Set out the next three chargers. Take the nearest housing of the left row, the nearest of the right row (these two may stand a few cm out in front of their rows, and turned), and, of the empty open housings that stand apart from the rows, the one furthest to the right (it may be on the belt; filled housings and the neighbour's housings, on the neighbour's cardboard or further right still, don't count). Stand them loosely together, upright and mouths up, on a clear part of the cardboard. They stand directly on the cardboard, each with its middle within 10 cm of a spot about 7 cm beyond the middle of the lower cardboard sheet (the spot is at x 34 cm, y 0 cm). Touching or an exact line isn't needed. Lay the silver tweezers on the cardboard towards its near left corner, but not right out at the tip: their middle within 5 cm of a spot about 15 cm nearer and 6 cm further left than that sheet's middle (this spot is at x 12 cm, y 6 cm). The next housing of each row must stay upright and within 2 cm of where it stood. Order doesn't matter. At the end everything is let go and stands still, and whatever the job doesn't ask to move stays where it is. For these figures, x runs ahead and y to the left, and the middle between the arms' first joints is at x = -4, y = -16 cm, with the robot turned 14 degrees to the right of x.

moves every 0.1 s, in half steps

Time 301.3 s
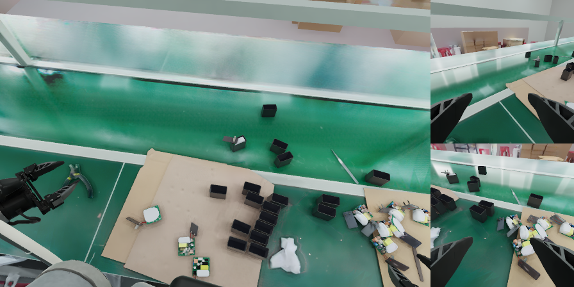C558 R612660263486560579599501516083e560636166 L395657322567527569571502430083e394618213

L530504494493512510463
L559506488487522517463
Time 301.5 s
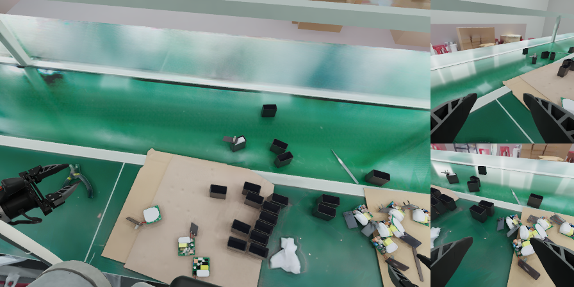C558 R612660263486560579599501516083e560636166 L399658321569532565568502426059e394616213

L595504480482536527477
L618510472478544533495
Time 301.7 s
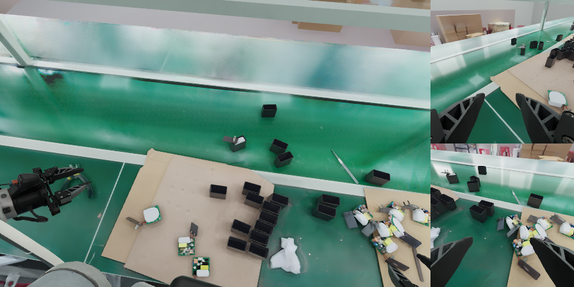C558 R612660263486560579599501516083e560636166 L409660319573545552557503418046e391612213

L630508468480548533500
L631508464482548531500e468446534
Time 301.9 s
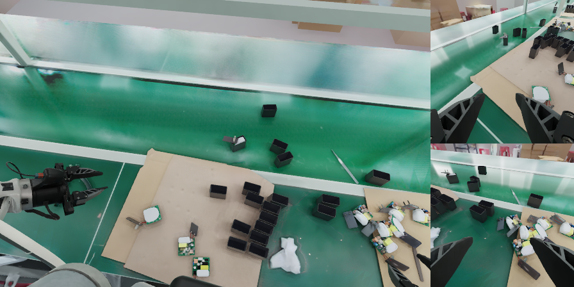C558 R612660263486560579599501516083e560636166 L422661316574557535541502409046e388607216

L633508460484548529500e469452546
L631510456486548529500
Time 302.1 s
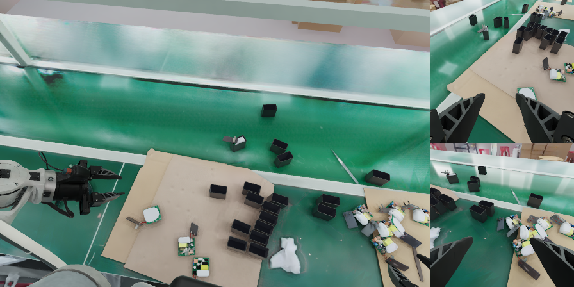C558 R612660263486560579599501516083e560636166 L435662312572567519525500403046e385602222

L629510454492548530500
L627510454494546528500
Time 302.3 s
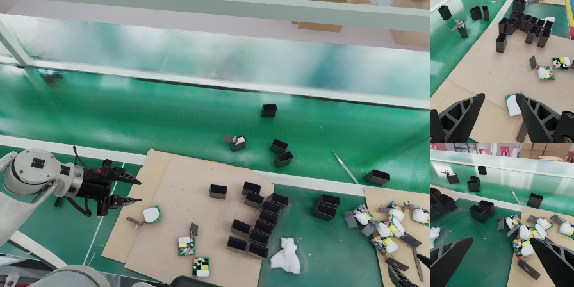C558 R612660263486560579599501516083e560636166 L445663309567573509513500401046e383599227

L627512450496544526500
L626512448500544526500
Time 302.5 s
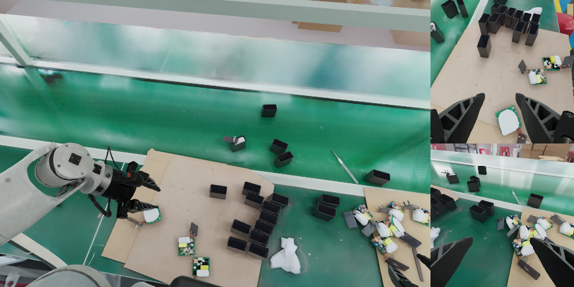C558 R612660263486560579599501516083e560636166 L462665303558581495493499400046e381594242

L618510447502540526500
L612508447504536524500
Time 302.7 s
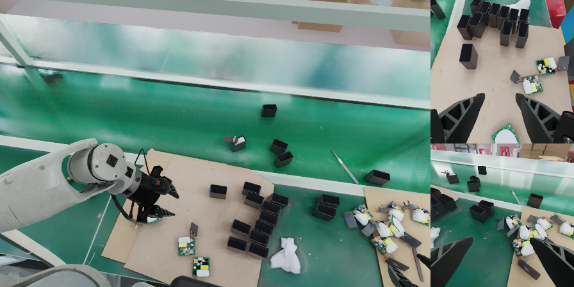C558 R612660263486560579599501516083e560636166 L474666298549587489480499402046e384587258

L606508449506534524500
L597510450506532524500
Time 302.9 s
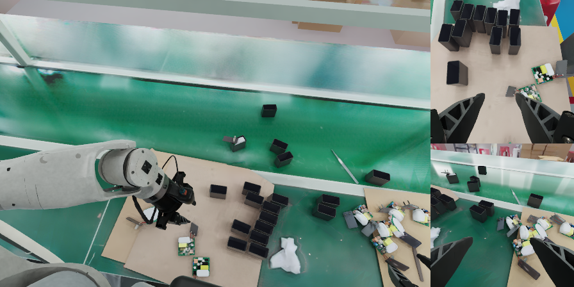C558 R612660263486560579599501516083e560636166 L485667293539591486469499405046e392578276

L596512448510528525500
L596512448512526525500
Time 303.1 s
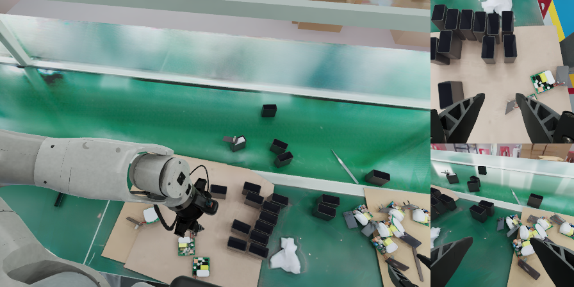C558 R612660263486560579599501516083e560636166 L495668288529595487461500408046e406573291

L581508451511524521500e648470600
L566506466509516517500e632472567
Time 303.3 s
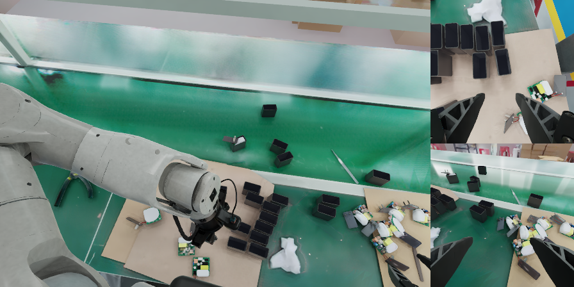C558 R612660263486560579599501516083e560636166 L503669283521597488454499411046e420571301

L531504488505508508500
L510502499
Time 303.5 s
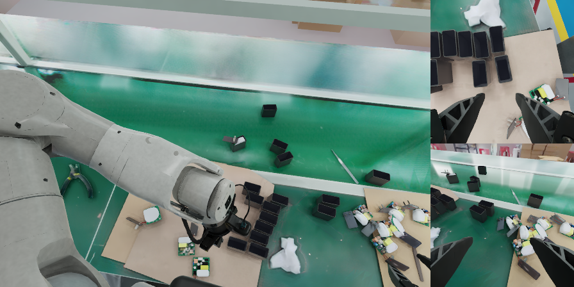C558 R612660263486560579599501516083e560636166 L506669282519598490452500413046e426569304

hold
hold
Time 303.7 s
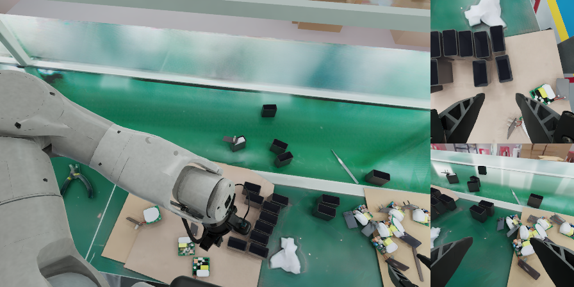C558 R612660263486560579599501516083e560636166 L506669283519598490452500412046e426569304

hold
hold
L511510481495490488469
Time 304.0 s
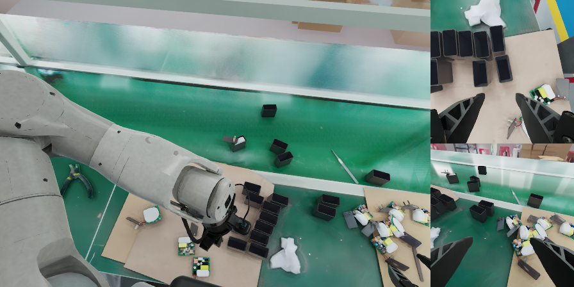C558 R612660263486560579599501516083e560636166 L507669282521597490453501412039e425571303

L524518463490478473469
L529532450484476469483
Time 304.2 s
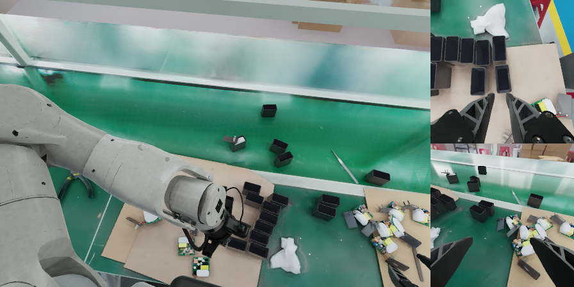C558 R612660263486560579599501516083e560636166 L510672279533594488461502408017e421577302

L533544450484476467500e486540497
L520552465489486481500e521514511
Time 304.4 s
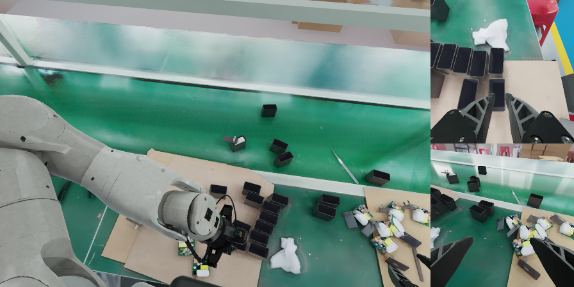C558 R612660263486560579599501516083e560636166 L513677274544589486469501405016e420581302

L507552484
L506540498
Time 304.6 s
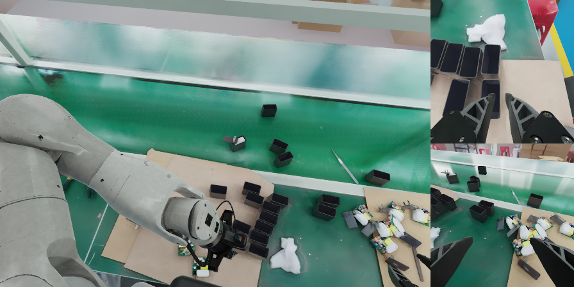C558 R612660263486560579599501516083e560636166 L514682273544588486469500405016e423582304

L504532498
L502516500500500500485e529486512
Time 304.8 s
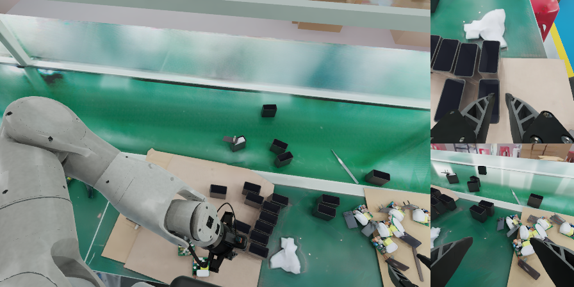C558 R612660263486560579599501516083e560636166 L514684272544588485469499405010e425583305

L500504500500500500485e523478510
L500500506
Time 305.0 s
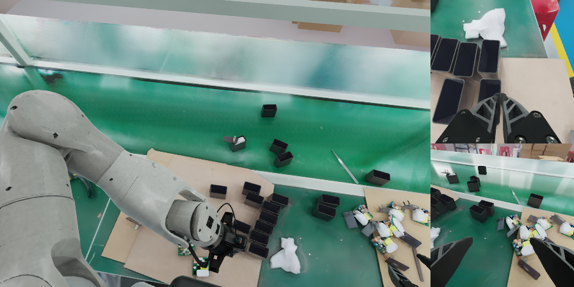C558 R612660263486560579599501516083e560636166 L515684272544588485469500405001e427581305

hold
hold
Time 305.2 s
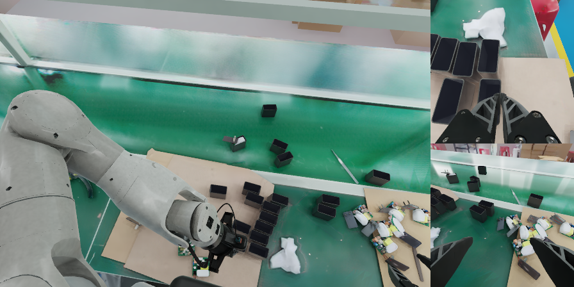C558 R612660263486560579599501516083e560636166 L514685272544588485469500405001e427581305

hold
L500486502
L500472502
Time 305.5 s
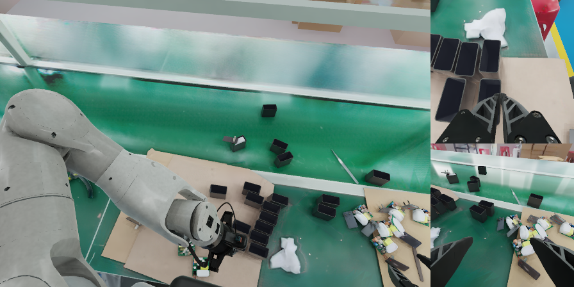C558 R612660263486560579599501516083e560636166 L514683273544589486469500405001e427579305

L502448498e504444496
L502432498e505428492
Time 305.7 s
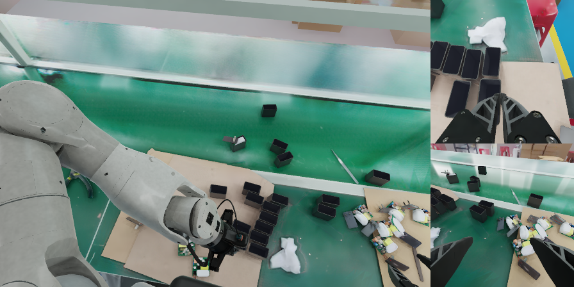C558 R612660263486560579599501516083e560636166 L515677273544588485470499405001e427574305

L502438500
L500448498
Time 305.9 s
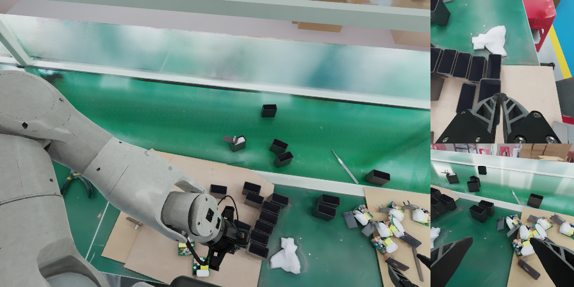C558 R612660263486560579599501516083e560636166 L514671273544589486470500405001e426569303

L500470498
L502490498e504486498
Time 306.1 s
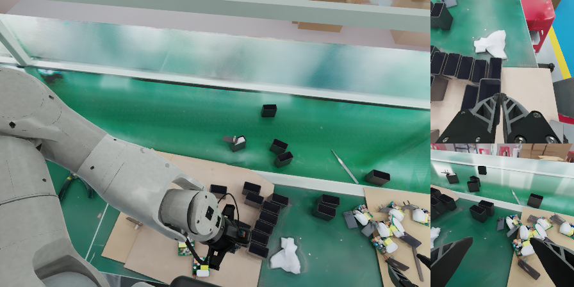C558 R612660263486560579599501516083e560636166 L515669273544588486469500405001e425567303

Le506492500
hold
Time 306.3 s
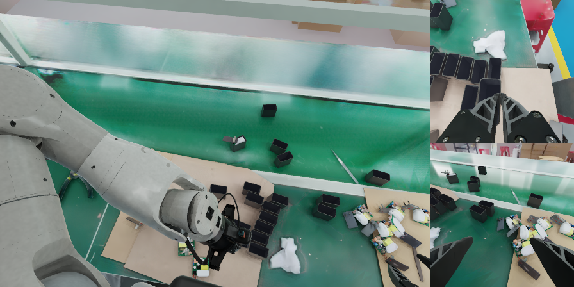C558 R612660263486560579599501516083e560636166 L515669273544588486469500405001e426566303

hold
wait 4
L483494521
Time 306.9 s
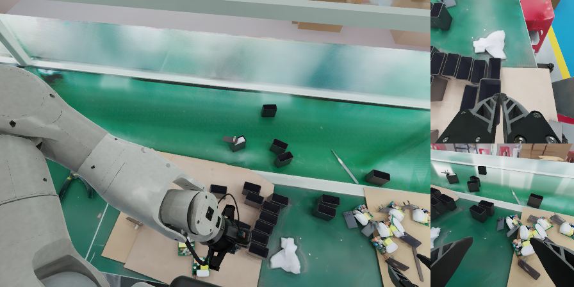C558 R612660263486560579599501516083e560636166 L514668273544588485469500405001e424566302

L467490540
L447492571
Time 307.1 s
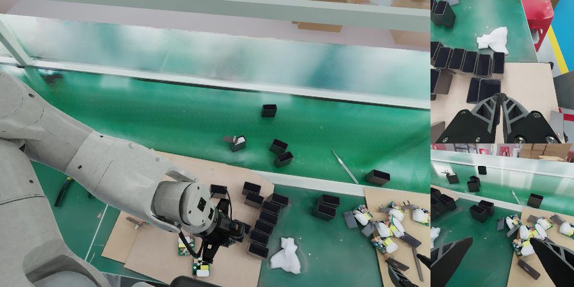C558 R612660263486560579599501516083e560636166 L511668276544588485469500405001e421564300

L432498590
L425500601
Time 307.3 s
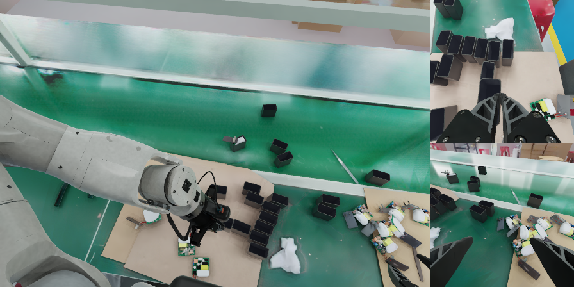C558 R612660263486560579599501516083e560636166 L502667287544588484468499405001e411562293

L425500599
L425500601
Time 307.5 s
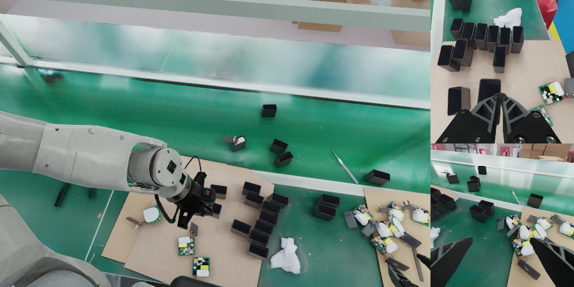C558 R612660263486560579599501516083e560636166 L494667297544588484468499405001e406562289

L423500601
L421500601
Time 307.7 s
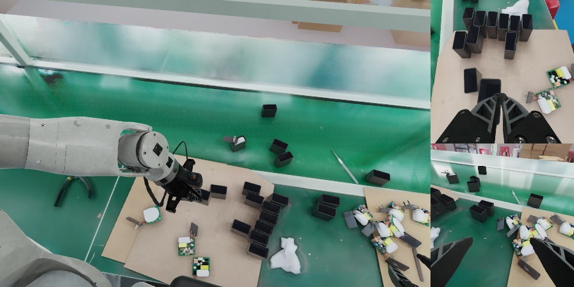C558 R612660263486560579599501516083e560636166 L487667306544588484468499405001e403562286

L421500601
L421502599
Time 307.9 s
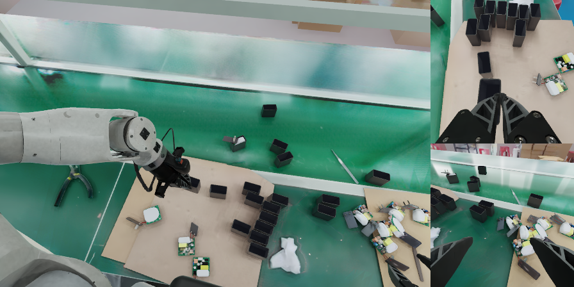C558 R612660263486560579599501516083e560636166 L479667316545588484468499405001e402562285

L421504599e494516500
L433524582e503524512
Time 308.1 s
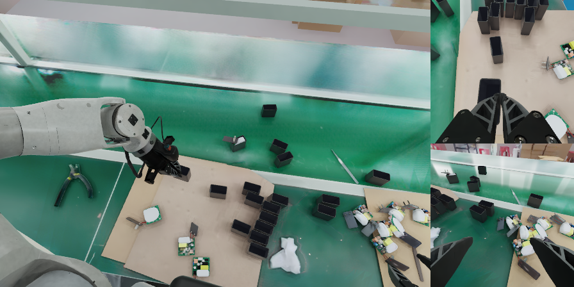C558 R612660263486560579599501516083e560636166 L471668325545588485468500405001e401564285

L443542569
L463558540
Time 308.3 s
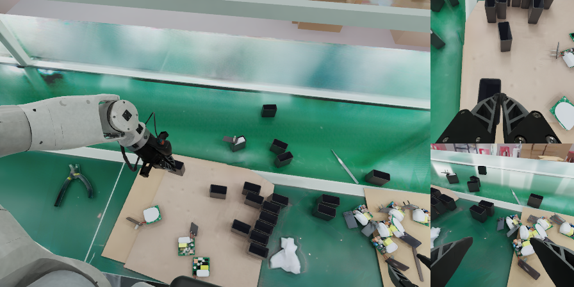C558 R612660263486560579599501516083e560636166 L466673331545588485469500405001e403567288

L480566523
L493554508
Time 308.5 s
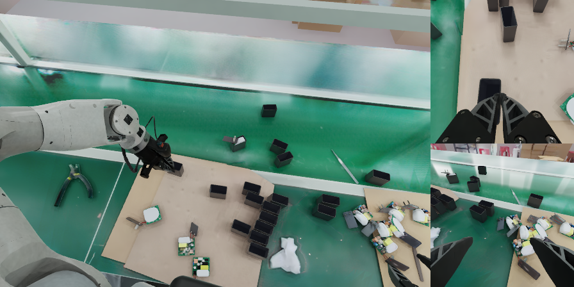C558 R612660263486560579599501516083e560636166 L465680332544588485469500405001e405569291

L496540506
L500522504
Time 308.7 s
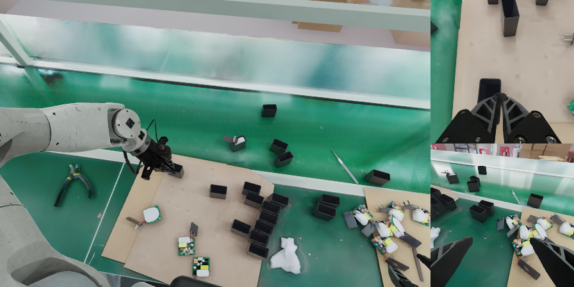C558 R612660263486560579599501516083e560636166 L464684333544588485469500405001e407571292

L500510502
L502502502500500500515
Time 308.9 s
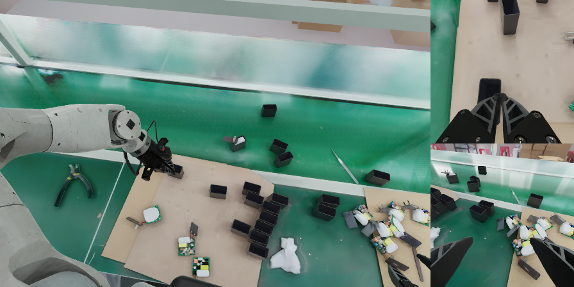C558 R612660263486560579599501516083e560636166 L464684333544588485469500405003e407571293

L500500502500500500515
L500500502502500500510
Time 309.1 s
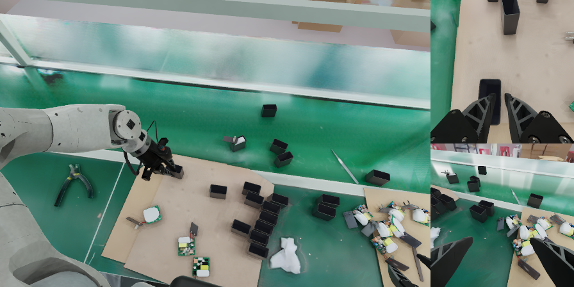C558 R612660263486560579599501516083e560636166 L465684333544589486469500405014e407571293

hold
hold
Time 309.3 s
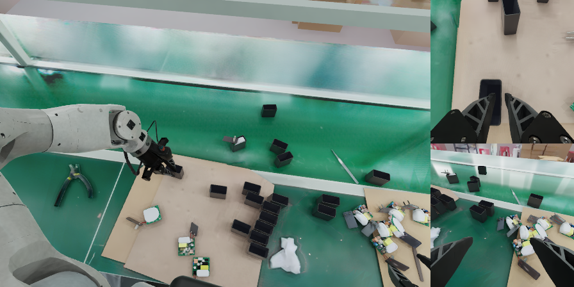C558 R612660263486560579599501516083e560636166 L465684333544589486469500405014e407571293

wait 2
L500478502
L500456500
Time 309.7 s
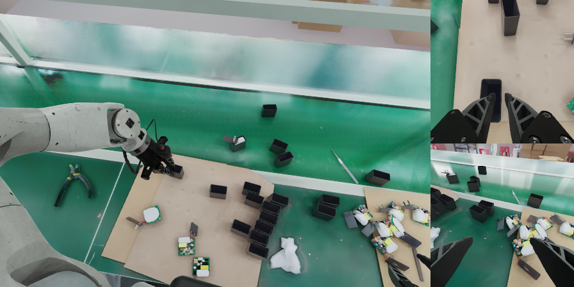C558 R612660263486560579599501516083e560636166 L464681333544589486469500405014e406570292

L504452500
L504460496
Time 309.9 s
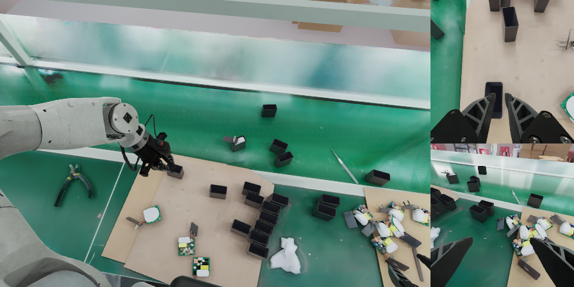C558 R612660263486560579599501516083e560636166 L465677333544589486469500405014e405568290

L528462476502518502540
L551460457506536502540
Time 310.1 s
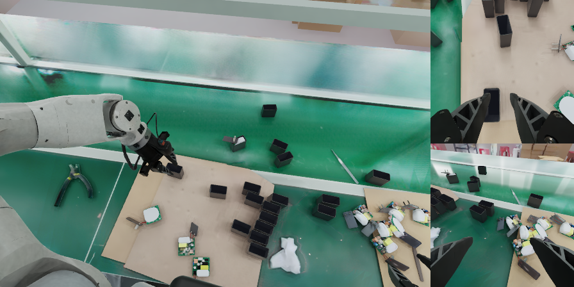C558 R612660263486560579599501516083e560636166 L468673330542589484461501408039e405565289

L576472439510550503540
L587490429512558505523
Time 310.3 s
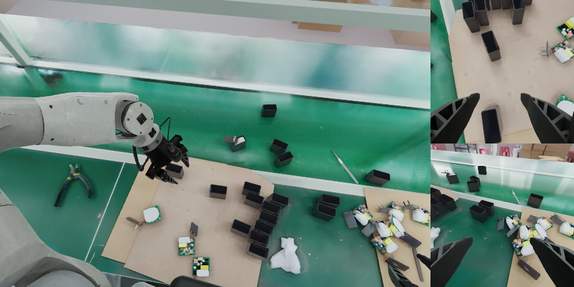C558 R612660263486560579599501516083e560636166 L476670324537591480444504417065e409562292

L593496422510562505510
L591500422510562505500
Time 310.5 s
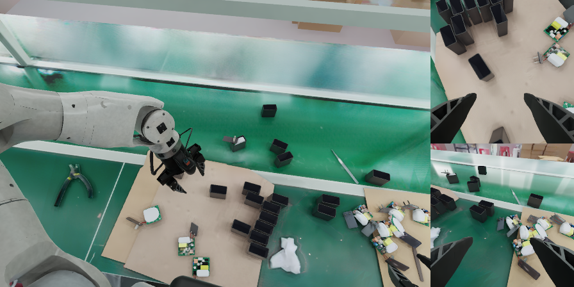C558 R612660263486560579599501516083e560636166 L486670316530593476427506432071e416559296

L589502424510560505500
L589502422510560505500
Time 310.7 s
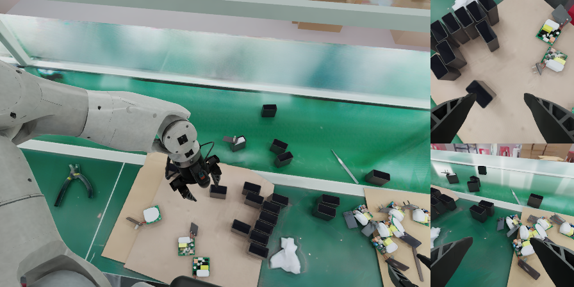C558 R612660263486560579599501516083e560636166 L495670309522594474413507450071e426558299

L589502424510560505500e592496532
L589500424510560505500e599500526
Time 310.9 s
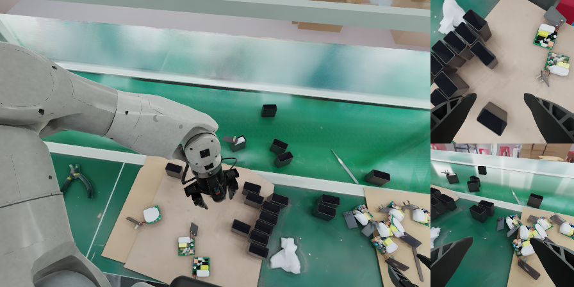C558 R612660263486560579599501516083e560636166 L504670301514595474404506471071e436557303

L589500424510560505500
L589500426512560507500
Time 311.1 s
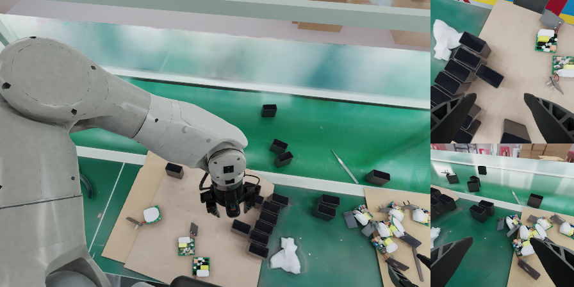C558 R612660263486560579599501516083e560636166 L514670293506597476400505494071e448556304

L587502429512560505500
L587502429510560505500
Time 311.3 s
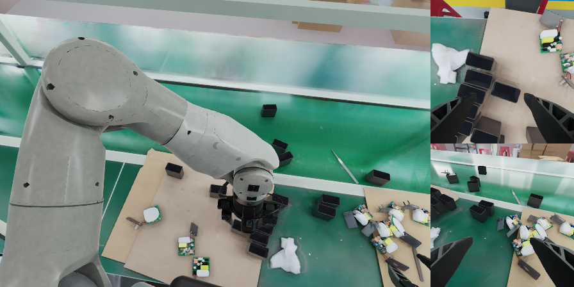C558 R612660263486560579599501516083e560636166 L523670285499598479401502516071e461556303

L570506444508546505500
L557510458508534503500
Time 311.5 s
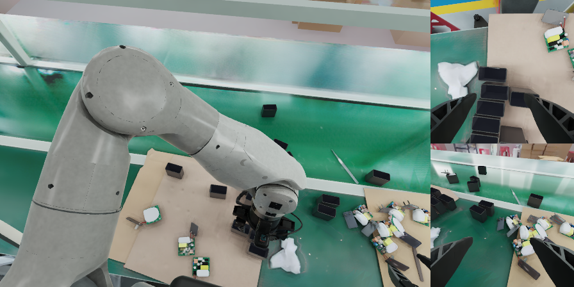C558 R612660263486560579599501516083e560636166 L529671280494598483405500532071e471557302

L529506480504518500500
L510500493
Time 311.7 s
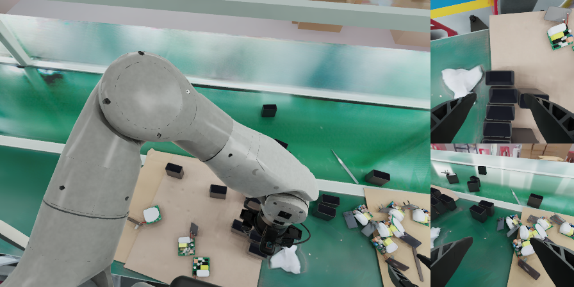C558 R612660263486560579599501516083e560636166 L532672278493598484407500537071e475558301

hold
hold
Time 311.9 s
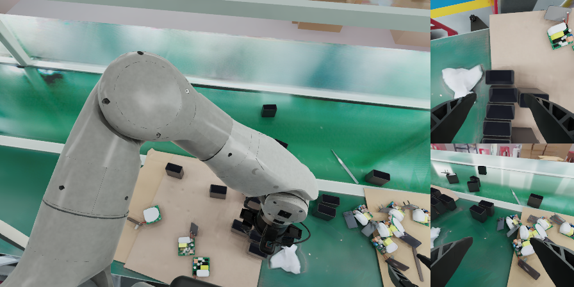C558 R612660263486560579599501516083e560636166 L532672278493598484407500537071e475558301

hold
L495518480
L489536457500502500500
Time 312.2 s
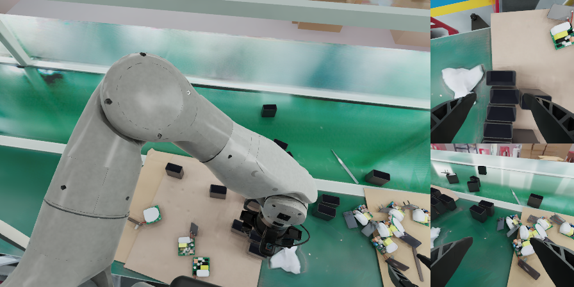C558 R612660263486560579599501516083e560636166 L532674276494599484407500536071e476559301

L484550461
L489554479
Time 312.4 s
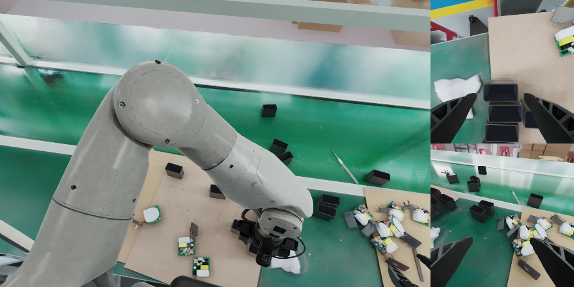C558 R612660263486560579599501516083e560636166 L530679273494599484407500537071e478562301

L495544492
L498532496e525506492
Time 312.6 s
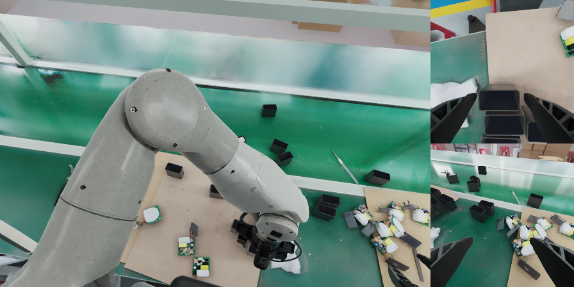C558 R612660263486560579599501516083e560636166 L530684272493598484407500537071e480564301

L502516500500500500460e519496489
L500502504500500500460
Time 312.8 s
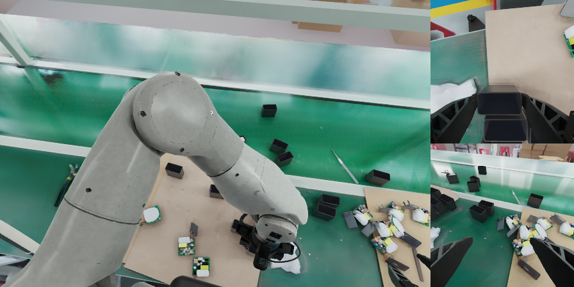C558 R612660263486560579599501516083e560636166 L530685272493598484407500537055e481564300

L500498502500500500460
L500500500500500500460
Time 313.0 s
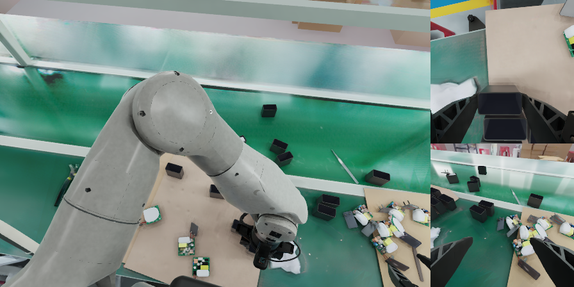C558 R612660263486560579599501516083e560636166 L530685272494598484407500537054e481564300

L500500500500500500460
L500500500500500500460
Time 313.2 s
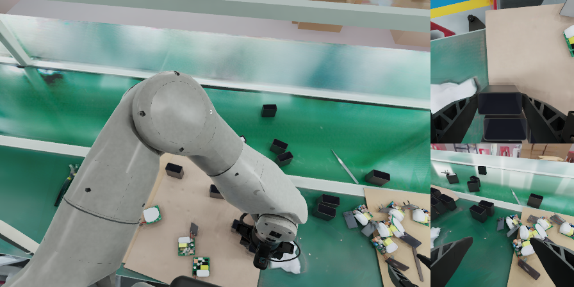C558 R612660263486560579599501516083e560636166 L530685272494598484407500537054e481564300

L500486500
L500472500
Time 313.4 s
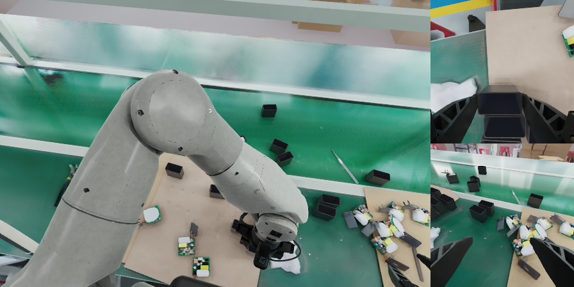C558 R612660263486560579599501516083e560636166 L530683272493598484407500537054e480562300

L500450500
L500434498
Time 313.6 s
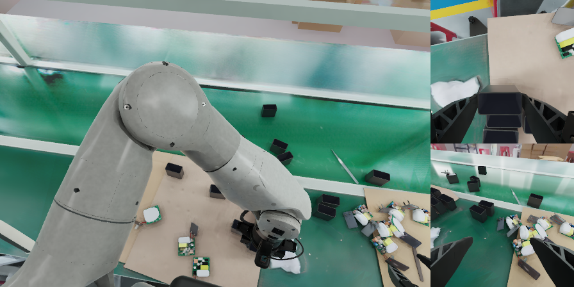C558 R612660263486560579599501516083e560636166 L530677272493598484407500537054e478559300

L502438498
L500448498
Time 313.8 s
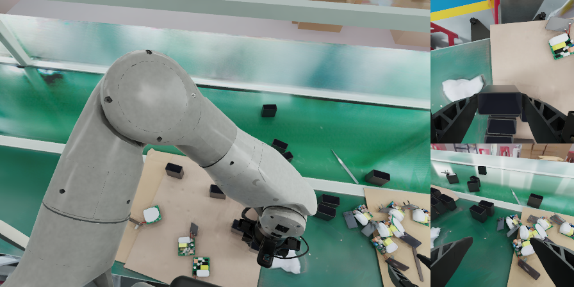C558 R612660263486560579599501516083e560636166 L530671272493598484407500537054e476555299

L500472500
L500492500
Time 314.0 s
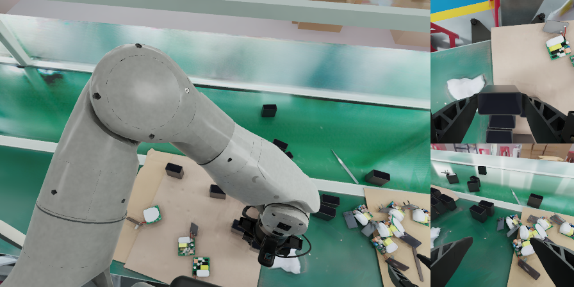C558 R612660263486560579599501516083e560636166 L530669272494598484407500537054e475553298

hold
hold
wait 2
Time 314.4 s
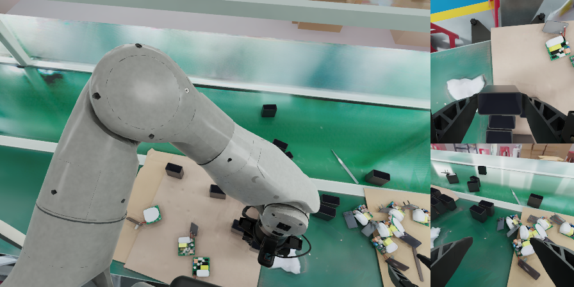C558 R612660263486560579599501516083e560636166 L530669272494598484407500537054e475553299

R511502511488500505489 L475494516
R523506523475502508489 L452490533
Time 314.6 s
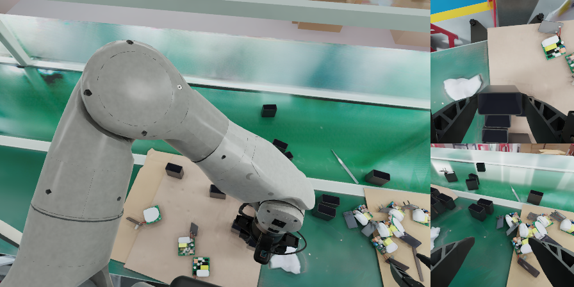C558 R614661264485564575599505515076e566635167 L527668274494598484407500537054e471552299

R537508544463502512494 L422494553
R548512559453504515500e667438545 L404498564
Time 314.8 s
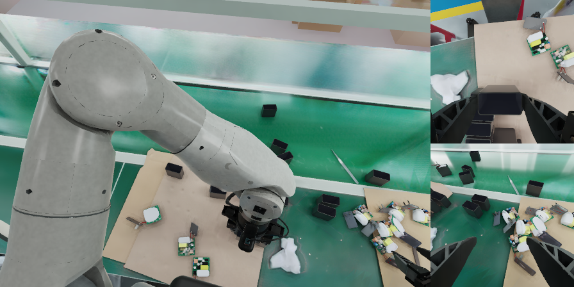C558 R618662269482574565598513512073e579631171 L518667281494598484407500538054e463550300

R542508557459502507500e643434549 L395500567
R533512542468502504500 L396500565
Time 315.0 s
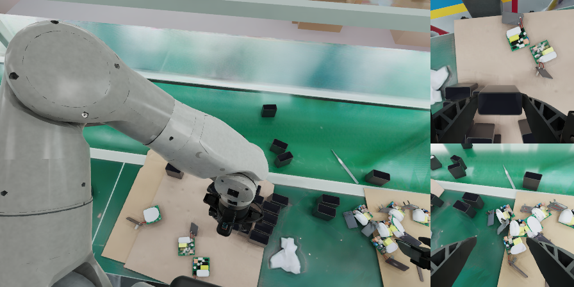C558 R622663275481582554598517509073e593624175 L507667288494598484407500538054e453548300

R518508527482504503500 L395500567
R513504517492502499500 L397500568e396508491
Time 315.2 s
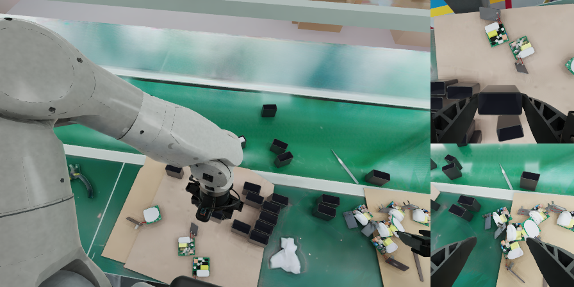C558 R624662278481584551598518507073e600617178 L495667296493598484407500538054e442548300

R511512509486502499500 L399500568e399516487
R515510519486504501500e559410522 L397500568
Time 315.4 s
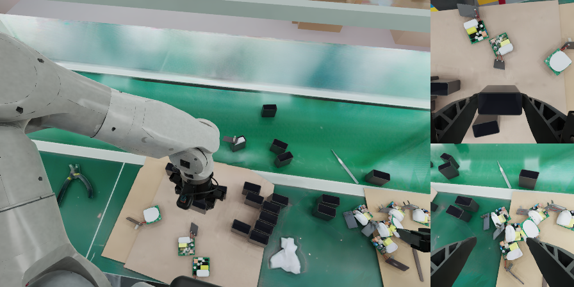C558 R625663280481586548598519505073e605610179 L484668303493598483408500538054e432550298

R520514525480504499500 L399500572
R524516532478508499500 L401500574
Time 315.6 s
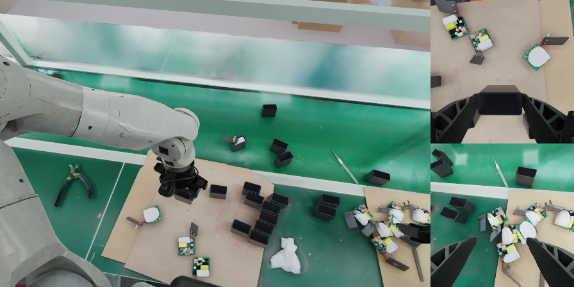C558 R627664284482589543598519502073e611601184 L474668310493598483408500538054e423552296

R525514542480508495500 L414518565
R525516542482510495500 L424534555
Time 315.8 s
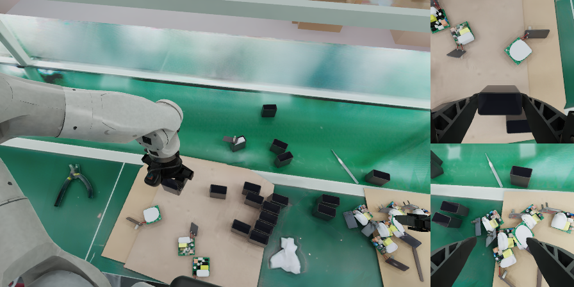C558 R629665288485592537598518497073e616592192 L465670317493598484408500538054e418555294

R521512543486512493500 L452558531
R521510541489512491500 L475572518
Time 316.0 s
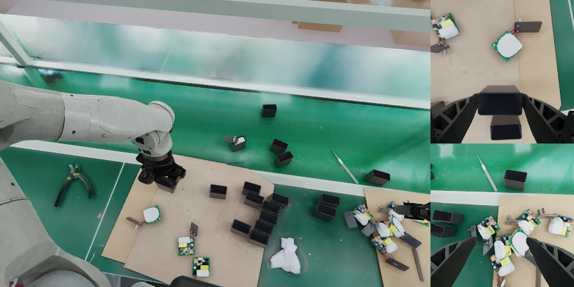C558 R631666294488593535598516492073e619584200 L460676319493598484407500538054e416559295

R521514551493514490500 L490560505
R522518560493520488500 L496542504
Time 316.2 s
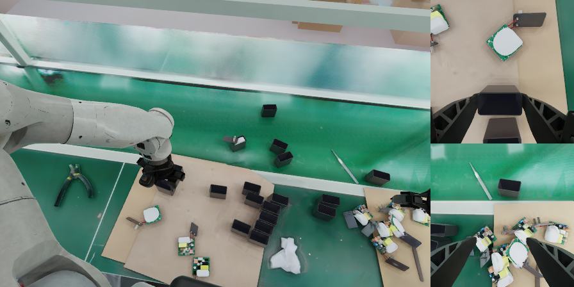C558 R633666300494594534598512485073e619575210 L459682320493598483407500537054e416563297

R518526569499526484500 L502524502
R515526585505530480500 L502512500
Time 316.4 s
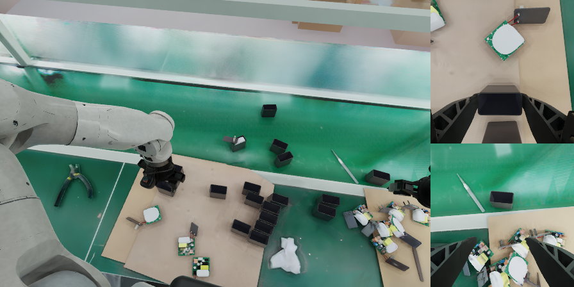C558 R635668309504594535596506474073e619571219 L459684320493598483407500537054e417564298

R504536566507524484500 L502504502502500500518
R499542548509516487500 L502502502502500500518
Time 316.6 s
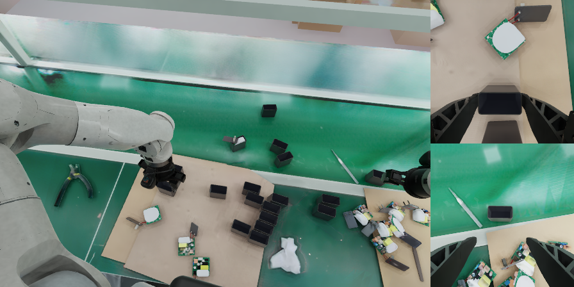C558 R635672316512592538594502466073e618571227 L460684320494599484407500537063e417564298

R499530516502510494500 L500500500500502500514
R498510504
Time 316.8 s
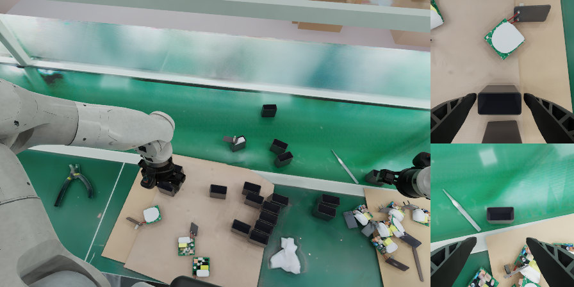C558 R635674317514591538593501464073e617571229 L459685320493598484407500538070e417564298

hold
hold
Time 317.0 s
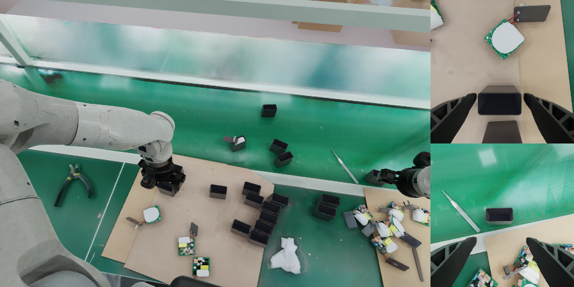C558 R635674317514591538593500464073e617571230 L460684320493598484407500538070e417564298

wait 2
R507508522500498500500 L500478500
R515518545500496500500 L500456500
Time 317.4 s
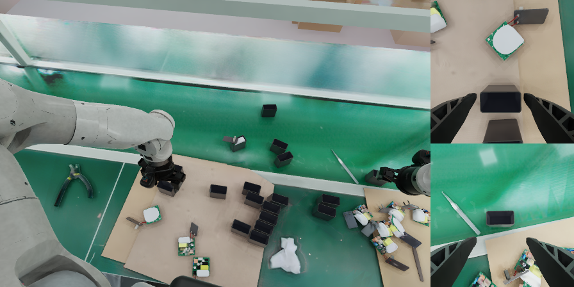C558 R636675320513591538594501465073e616572233 L460681320493598484407500538070e417563297

R519532551500496498500 L498454502500498500500
R521542545500496498500 L496462500
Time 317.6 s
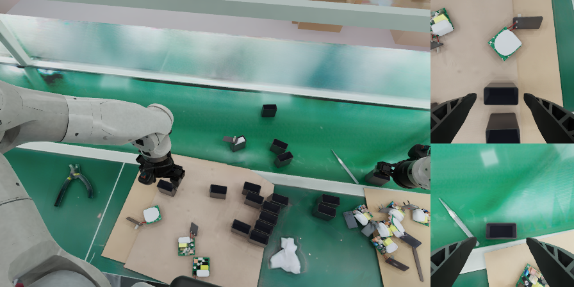C558 R638679326513591539594501467073e614574240 L460677320493598484407500537070e415560295

R514548525 L466454500494484500500
R509546511 L438444500490470499500
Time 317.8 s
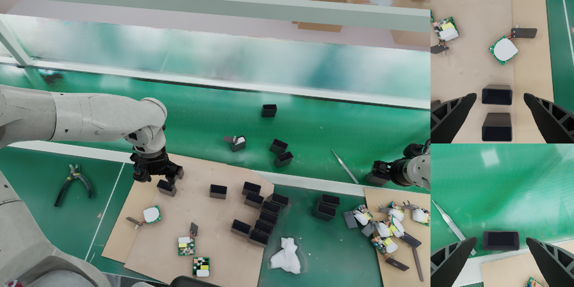C558 R639683328513591539594500467073e612577245 L455672319495598480405502530070e412558292

R504538502e484510533 L408458504486458501500
R502526504e484504531 L389470505484450499500
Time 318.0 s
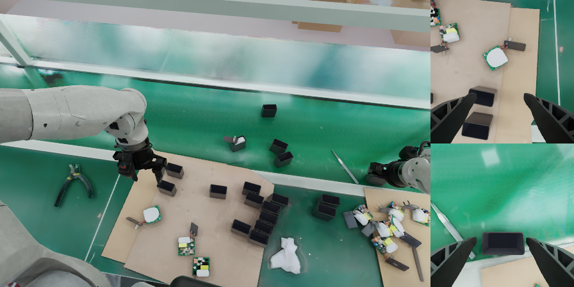C558 R638687329512591539594501467073e611578247 L449668319498597475402503519070e408556288

R508512499498500498460 L385480507484448499500
R504506496500500500460 L397482507484452499500e480494475
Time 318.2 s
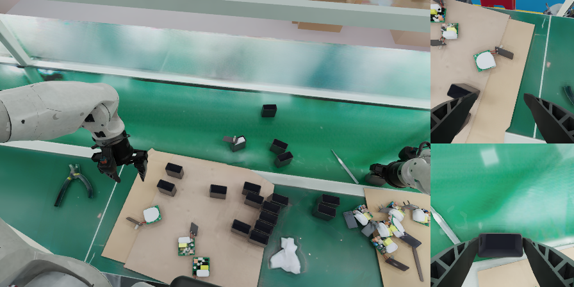C558 R639688329513591539594500467056e610578249 L434666319506594467400504495070e403556283

R500502498500500500460 L431488506490470501500
R502502498500500500460e491490511 L462494506498484502500
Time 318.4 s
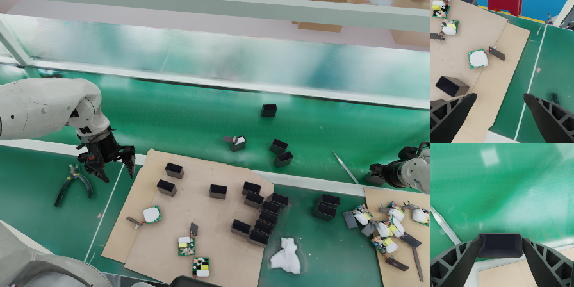C558 R639688329513591539594501467054e610577249 L428665320508593465401503486070e402556282

R502484498500500500460e493478508 L470494502496486500500
R502468498498500498460 L460494501492482499500
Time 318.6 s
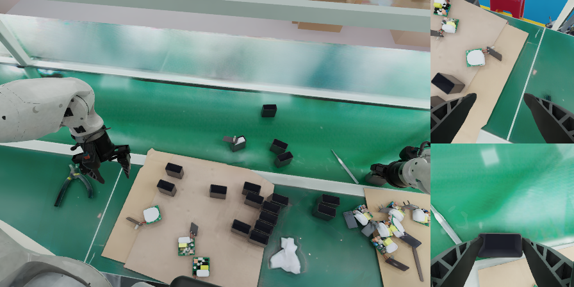C558 R639686329513591538594500467054e609575250 L425664320509593464402502480070e398560279

R500440500 L438488504488470497500e427608447
R500424500 L410484502486458497500e451584457
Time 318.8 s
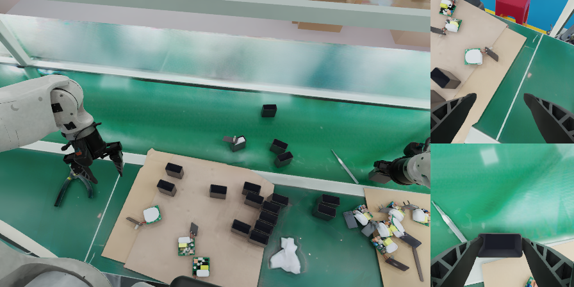C558 R639680329513592538594500467054e610571248 L418663319514591461405502469070e392570275

R502424502 L410486504488458499500e476544474
R502434502 L430490505490466499500
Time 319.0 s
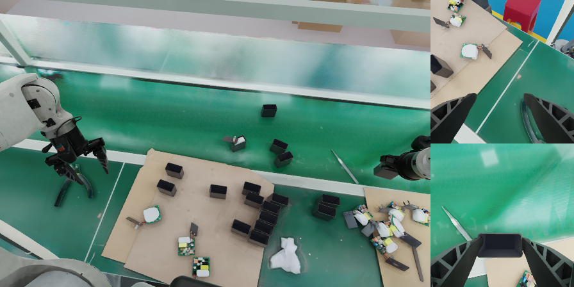C558 R639672329513592538594500467054e610567245 L410661320521589459411501455070e390573272

R502464498 L462494504494482500500
R502490500 L484498503
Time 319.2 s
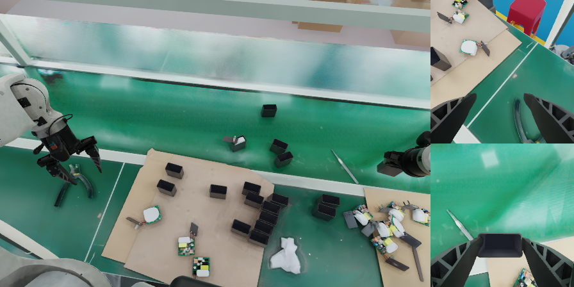C558 R639669330513591539594500467054e611566244 L406661320522589459413499451070e390573273

R502504496
R502502496
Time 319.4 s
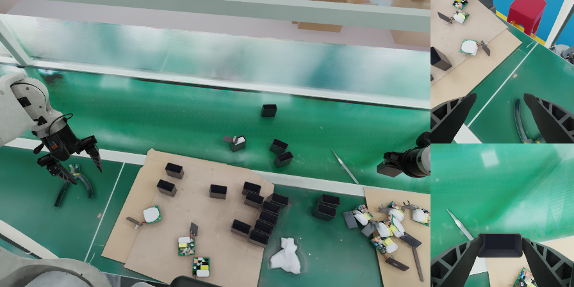C558 R639669329513591538594500467054e611566244 L406661320522589459413499451070e390573273

hold
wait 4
R472494500500494500490 L500500500500500500500
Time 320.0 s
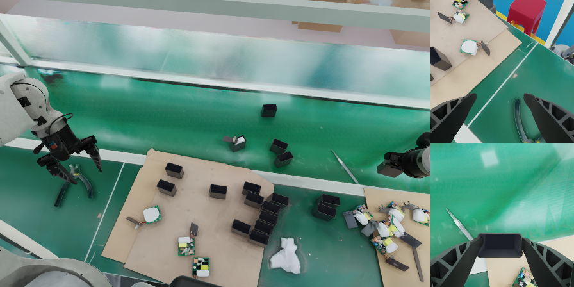C558 R638669329513591538594500467054e611565243 L406661320522589459413499451070e390573273

R446486499500488500490
R408488502500482500490
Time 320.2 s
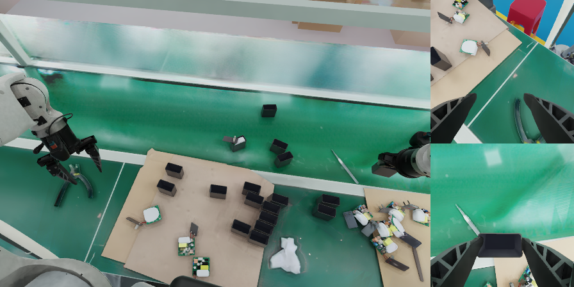C558 R632668329512592539596499472054e611563242 L406661320522589459413499451070e390573273

R384494501500478500490
R368500499500476502490
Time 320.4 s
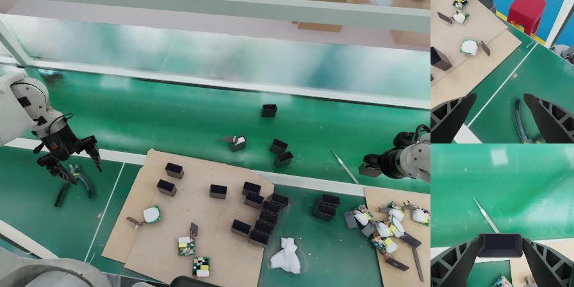C558 R620668328509592539598499479054e610561242 L406661320522589459413499451070e390573273

R368498501500476500490
R368498501500474500490e493496508
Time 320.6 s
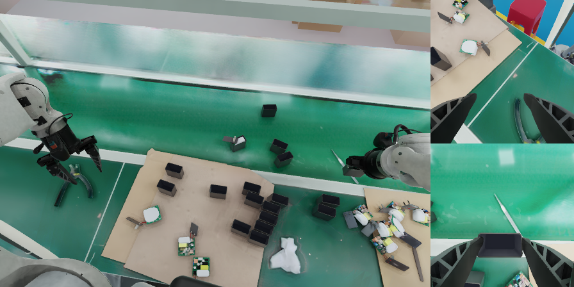C558 R610668328507592539599499486054e609560243 L406661320522589459413499451070e390573273

R368498501500474502490e493500514
R368500498500476504490
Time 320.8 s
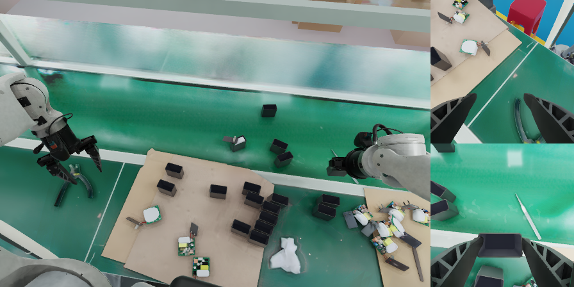C558 R594668328502592540600499497054e608559244 L406661320522589459413499451070e390573273

R368500498500476502490
R368500498498476500490
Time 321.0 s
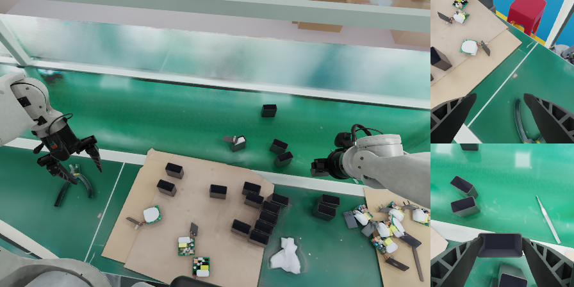C558 R580668328499592540600499505054e606558248 L406661320522589459413499451070e390573273

R368500498498474500490
R368500498500474502490e469504544
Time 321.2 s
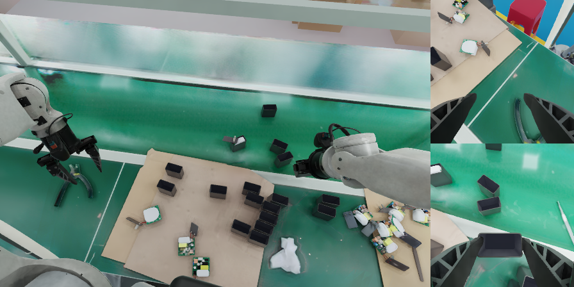C558 R570667328496592539599499512054e603558252 L406661320522589459413499451070e390573273

R370500498500476502490e467508546
R368502498500476502490
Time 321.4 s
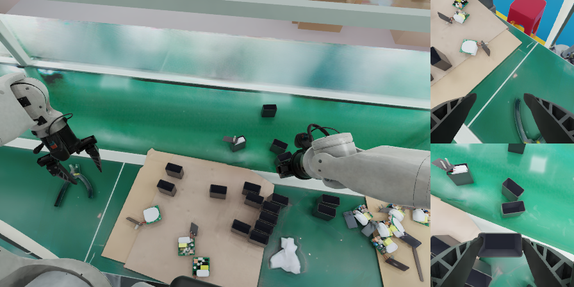C558 R554667328492592539597499523054e598558258 L406661320522589459413499451070e390573273

R368500498500474502490
R370500496500474502490
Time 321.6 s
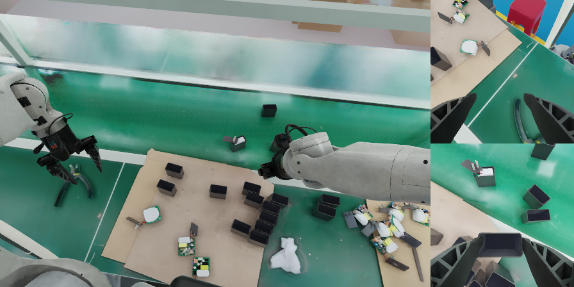C558 R541667328488592538595499532054e593559263 L406661320522589459413499451070e390573273

R372500496500476502490
R372500498500476500490
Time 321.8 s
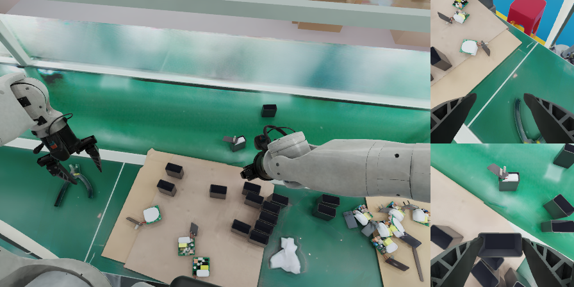C558 R528668327485592536592500540054e586559269 L406661320522589459413499451070e390573273

R372500500500476500490
R370500498500476502490
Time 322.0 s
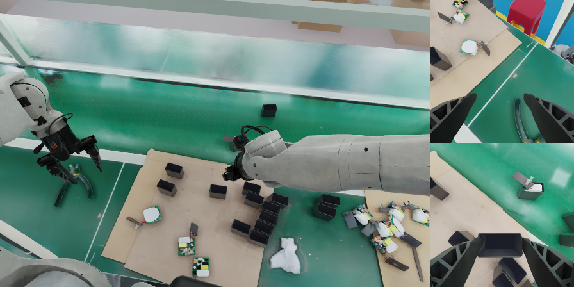C558 R514668327481592535588499548054e579560274 L406661320522589459413499451070e390573273

R372500498500476502490
R372500498500476502490
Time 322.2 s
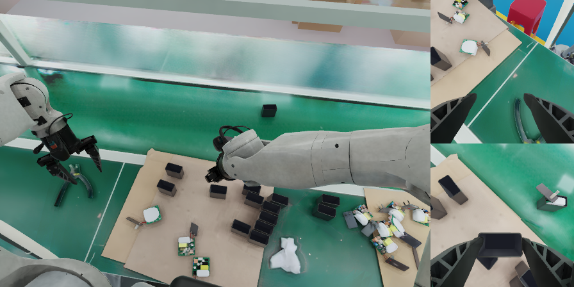C558 R502668327478592533583499556054e571562277 L406661320522589459413499451070e390573273

R372502498500476502490
R390522497500480502490
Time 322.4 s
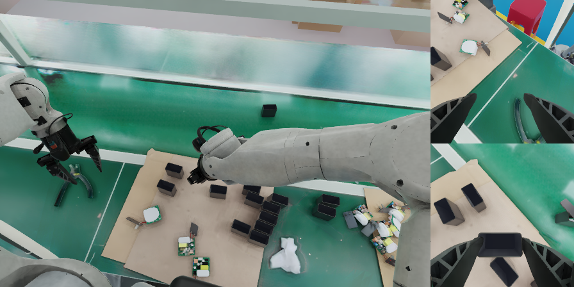C558 R489669326475592531578499563054e563564281 L406661320522589459413499451070e390573273

R408540498502484502490
R444560496500490502490e433528514
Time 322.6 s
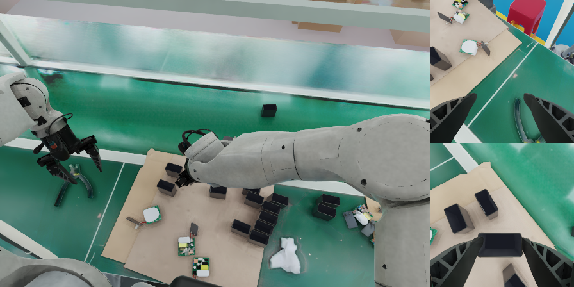C558 R481673326473591530575500567054e556568283 L406661320522589459413499451070e390573273

R470572496e445528511
R496560504
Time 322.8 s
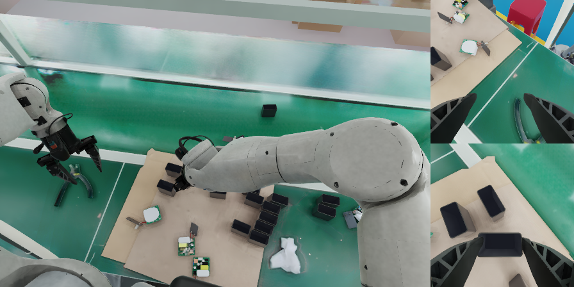C558 R479680326473591530574500567054e551570283 L406661320522589459413499451070e390573273

R498546500
R498526500
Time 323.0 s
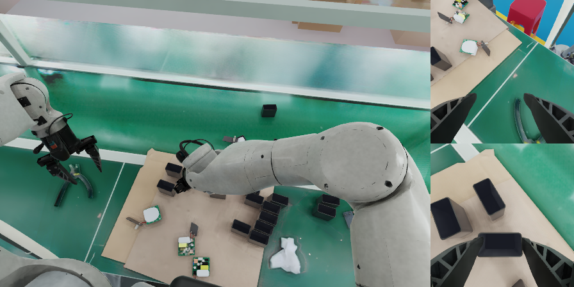C558 R479684326473591530574500567054e549573284 L406661320522589459413499451070e390573273

R496514498e478492499
R496504500500498502518e476482496
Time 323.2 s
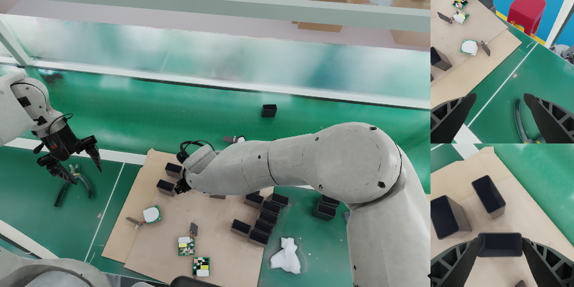C558 R479685326472591530574500567055e548572284 L406661320522589459413499451070e390573273

R498502500500498500518
R498502498500500500515
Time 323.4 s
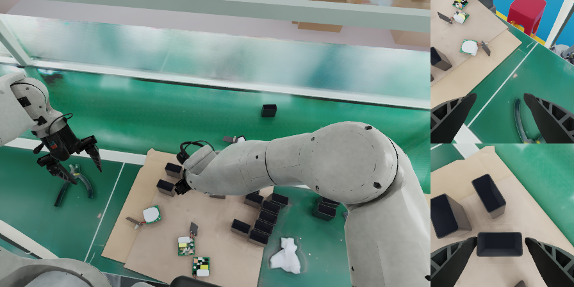C558 R479685326472591530574500568070e547571284 L406661320522589459413499451070e390573273

hold
hold
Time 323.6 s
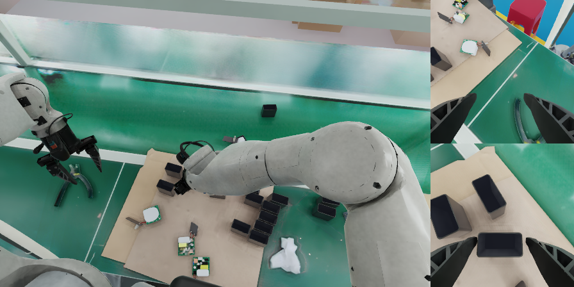C558 R479685326472591530574500568071e547571284 L406661320522589459413499451070e390573273

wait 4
R500478500
R500456500
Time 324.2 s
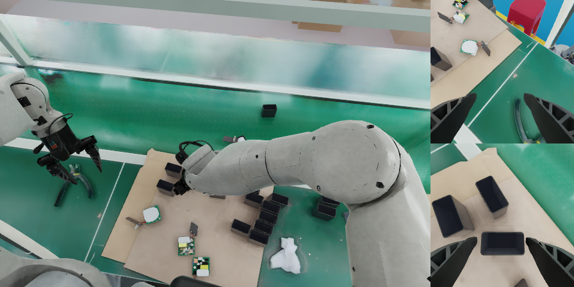C558 R478683326472591530574501568071e547569283 L406661320522589459413499451070e390573273

R506444504
R510444503
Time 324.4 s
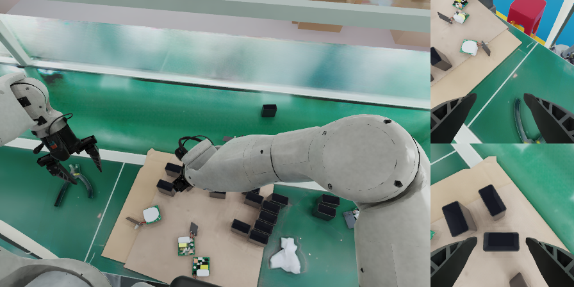C558 R479677326472591530574501568071e549565282 L406661320522589459413499451070e390573273

R546452505500504498460
R578458509502506498460
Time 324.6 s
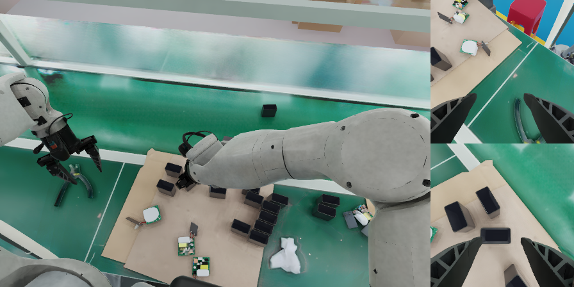C558 R484672326473591530575500566047e553561281 L406661320522589459413499451070e390573273

R612476511502508500464
R626492508500508500483
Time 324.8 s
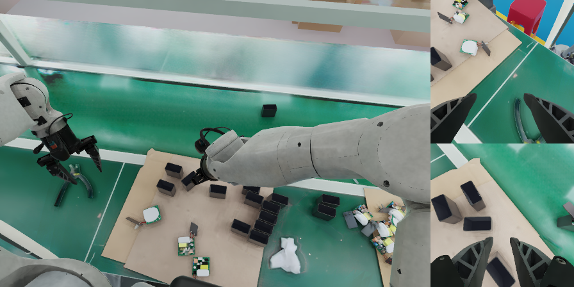C558 R496670328474591532576500564024e561557279 L406661320522589459413499451070e390573273

R634500507500510498494
R632500508502510500500
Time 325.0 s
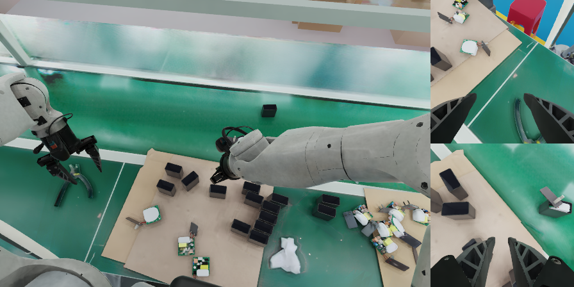C558 R510670328475591533579499562021e569555275 L406661320522589459413499451070e390573273

R634500507500510500500
R634500507500510498500e585500459
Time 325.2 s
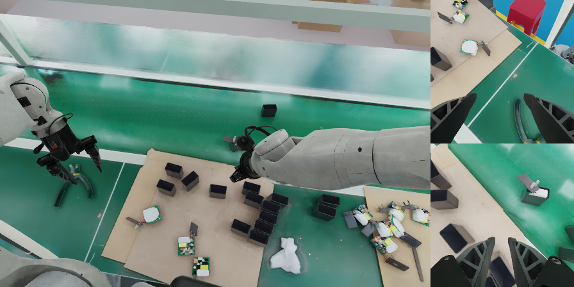C558 R524670329476591534580499559021e578554272 L406661320522589459413499451070e390573273

R632500508500510500500e583504455
R630502506500510502500
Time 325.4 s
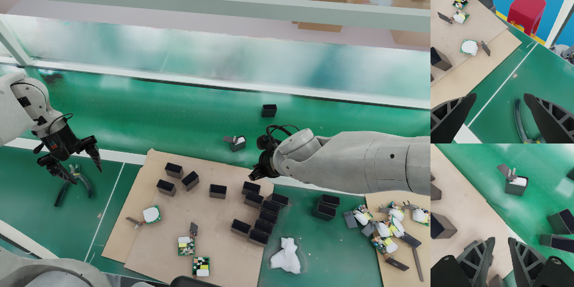C558 R537670330477591535582499557021e586554267 L406661320522589459413499451070e390573273

R634500509500510500500
R634498511502512500500
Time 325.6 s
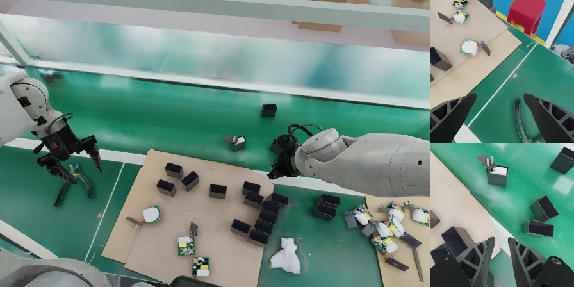C558 R550670331477591536584500554021e592554262 L406661320522589459413499451070e390573273

R636498511502512500500e559514450
R636500511500512500500e555520451
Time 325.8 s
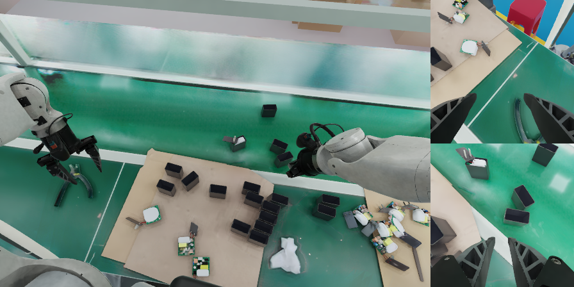C558 R564670332479590537586499551021e598556257 L406661320522589459413499451070e390573273

R636500511500512500500
R636502509502510500500
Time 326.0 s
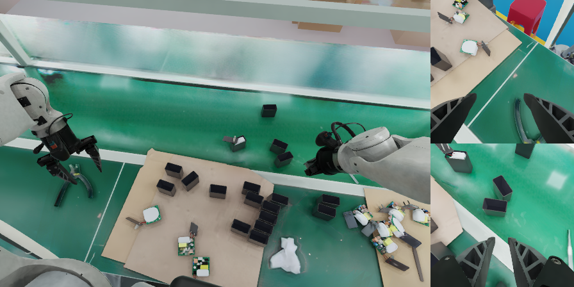C558 R577670332479590538587500549021e602557254 L406661320522589459413499451070e390573273

R638500509502510500500
R638500509500512500500
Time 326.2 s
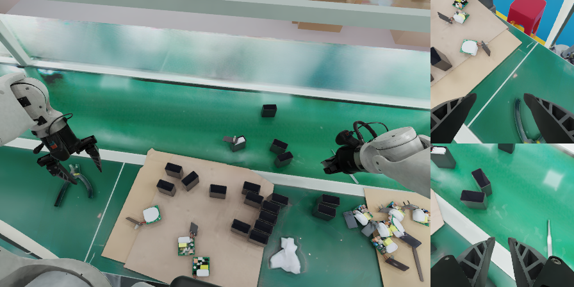C558 R590670333480590539589500546021e604559251 L406661320522589459413499451070e390573273

R638502511500512500500e527534480
R638506509502510500500e525542486
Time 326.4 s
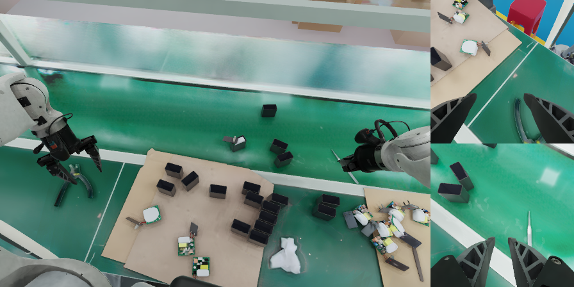C558 R604670334481590539590500543021e607563249 L406661320522589459413499451070e390573273

R616526507502510500500
R596546506500508500500
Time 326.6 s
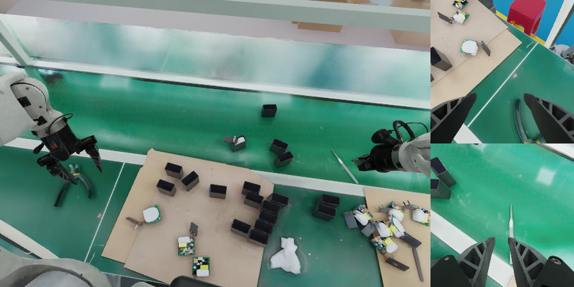C558 R615673335482590541592500540021e608567250 L406661320522589459413499451070e390573273

R554566499
R526572500
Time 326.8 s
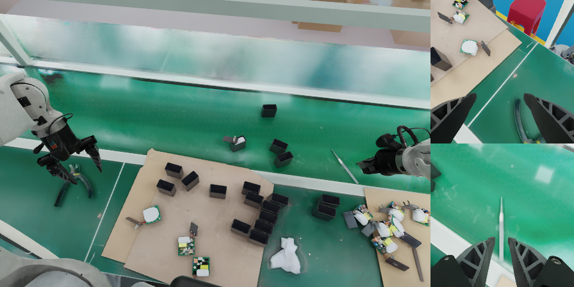C558 R620680336482590541592500539021e607573253 L406661320522589459413499451070e390573273

R504546498
R504514496
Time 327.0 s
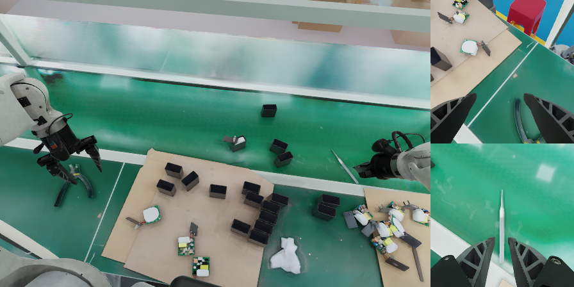C558 R620684335482590540592501539021e607576254 L406661320522589459413499451070e390573273

R502498502
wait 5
R495514518
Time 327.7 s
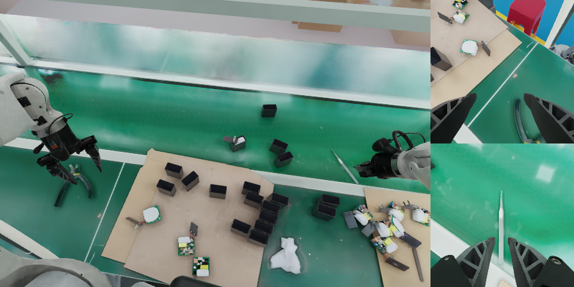C558 R621684336482590540592501539021e606577255 L406661320522589459413499451070e390573273

R488528537
R486546531
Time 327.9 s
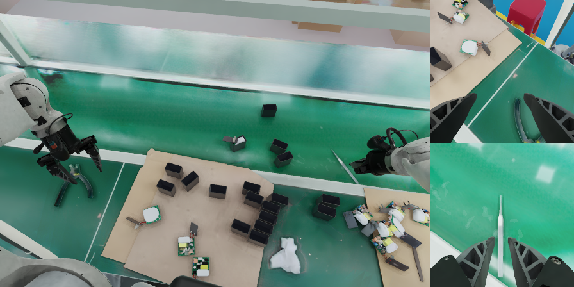C558 R619687340482590541592501539021e604581258 L406661320522589459413499451070e390573273

R495556518
R500546504
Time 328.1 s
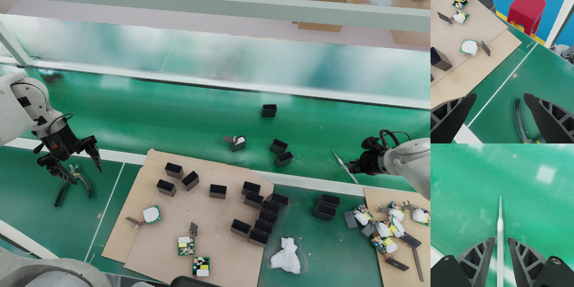C558 R618692342481589541592501539021e601585262 L406661320522589459413499451070e390573273

R502528498
R506516496
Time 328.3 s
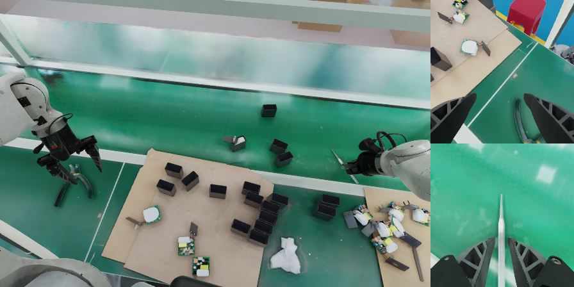C558 R618694342481589541592501539021e598586265 L406661320522589459413499451070e390573273

R506510494
R506508494e494500506
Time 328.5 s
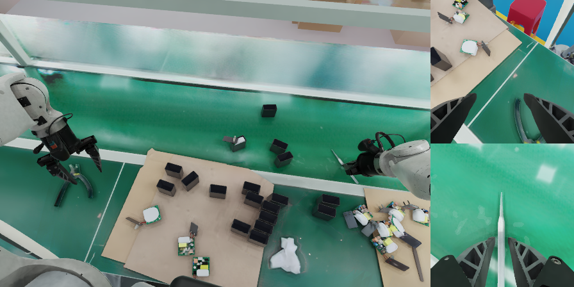C558 R618695342482590541592501539021e596586266 L406661320522589459413499451070e390573273

R504506498
R502504498
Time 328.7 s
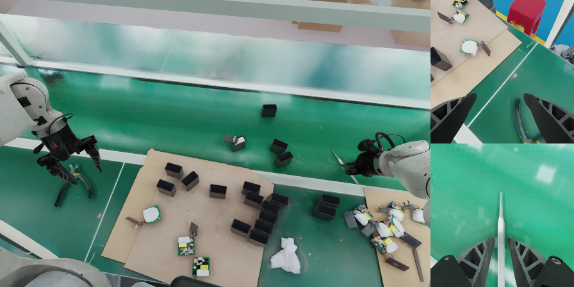C558 R618696342482589541592501539021e595586267 L406661320522589459413499451070e390573273

R504504496e504500496
R504502498e508500493
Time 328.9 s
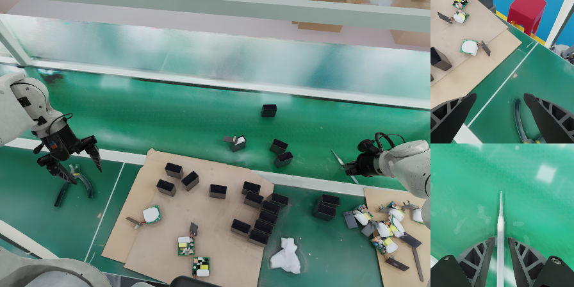C558 R618696342482590541592500539021e594586268 L406661320522589459413499451070e390573273

hold
hold
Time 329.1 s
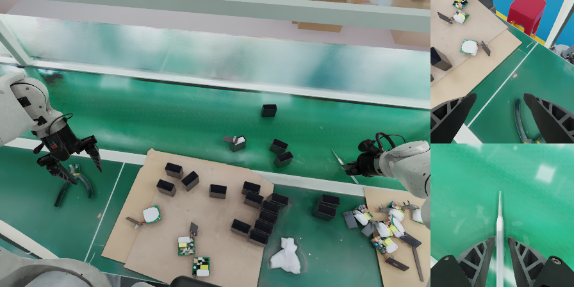C558 R618696342482590541592501539021e594586268 L406661320522589459413499451070e390573273

Re508500493
Re513500489
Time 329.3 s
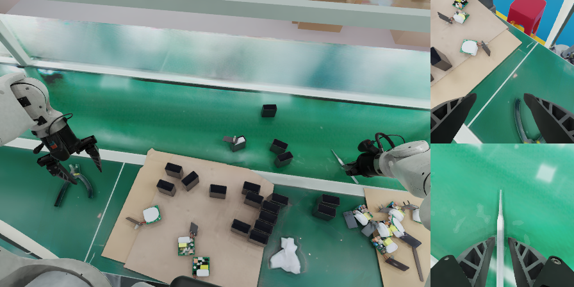C558 R618696342482590540592500539021e594586268 L406661320522589459413499451070e390573273

R500502500
R502506498
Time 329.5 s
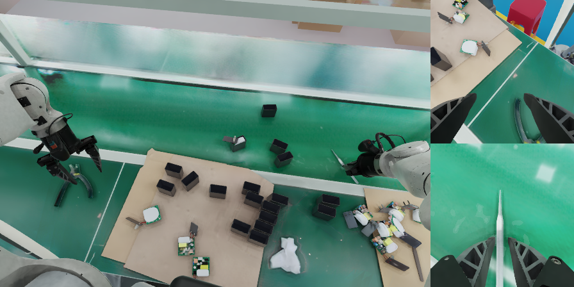C558 R618696342483590541592500539021e594586268 L406661320522589459413499451070e390573273

R500506500
R500504498
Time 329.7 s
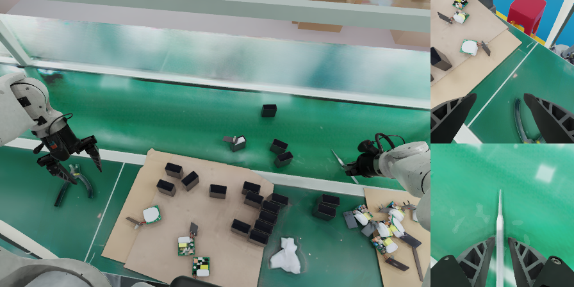C558 R618696342483590541592500539021e593586269 L406661320522589459413499451070e390573273

hold
hold
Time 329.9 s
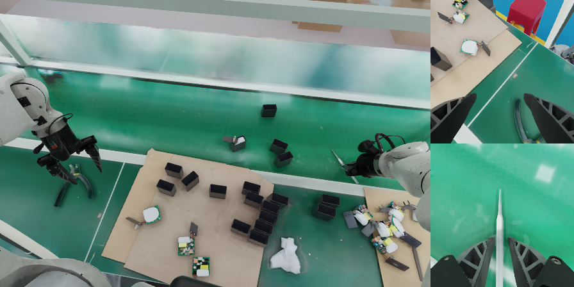C558 R618696342483590541592500539021e593586269 L406661320522589459413499451070e390573273

hold
hold
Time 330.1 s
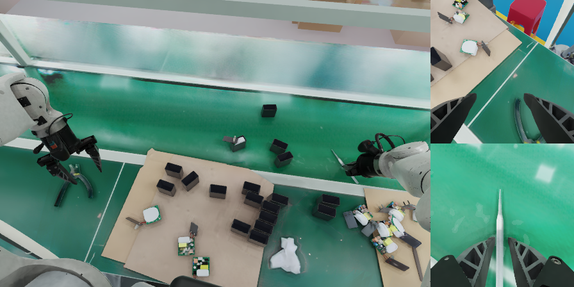C558 R618696342483590541592500539021e593586269 L406661320522589459413499451070e390573273

R500500498500500500479
R500500498500500500479
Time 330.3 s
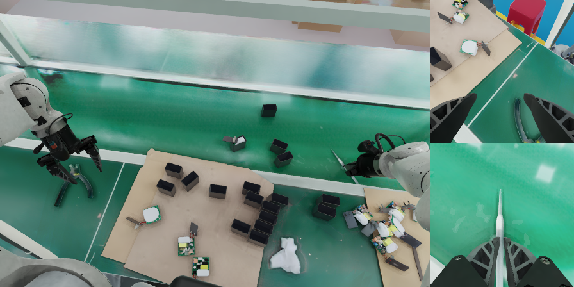C558 R618696342483590541592500539008e593586269 L406661320522589459413499451070e390573273

R500500500500500500493
R500500500500500500494
R500484500500500500494
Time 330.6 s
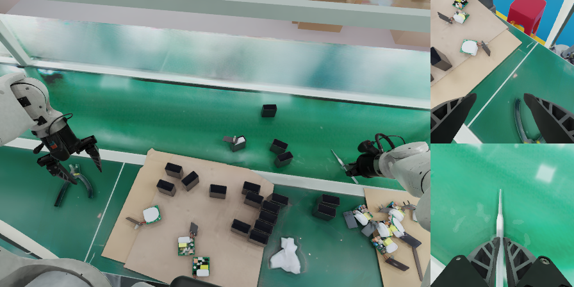C558 R618696341483590540592500539007e593585269 L406661320522589459413499451070e390573273

R500468500500500500494
R502438504
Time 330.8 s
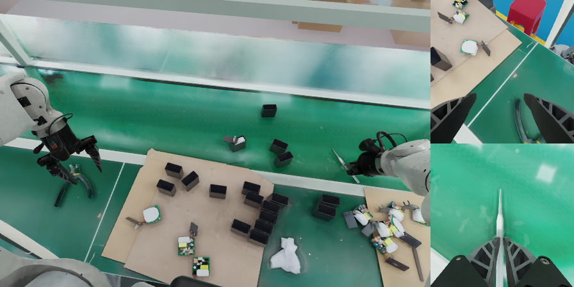C558 R618692341482590540592501539007e593581269 L406661320522589459413499451070e390573273

R504420502
R504422504
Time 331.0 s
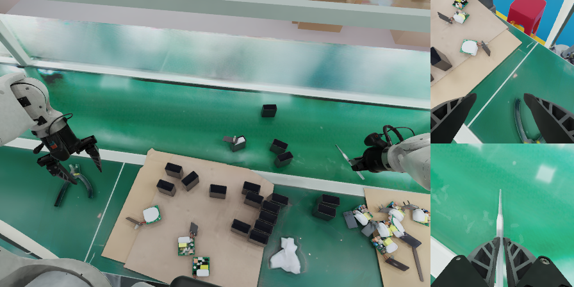C558 R618684342483590540592500539007e593574268 L406661320522589459413499451070e390573273

R502434502
R500464500
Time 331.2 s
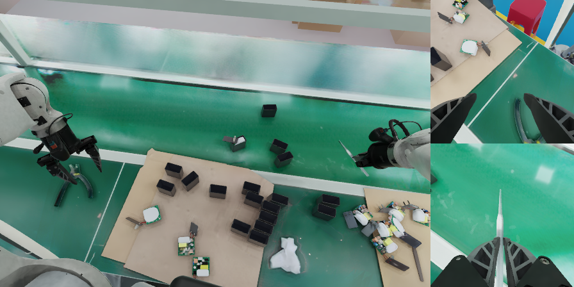C558 R618679342483590541592500539007e593570267 L406661320522589459413499451070e390573273

R502486500e509490491
Re511500491
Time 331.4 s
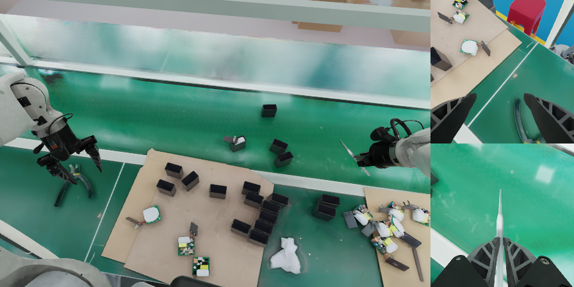C558 R618678341483590540592500539007e594569267 L406661320522589459413499451070e390573273

R500498502
R498496504
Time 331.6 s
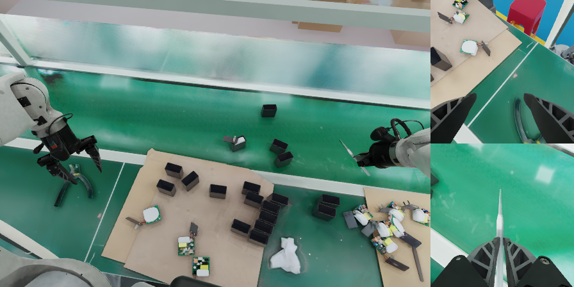C558 R618678341483590540592500539007e594569266 L406661320522589459413499451070e390573273

hold
hold
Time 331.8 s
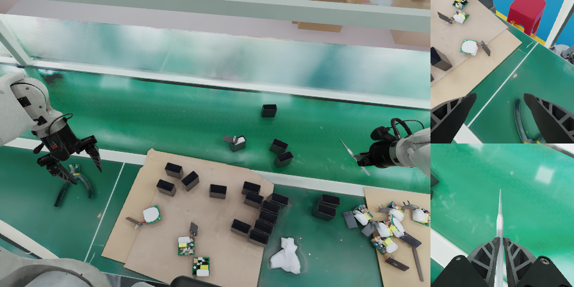C558 R618678341483590541592500539007e594569266 L406661320522589459413499451070e390573273

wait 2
R494472498
R486444493500498500494
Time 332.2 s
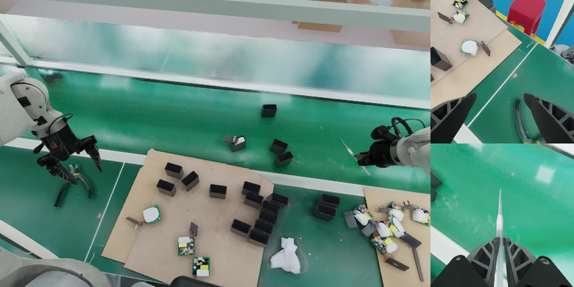C558 R617674341482590540592501539008e594565265 L406661320522589459413499451070e390573273

R453444481504492504494
R420460465504486506494
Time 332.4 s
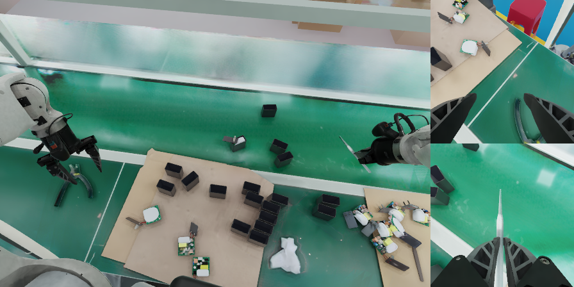C558 R611669339480589541591501542008e594559263 L406661320522589459413499451070e390573273

R393480451503482508494
R381492448506480506494e506450462
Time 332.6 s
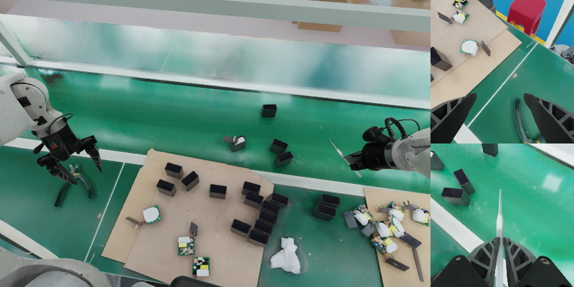C558 R601668334475588541587502549008e593552260 L406661320522589459413499451070e390573273

R375500442504478506494e510462463
R369496447505478508494
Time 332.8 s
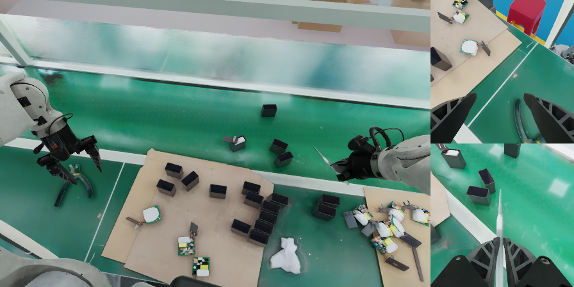C558 R588668328470587541583503555008e594549257 L406661320522589459413499451070e390573273

R371496448506478506494
R373498446504476506494
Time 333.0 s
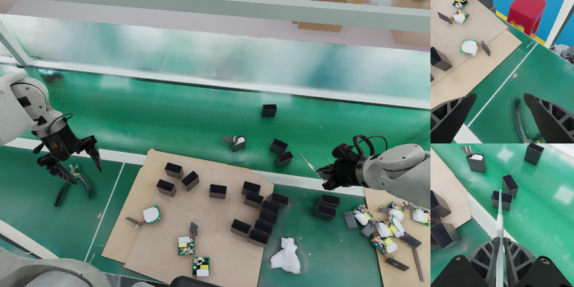C558 R575668323466585540579503562008e593546255 L406661320522589459413499451070e390573273

R373498446502476504494e497484490
R375498446504476502494e501490492
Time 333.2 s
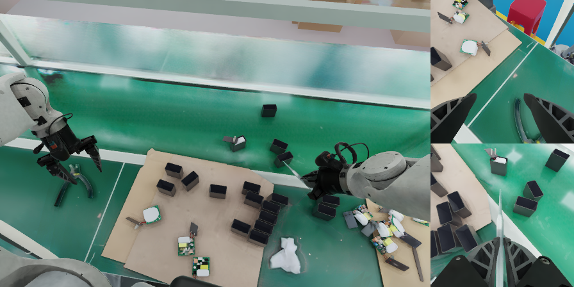C558 R562668317462585538573502568008e592544255 L406661320522589459413499451070e390573273

R373496446504476504494
R373498446502476502494
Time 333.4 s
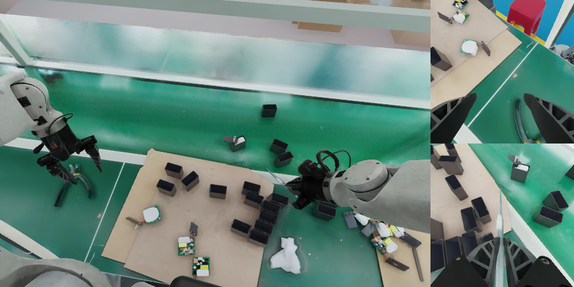C558 R550667312458584536567502574008e590543256 L406661320522589459413499451070e390573273

R373500446502476500494
R373500446502474500494e482506523
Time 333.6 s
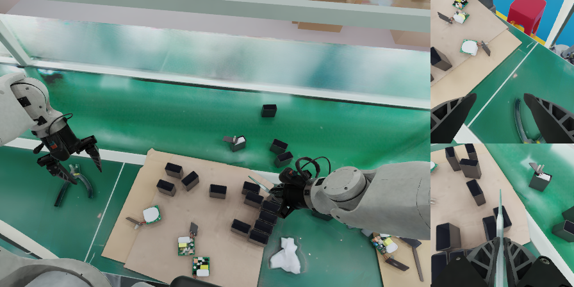C558 R537667307456584533561500580008e587543258 L406661320522589459413499451070e390573273

R373500444502474500494e482514525
R373500446502476500494
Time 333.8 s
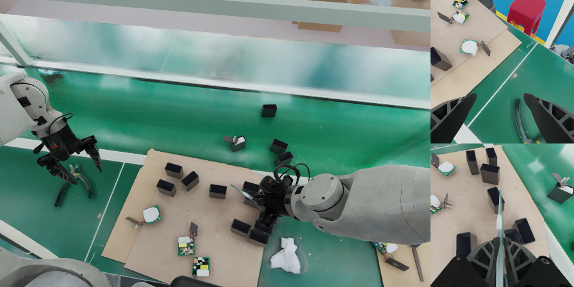C558 R524667302454583530554499584008e584544261 L406661320522589459413499451070e390573273

R371502442498474498494
R371500442498472496494
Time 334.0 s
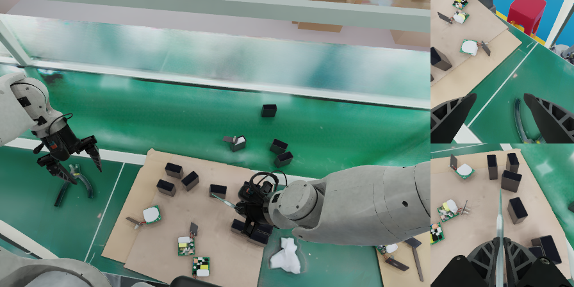C558 R511667296453584526546499589008e578545266 L406661320522589459413499451070e390573273

R373500446500472496494e447524543
R375500446500472496494e447532543
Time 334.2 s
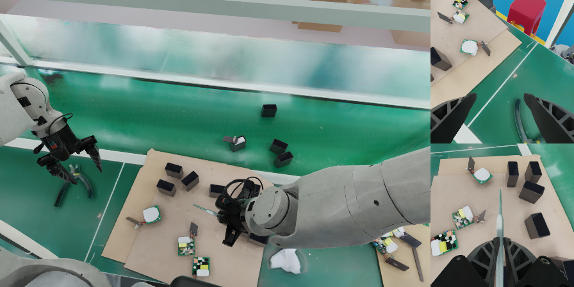C558 R499668291453585521536497593008e572547270 L406661320522589459413499451070e390573273

R371498446498474498494
R371498450498474496494
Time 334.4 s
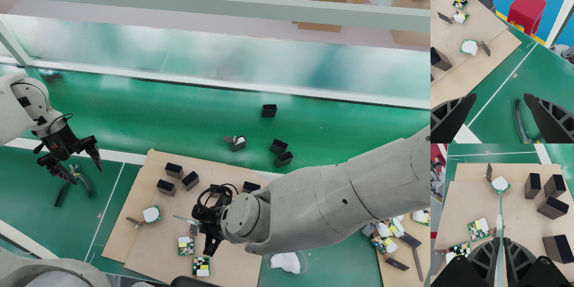C558 R486668285452586516528498596008e564549274 L406661320522589459413499451070e390573273

R373500452498472496494
R373498452498472496494
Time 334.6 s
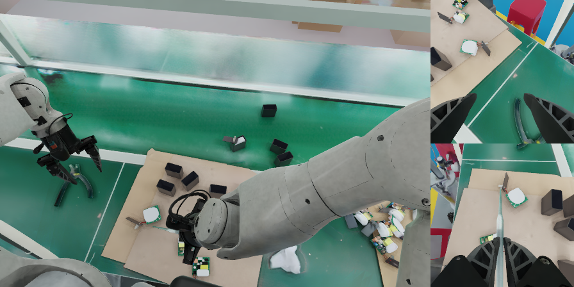C558 R474668280453588511518498598008e554552277 L406661320522589459413499451070e390573273

R379508454496474494494e416546525
R387520457496476494494e422562523
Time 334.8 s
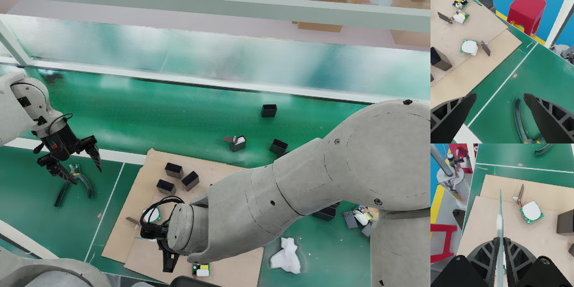C558 R462670276456589506508498600008e545556279 L406661320522589459413499451070e390573273

R414552468496484498494
R443580478496488500494
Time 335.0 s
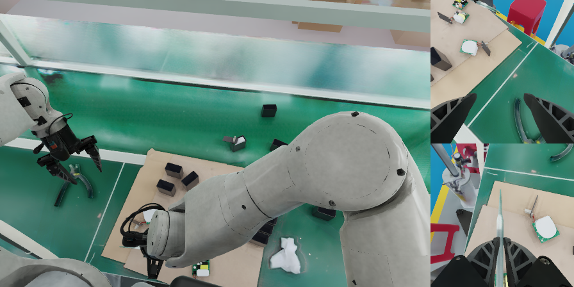C558 R454676272456590502502499600008e538563281 L406661320522589459413499451070e390573273

R475590490496494498494
R488586495e475574508
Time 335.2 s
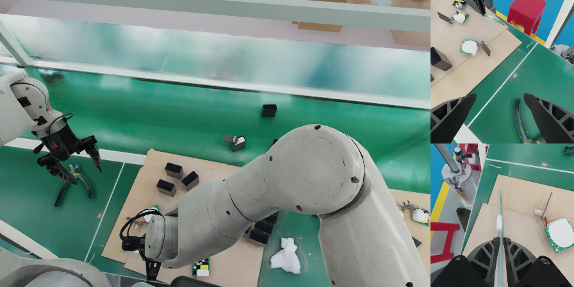C558 R452685272456590501500500600008e533570282 L406661320522589459413499451070e390573273

R496566498e490562507
R500550496
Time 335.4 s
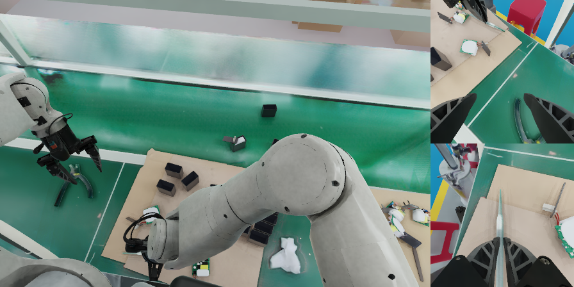C558 R451691271456590500501500600008e532576282 L406661320522589459413499451070e390573273

R498528500
R500514500
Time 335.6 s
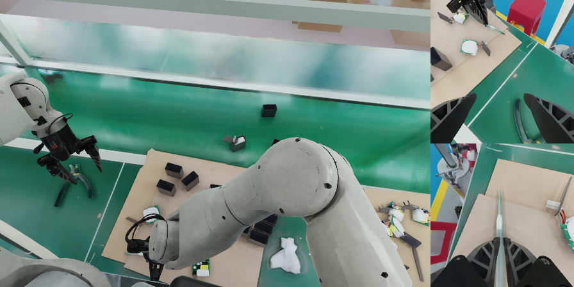C558 R451693272456590500501500600008e531577282 L406661320522589459413499451070e390573273

R498506500500500500514
R500504500500500500514
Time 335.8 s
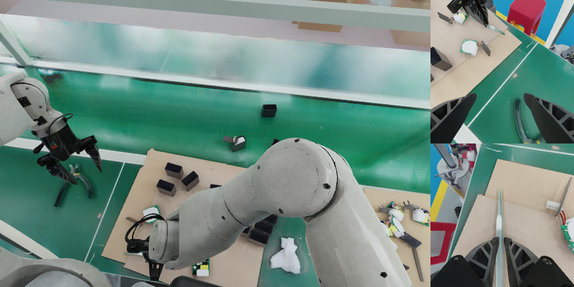C558 R451693272456590500501500600014e531578282 L406661320522589459413499451070e390573273

R502504498500500500510
R502504496
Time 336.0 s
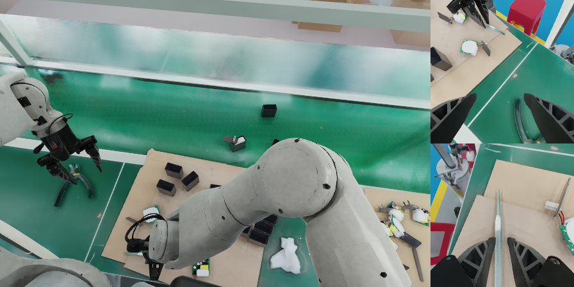C558 R451693272456590501501500600020e531577282 L406661320522589459413499451070e390573273

R502504496
R502504496
R502504496
R502504496
R502502498
R502502498
R502482498
R502460496
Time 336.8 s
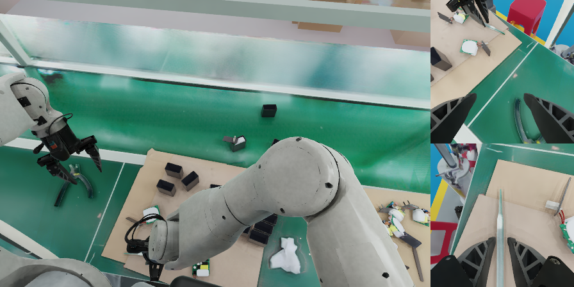C558 R452691271457590500501500600020e532576282 L406661320522589459413499451070e390573273

R498442500
R498438502
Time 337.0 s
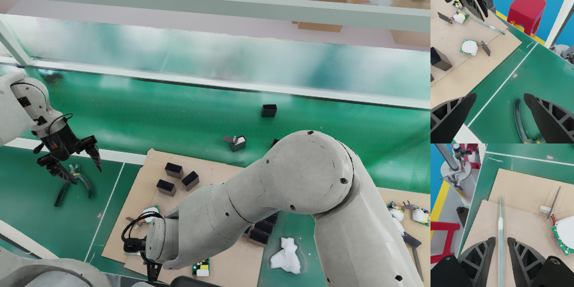C558 R452685271457590500501500600020e534572282 L406661320522589459413499451070e390573273

R498434502502500502520
R498430500500500502520
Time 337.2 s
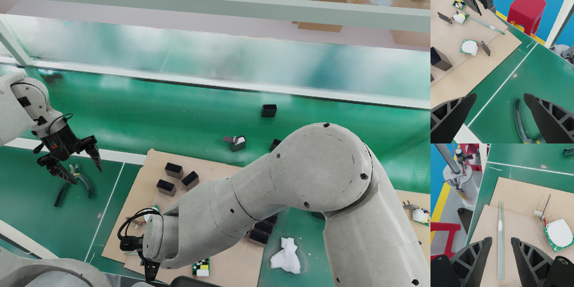C558 R452679271456590500501500600034e536568282 L406661320522589459413499451070e390573273

R498456500500500500510
R496486502
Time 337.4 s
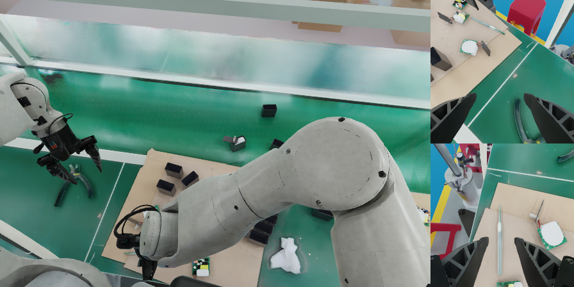C558 R452675272456590500501500600039e537565281 L406661320522589459413499451070e390573273

Re506506502
Re506508502
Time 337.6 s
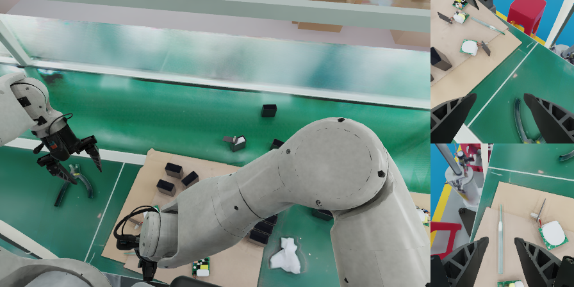C558 R452675271457590500501500600039e537566282 L406661320522589459413499451070e390573273

R496496502
R498496502
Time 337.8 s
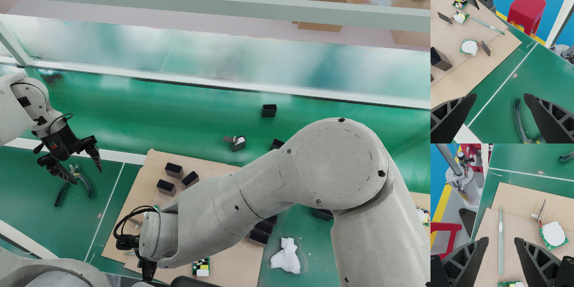C558 R452675271457590500501500600039e538566282 L406661320522589459413499451070e390573273

hold
hold
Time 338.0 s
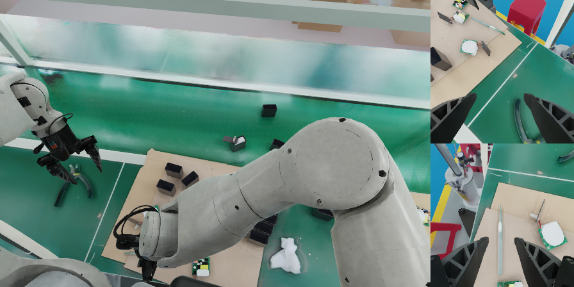C558 R451675271457590500501500600039e538566282 L406661320522589459413499451070e390573273

hold
hold
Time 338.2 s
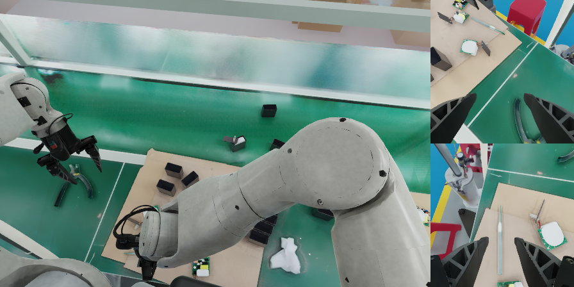C558 R451675271456590500501500600039e538566282 L406661320522589459413499451070e390573273

hold
hold
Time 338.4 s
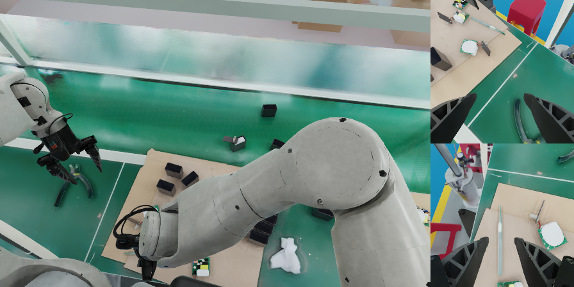C558 R451675271456590500501500600039e538566282 L406661320522589459413499451070e390573273

hold
hold
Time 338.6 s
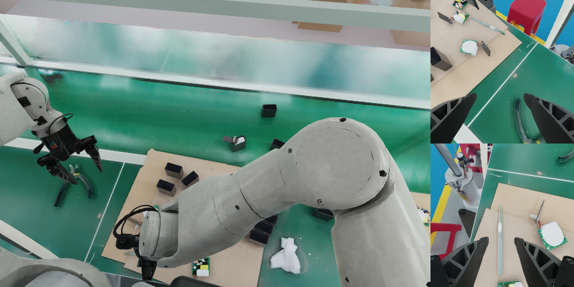C558 R451675271456590500501500600039e538566282 L406661320522589459413499451070e390573273

hold
hold
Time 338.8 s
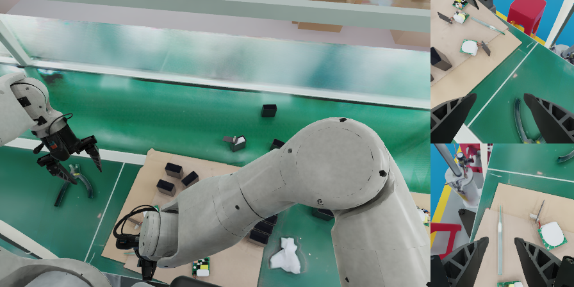C558 R451675271456590500501500600039e538566282 L406661320522589459413499451070e390573273

hold
hold
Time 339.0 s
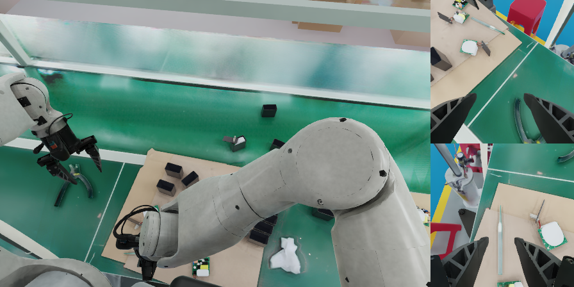C558 R451675271456590500501500600039e538566282 L406661320522589459413499451070e390573273

done
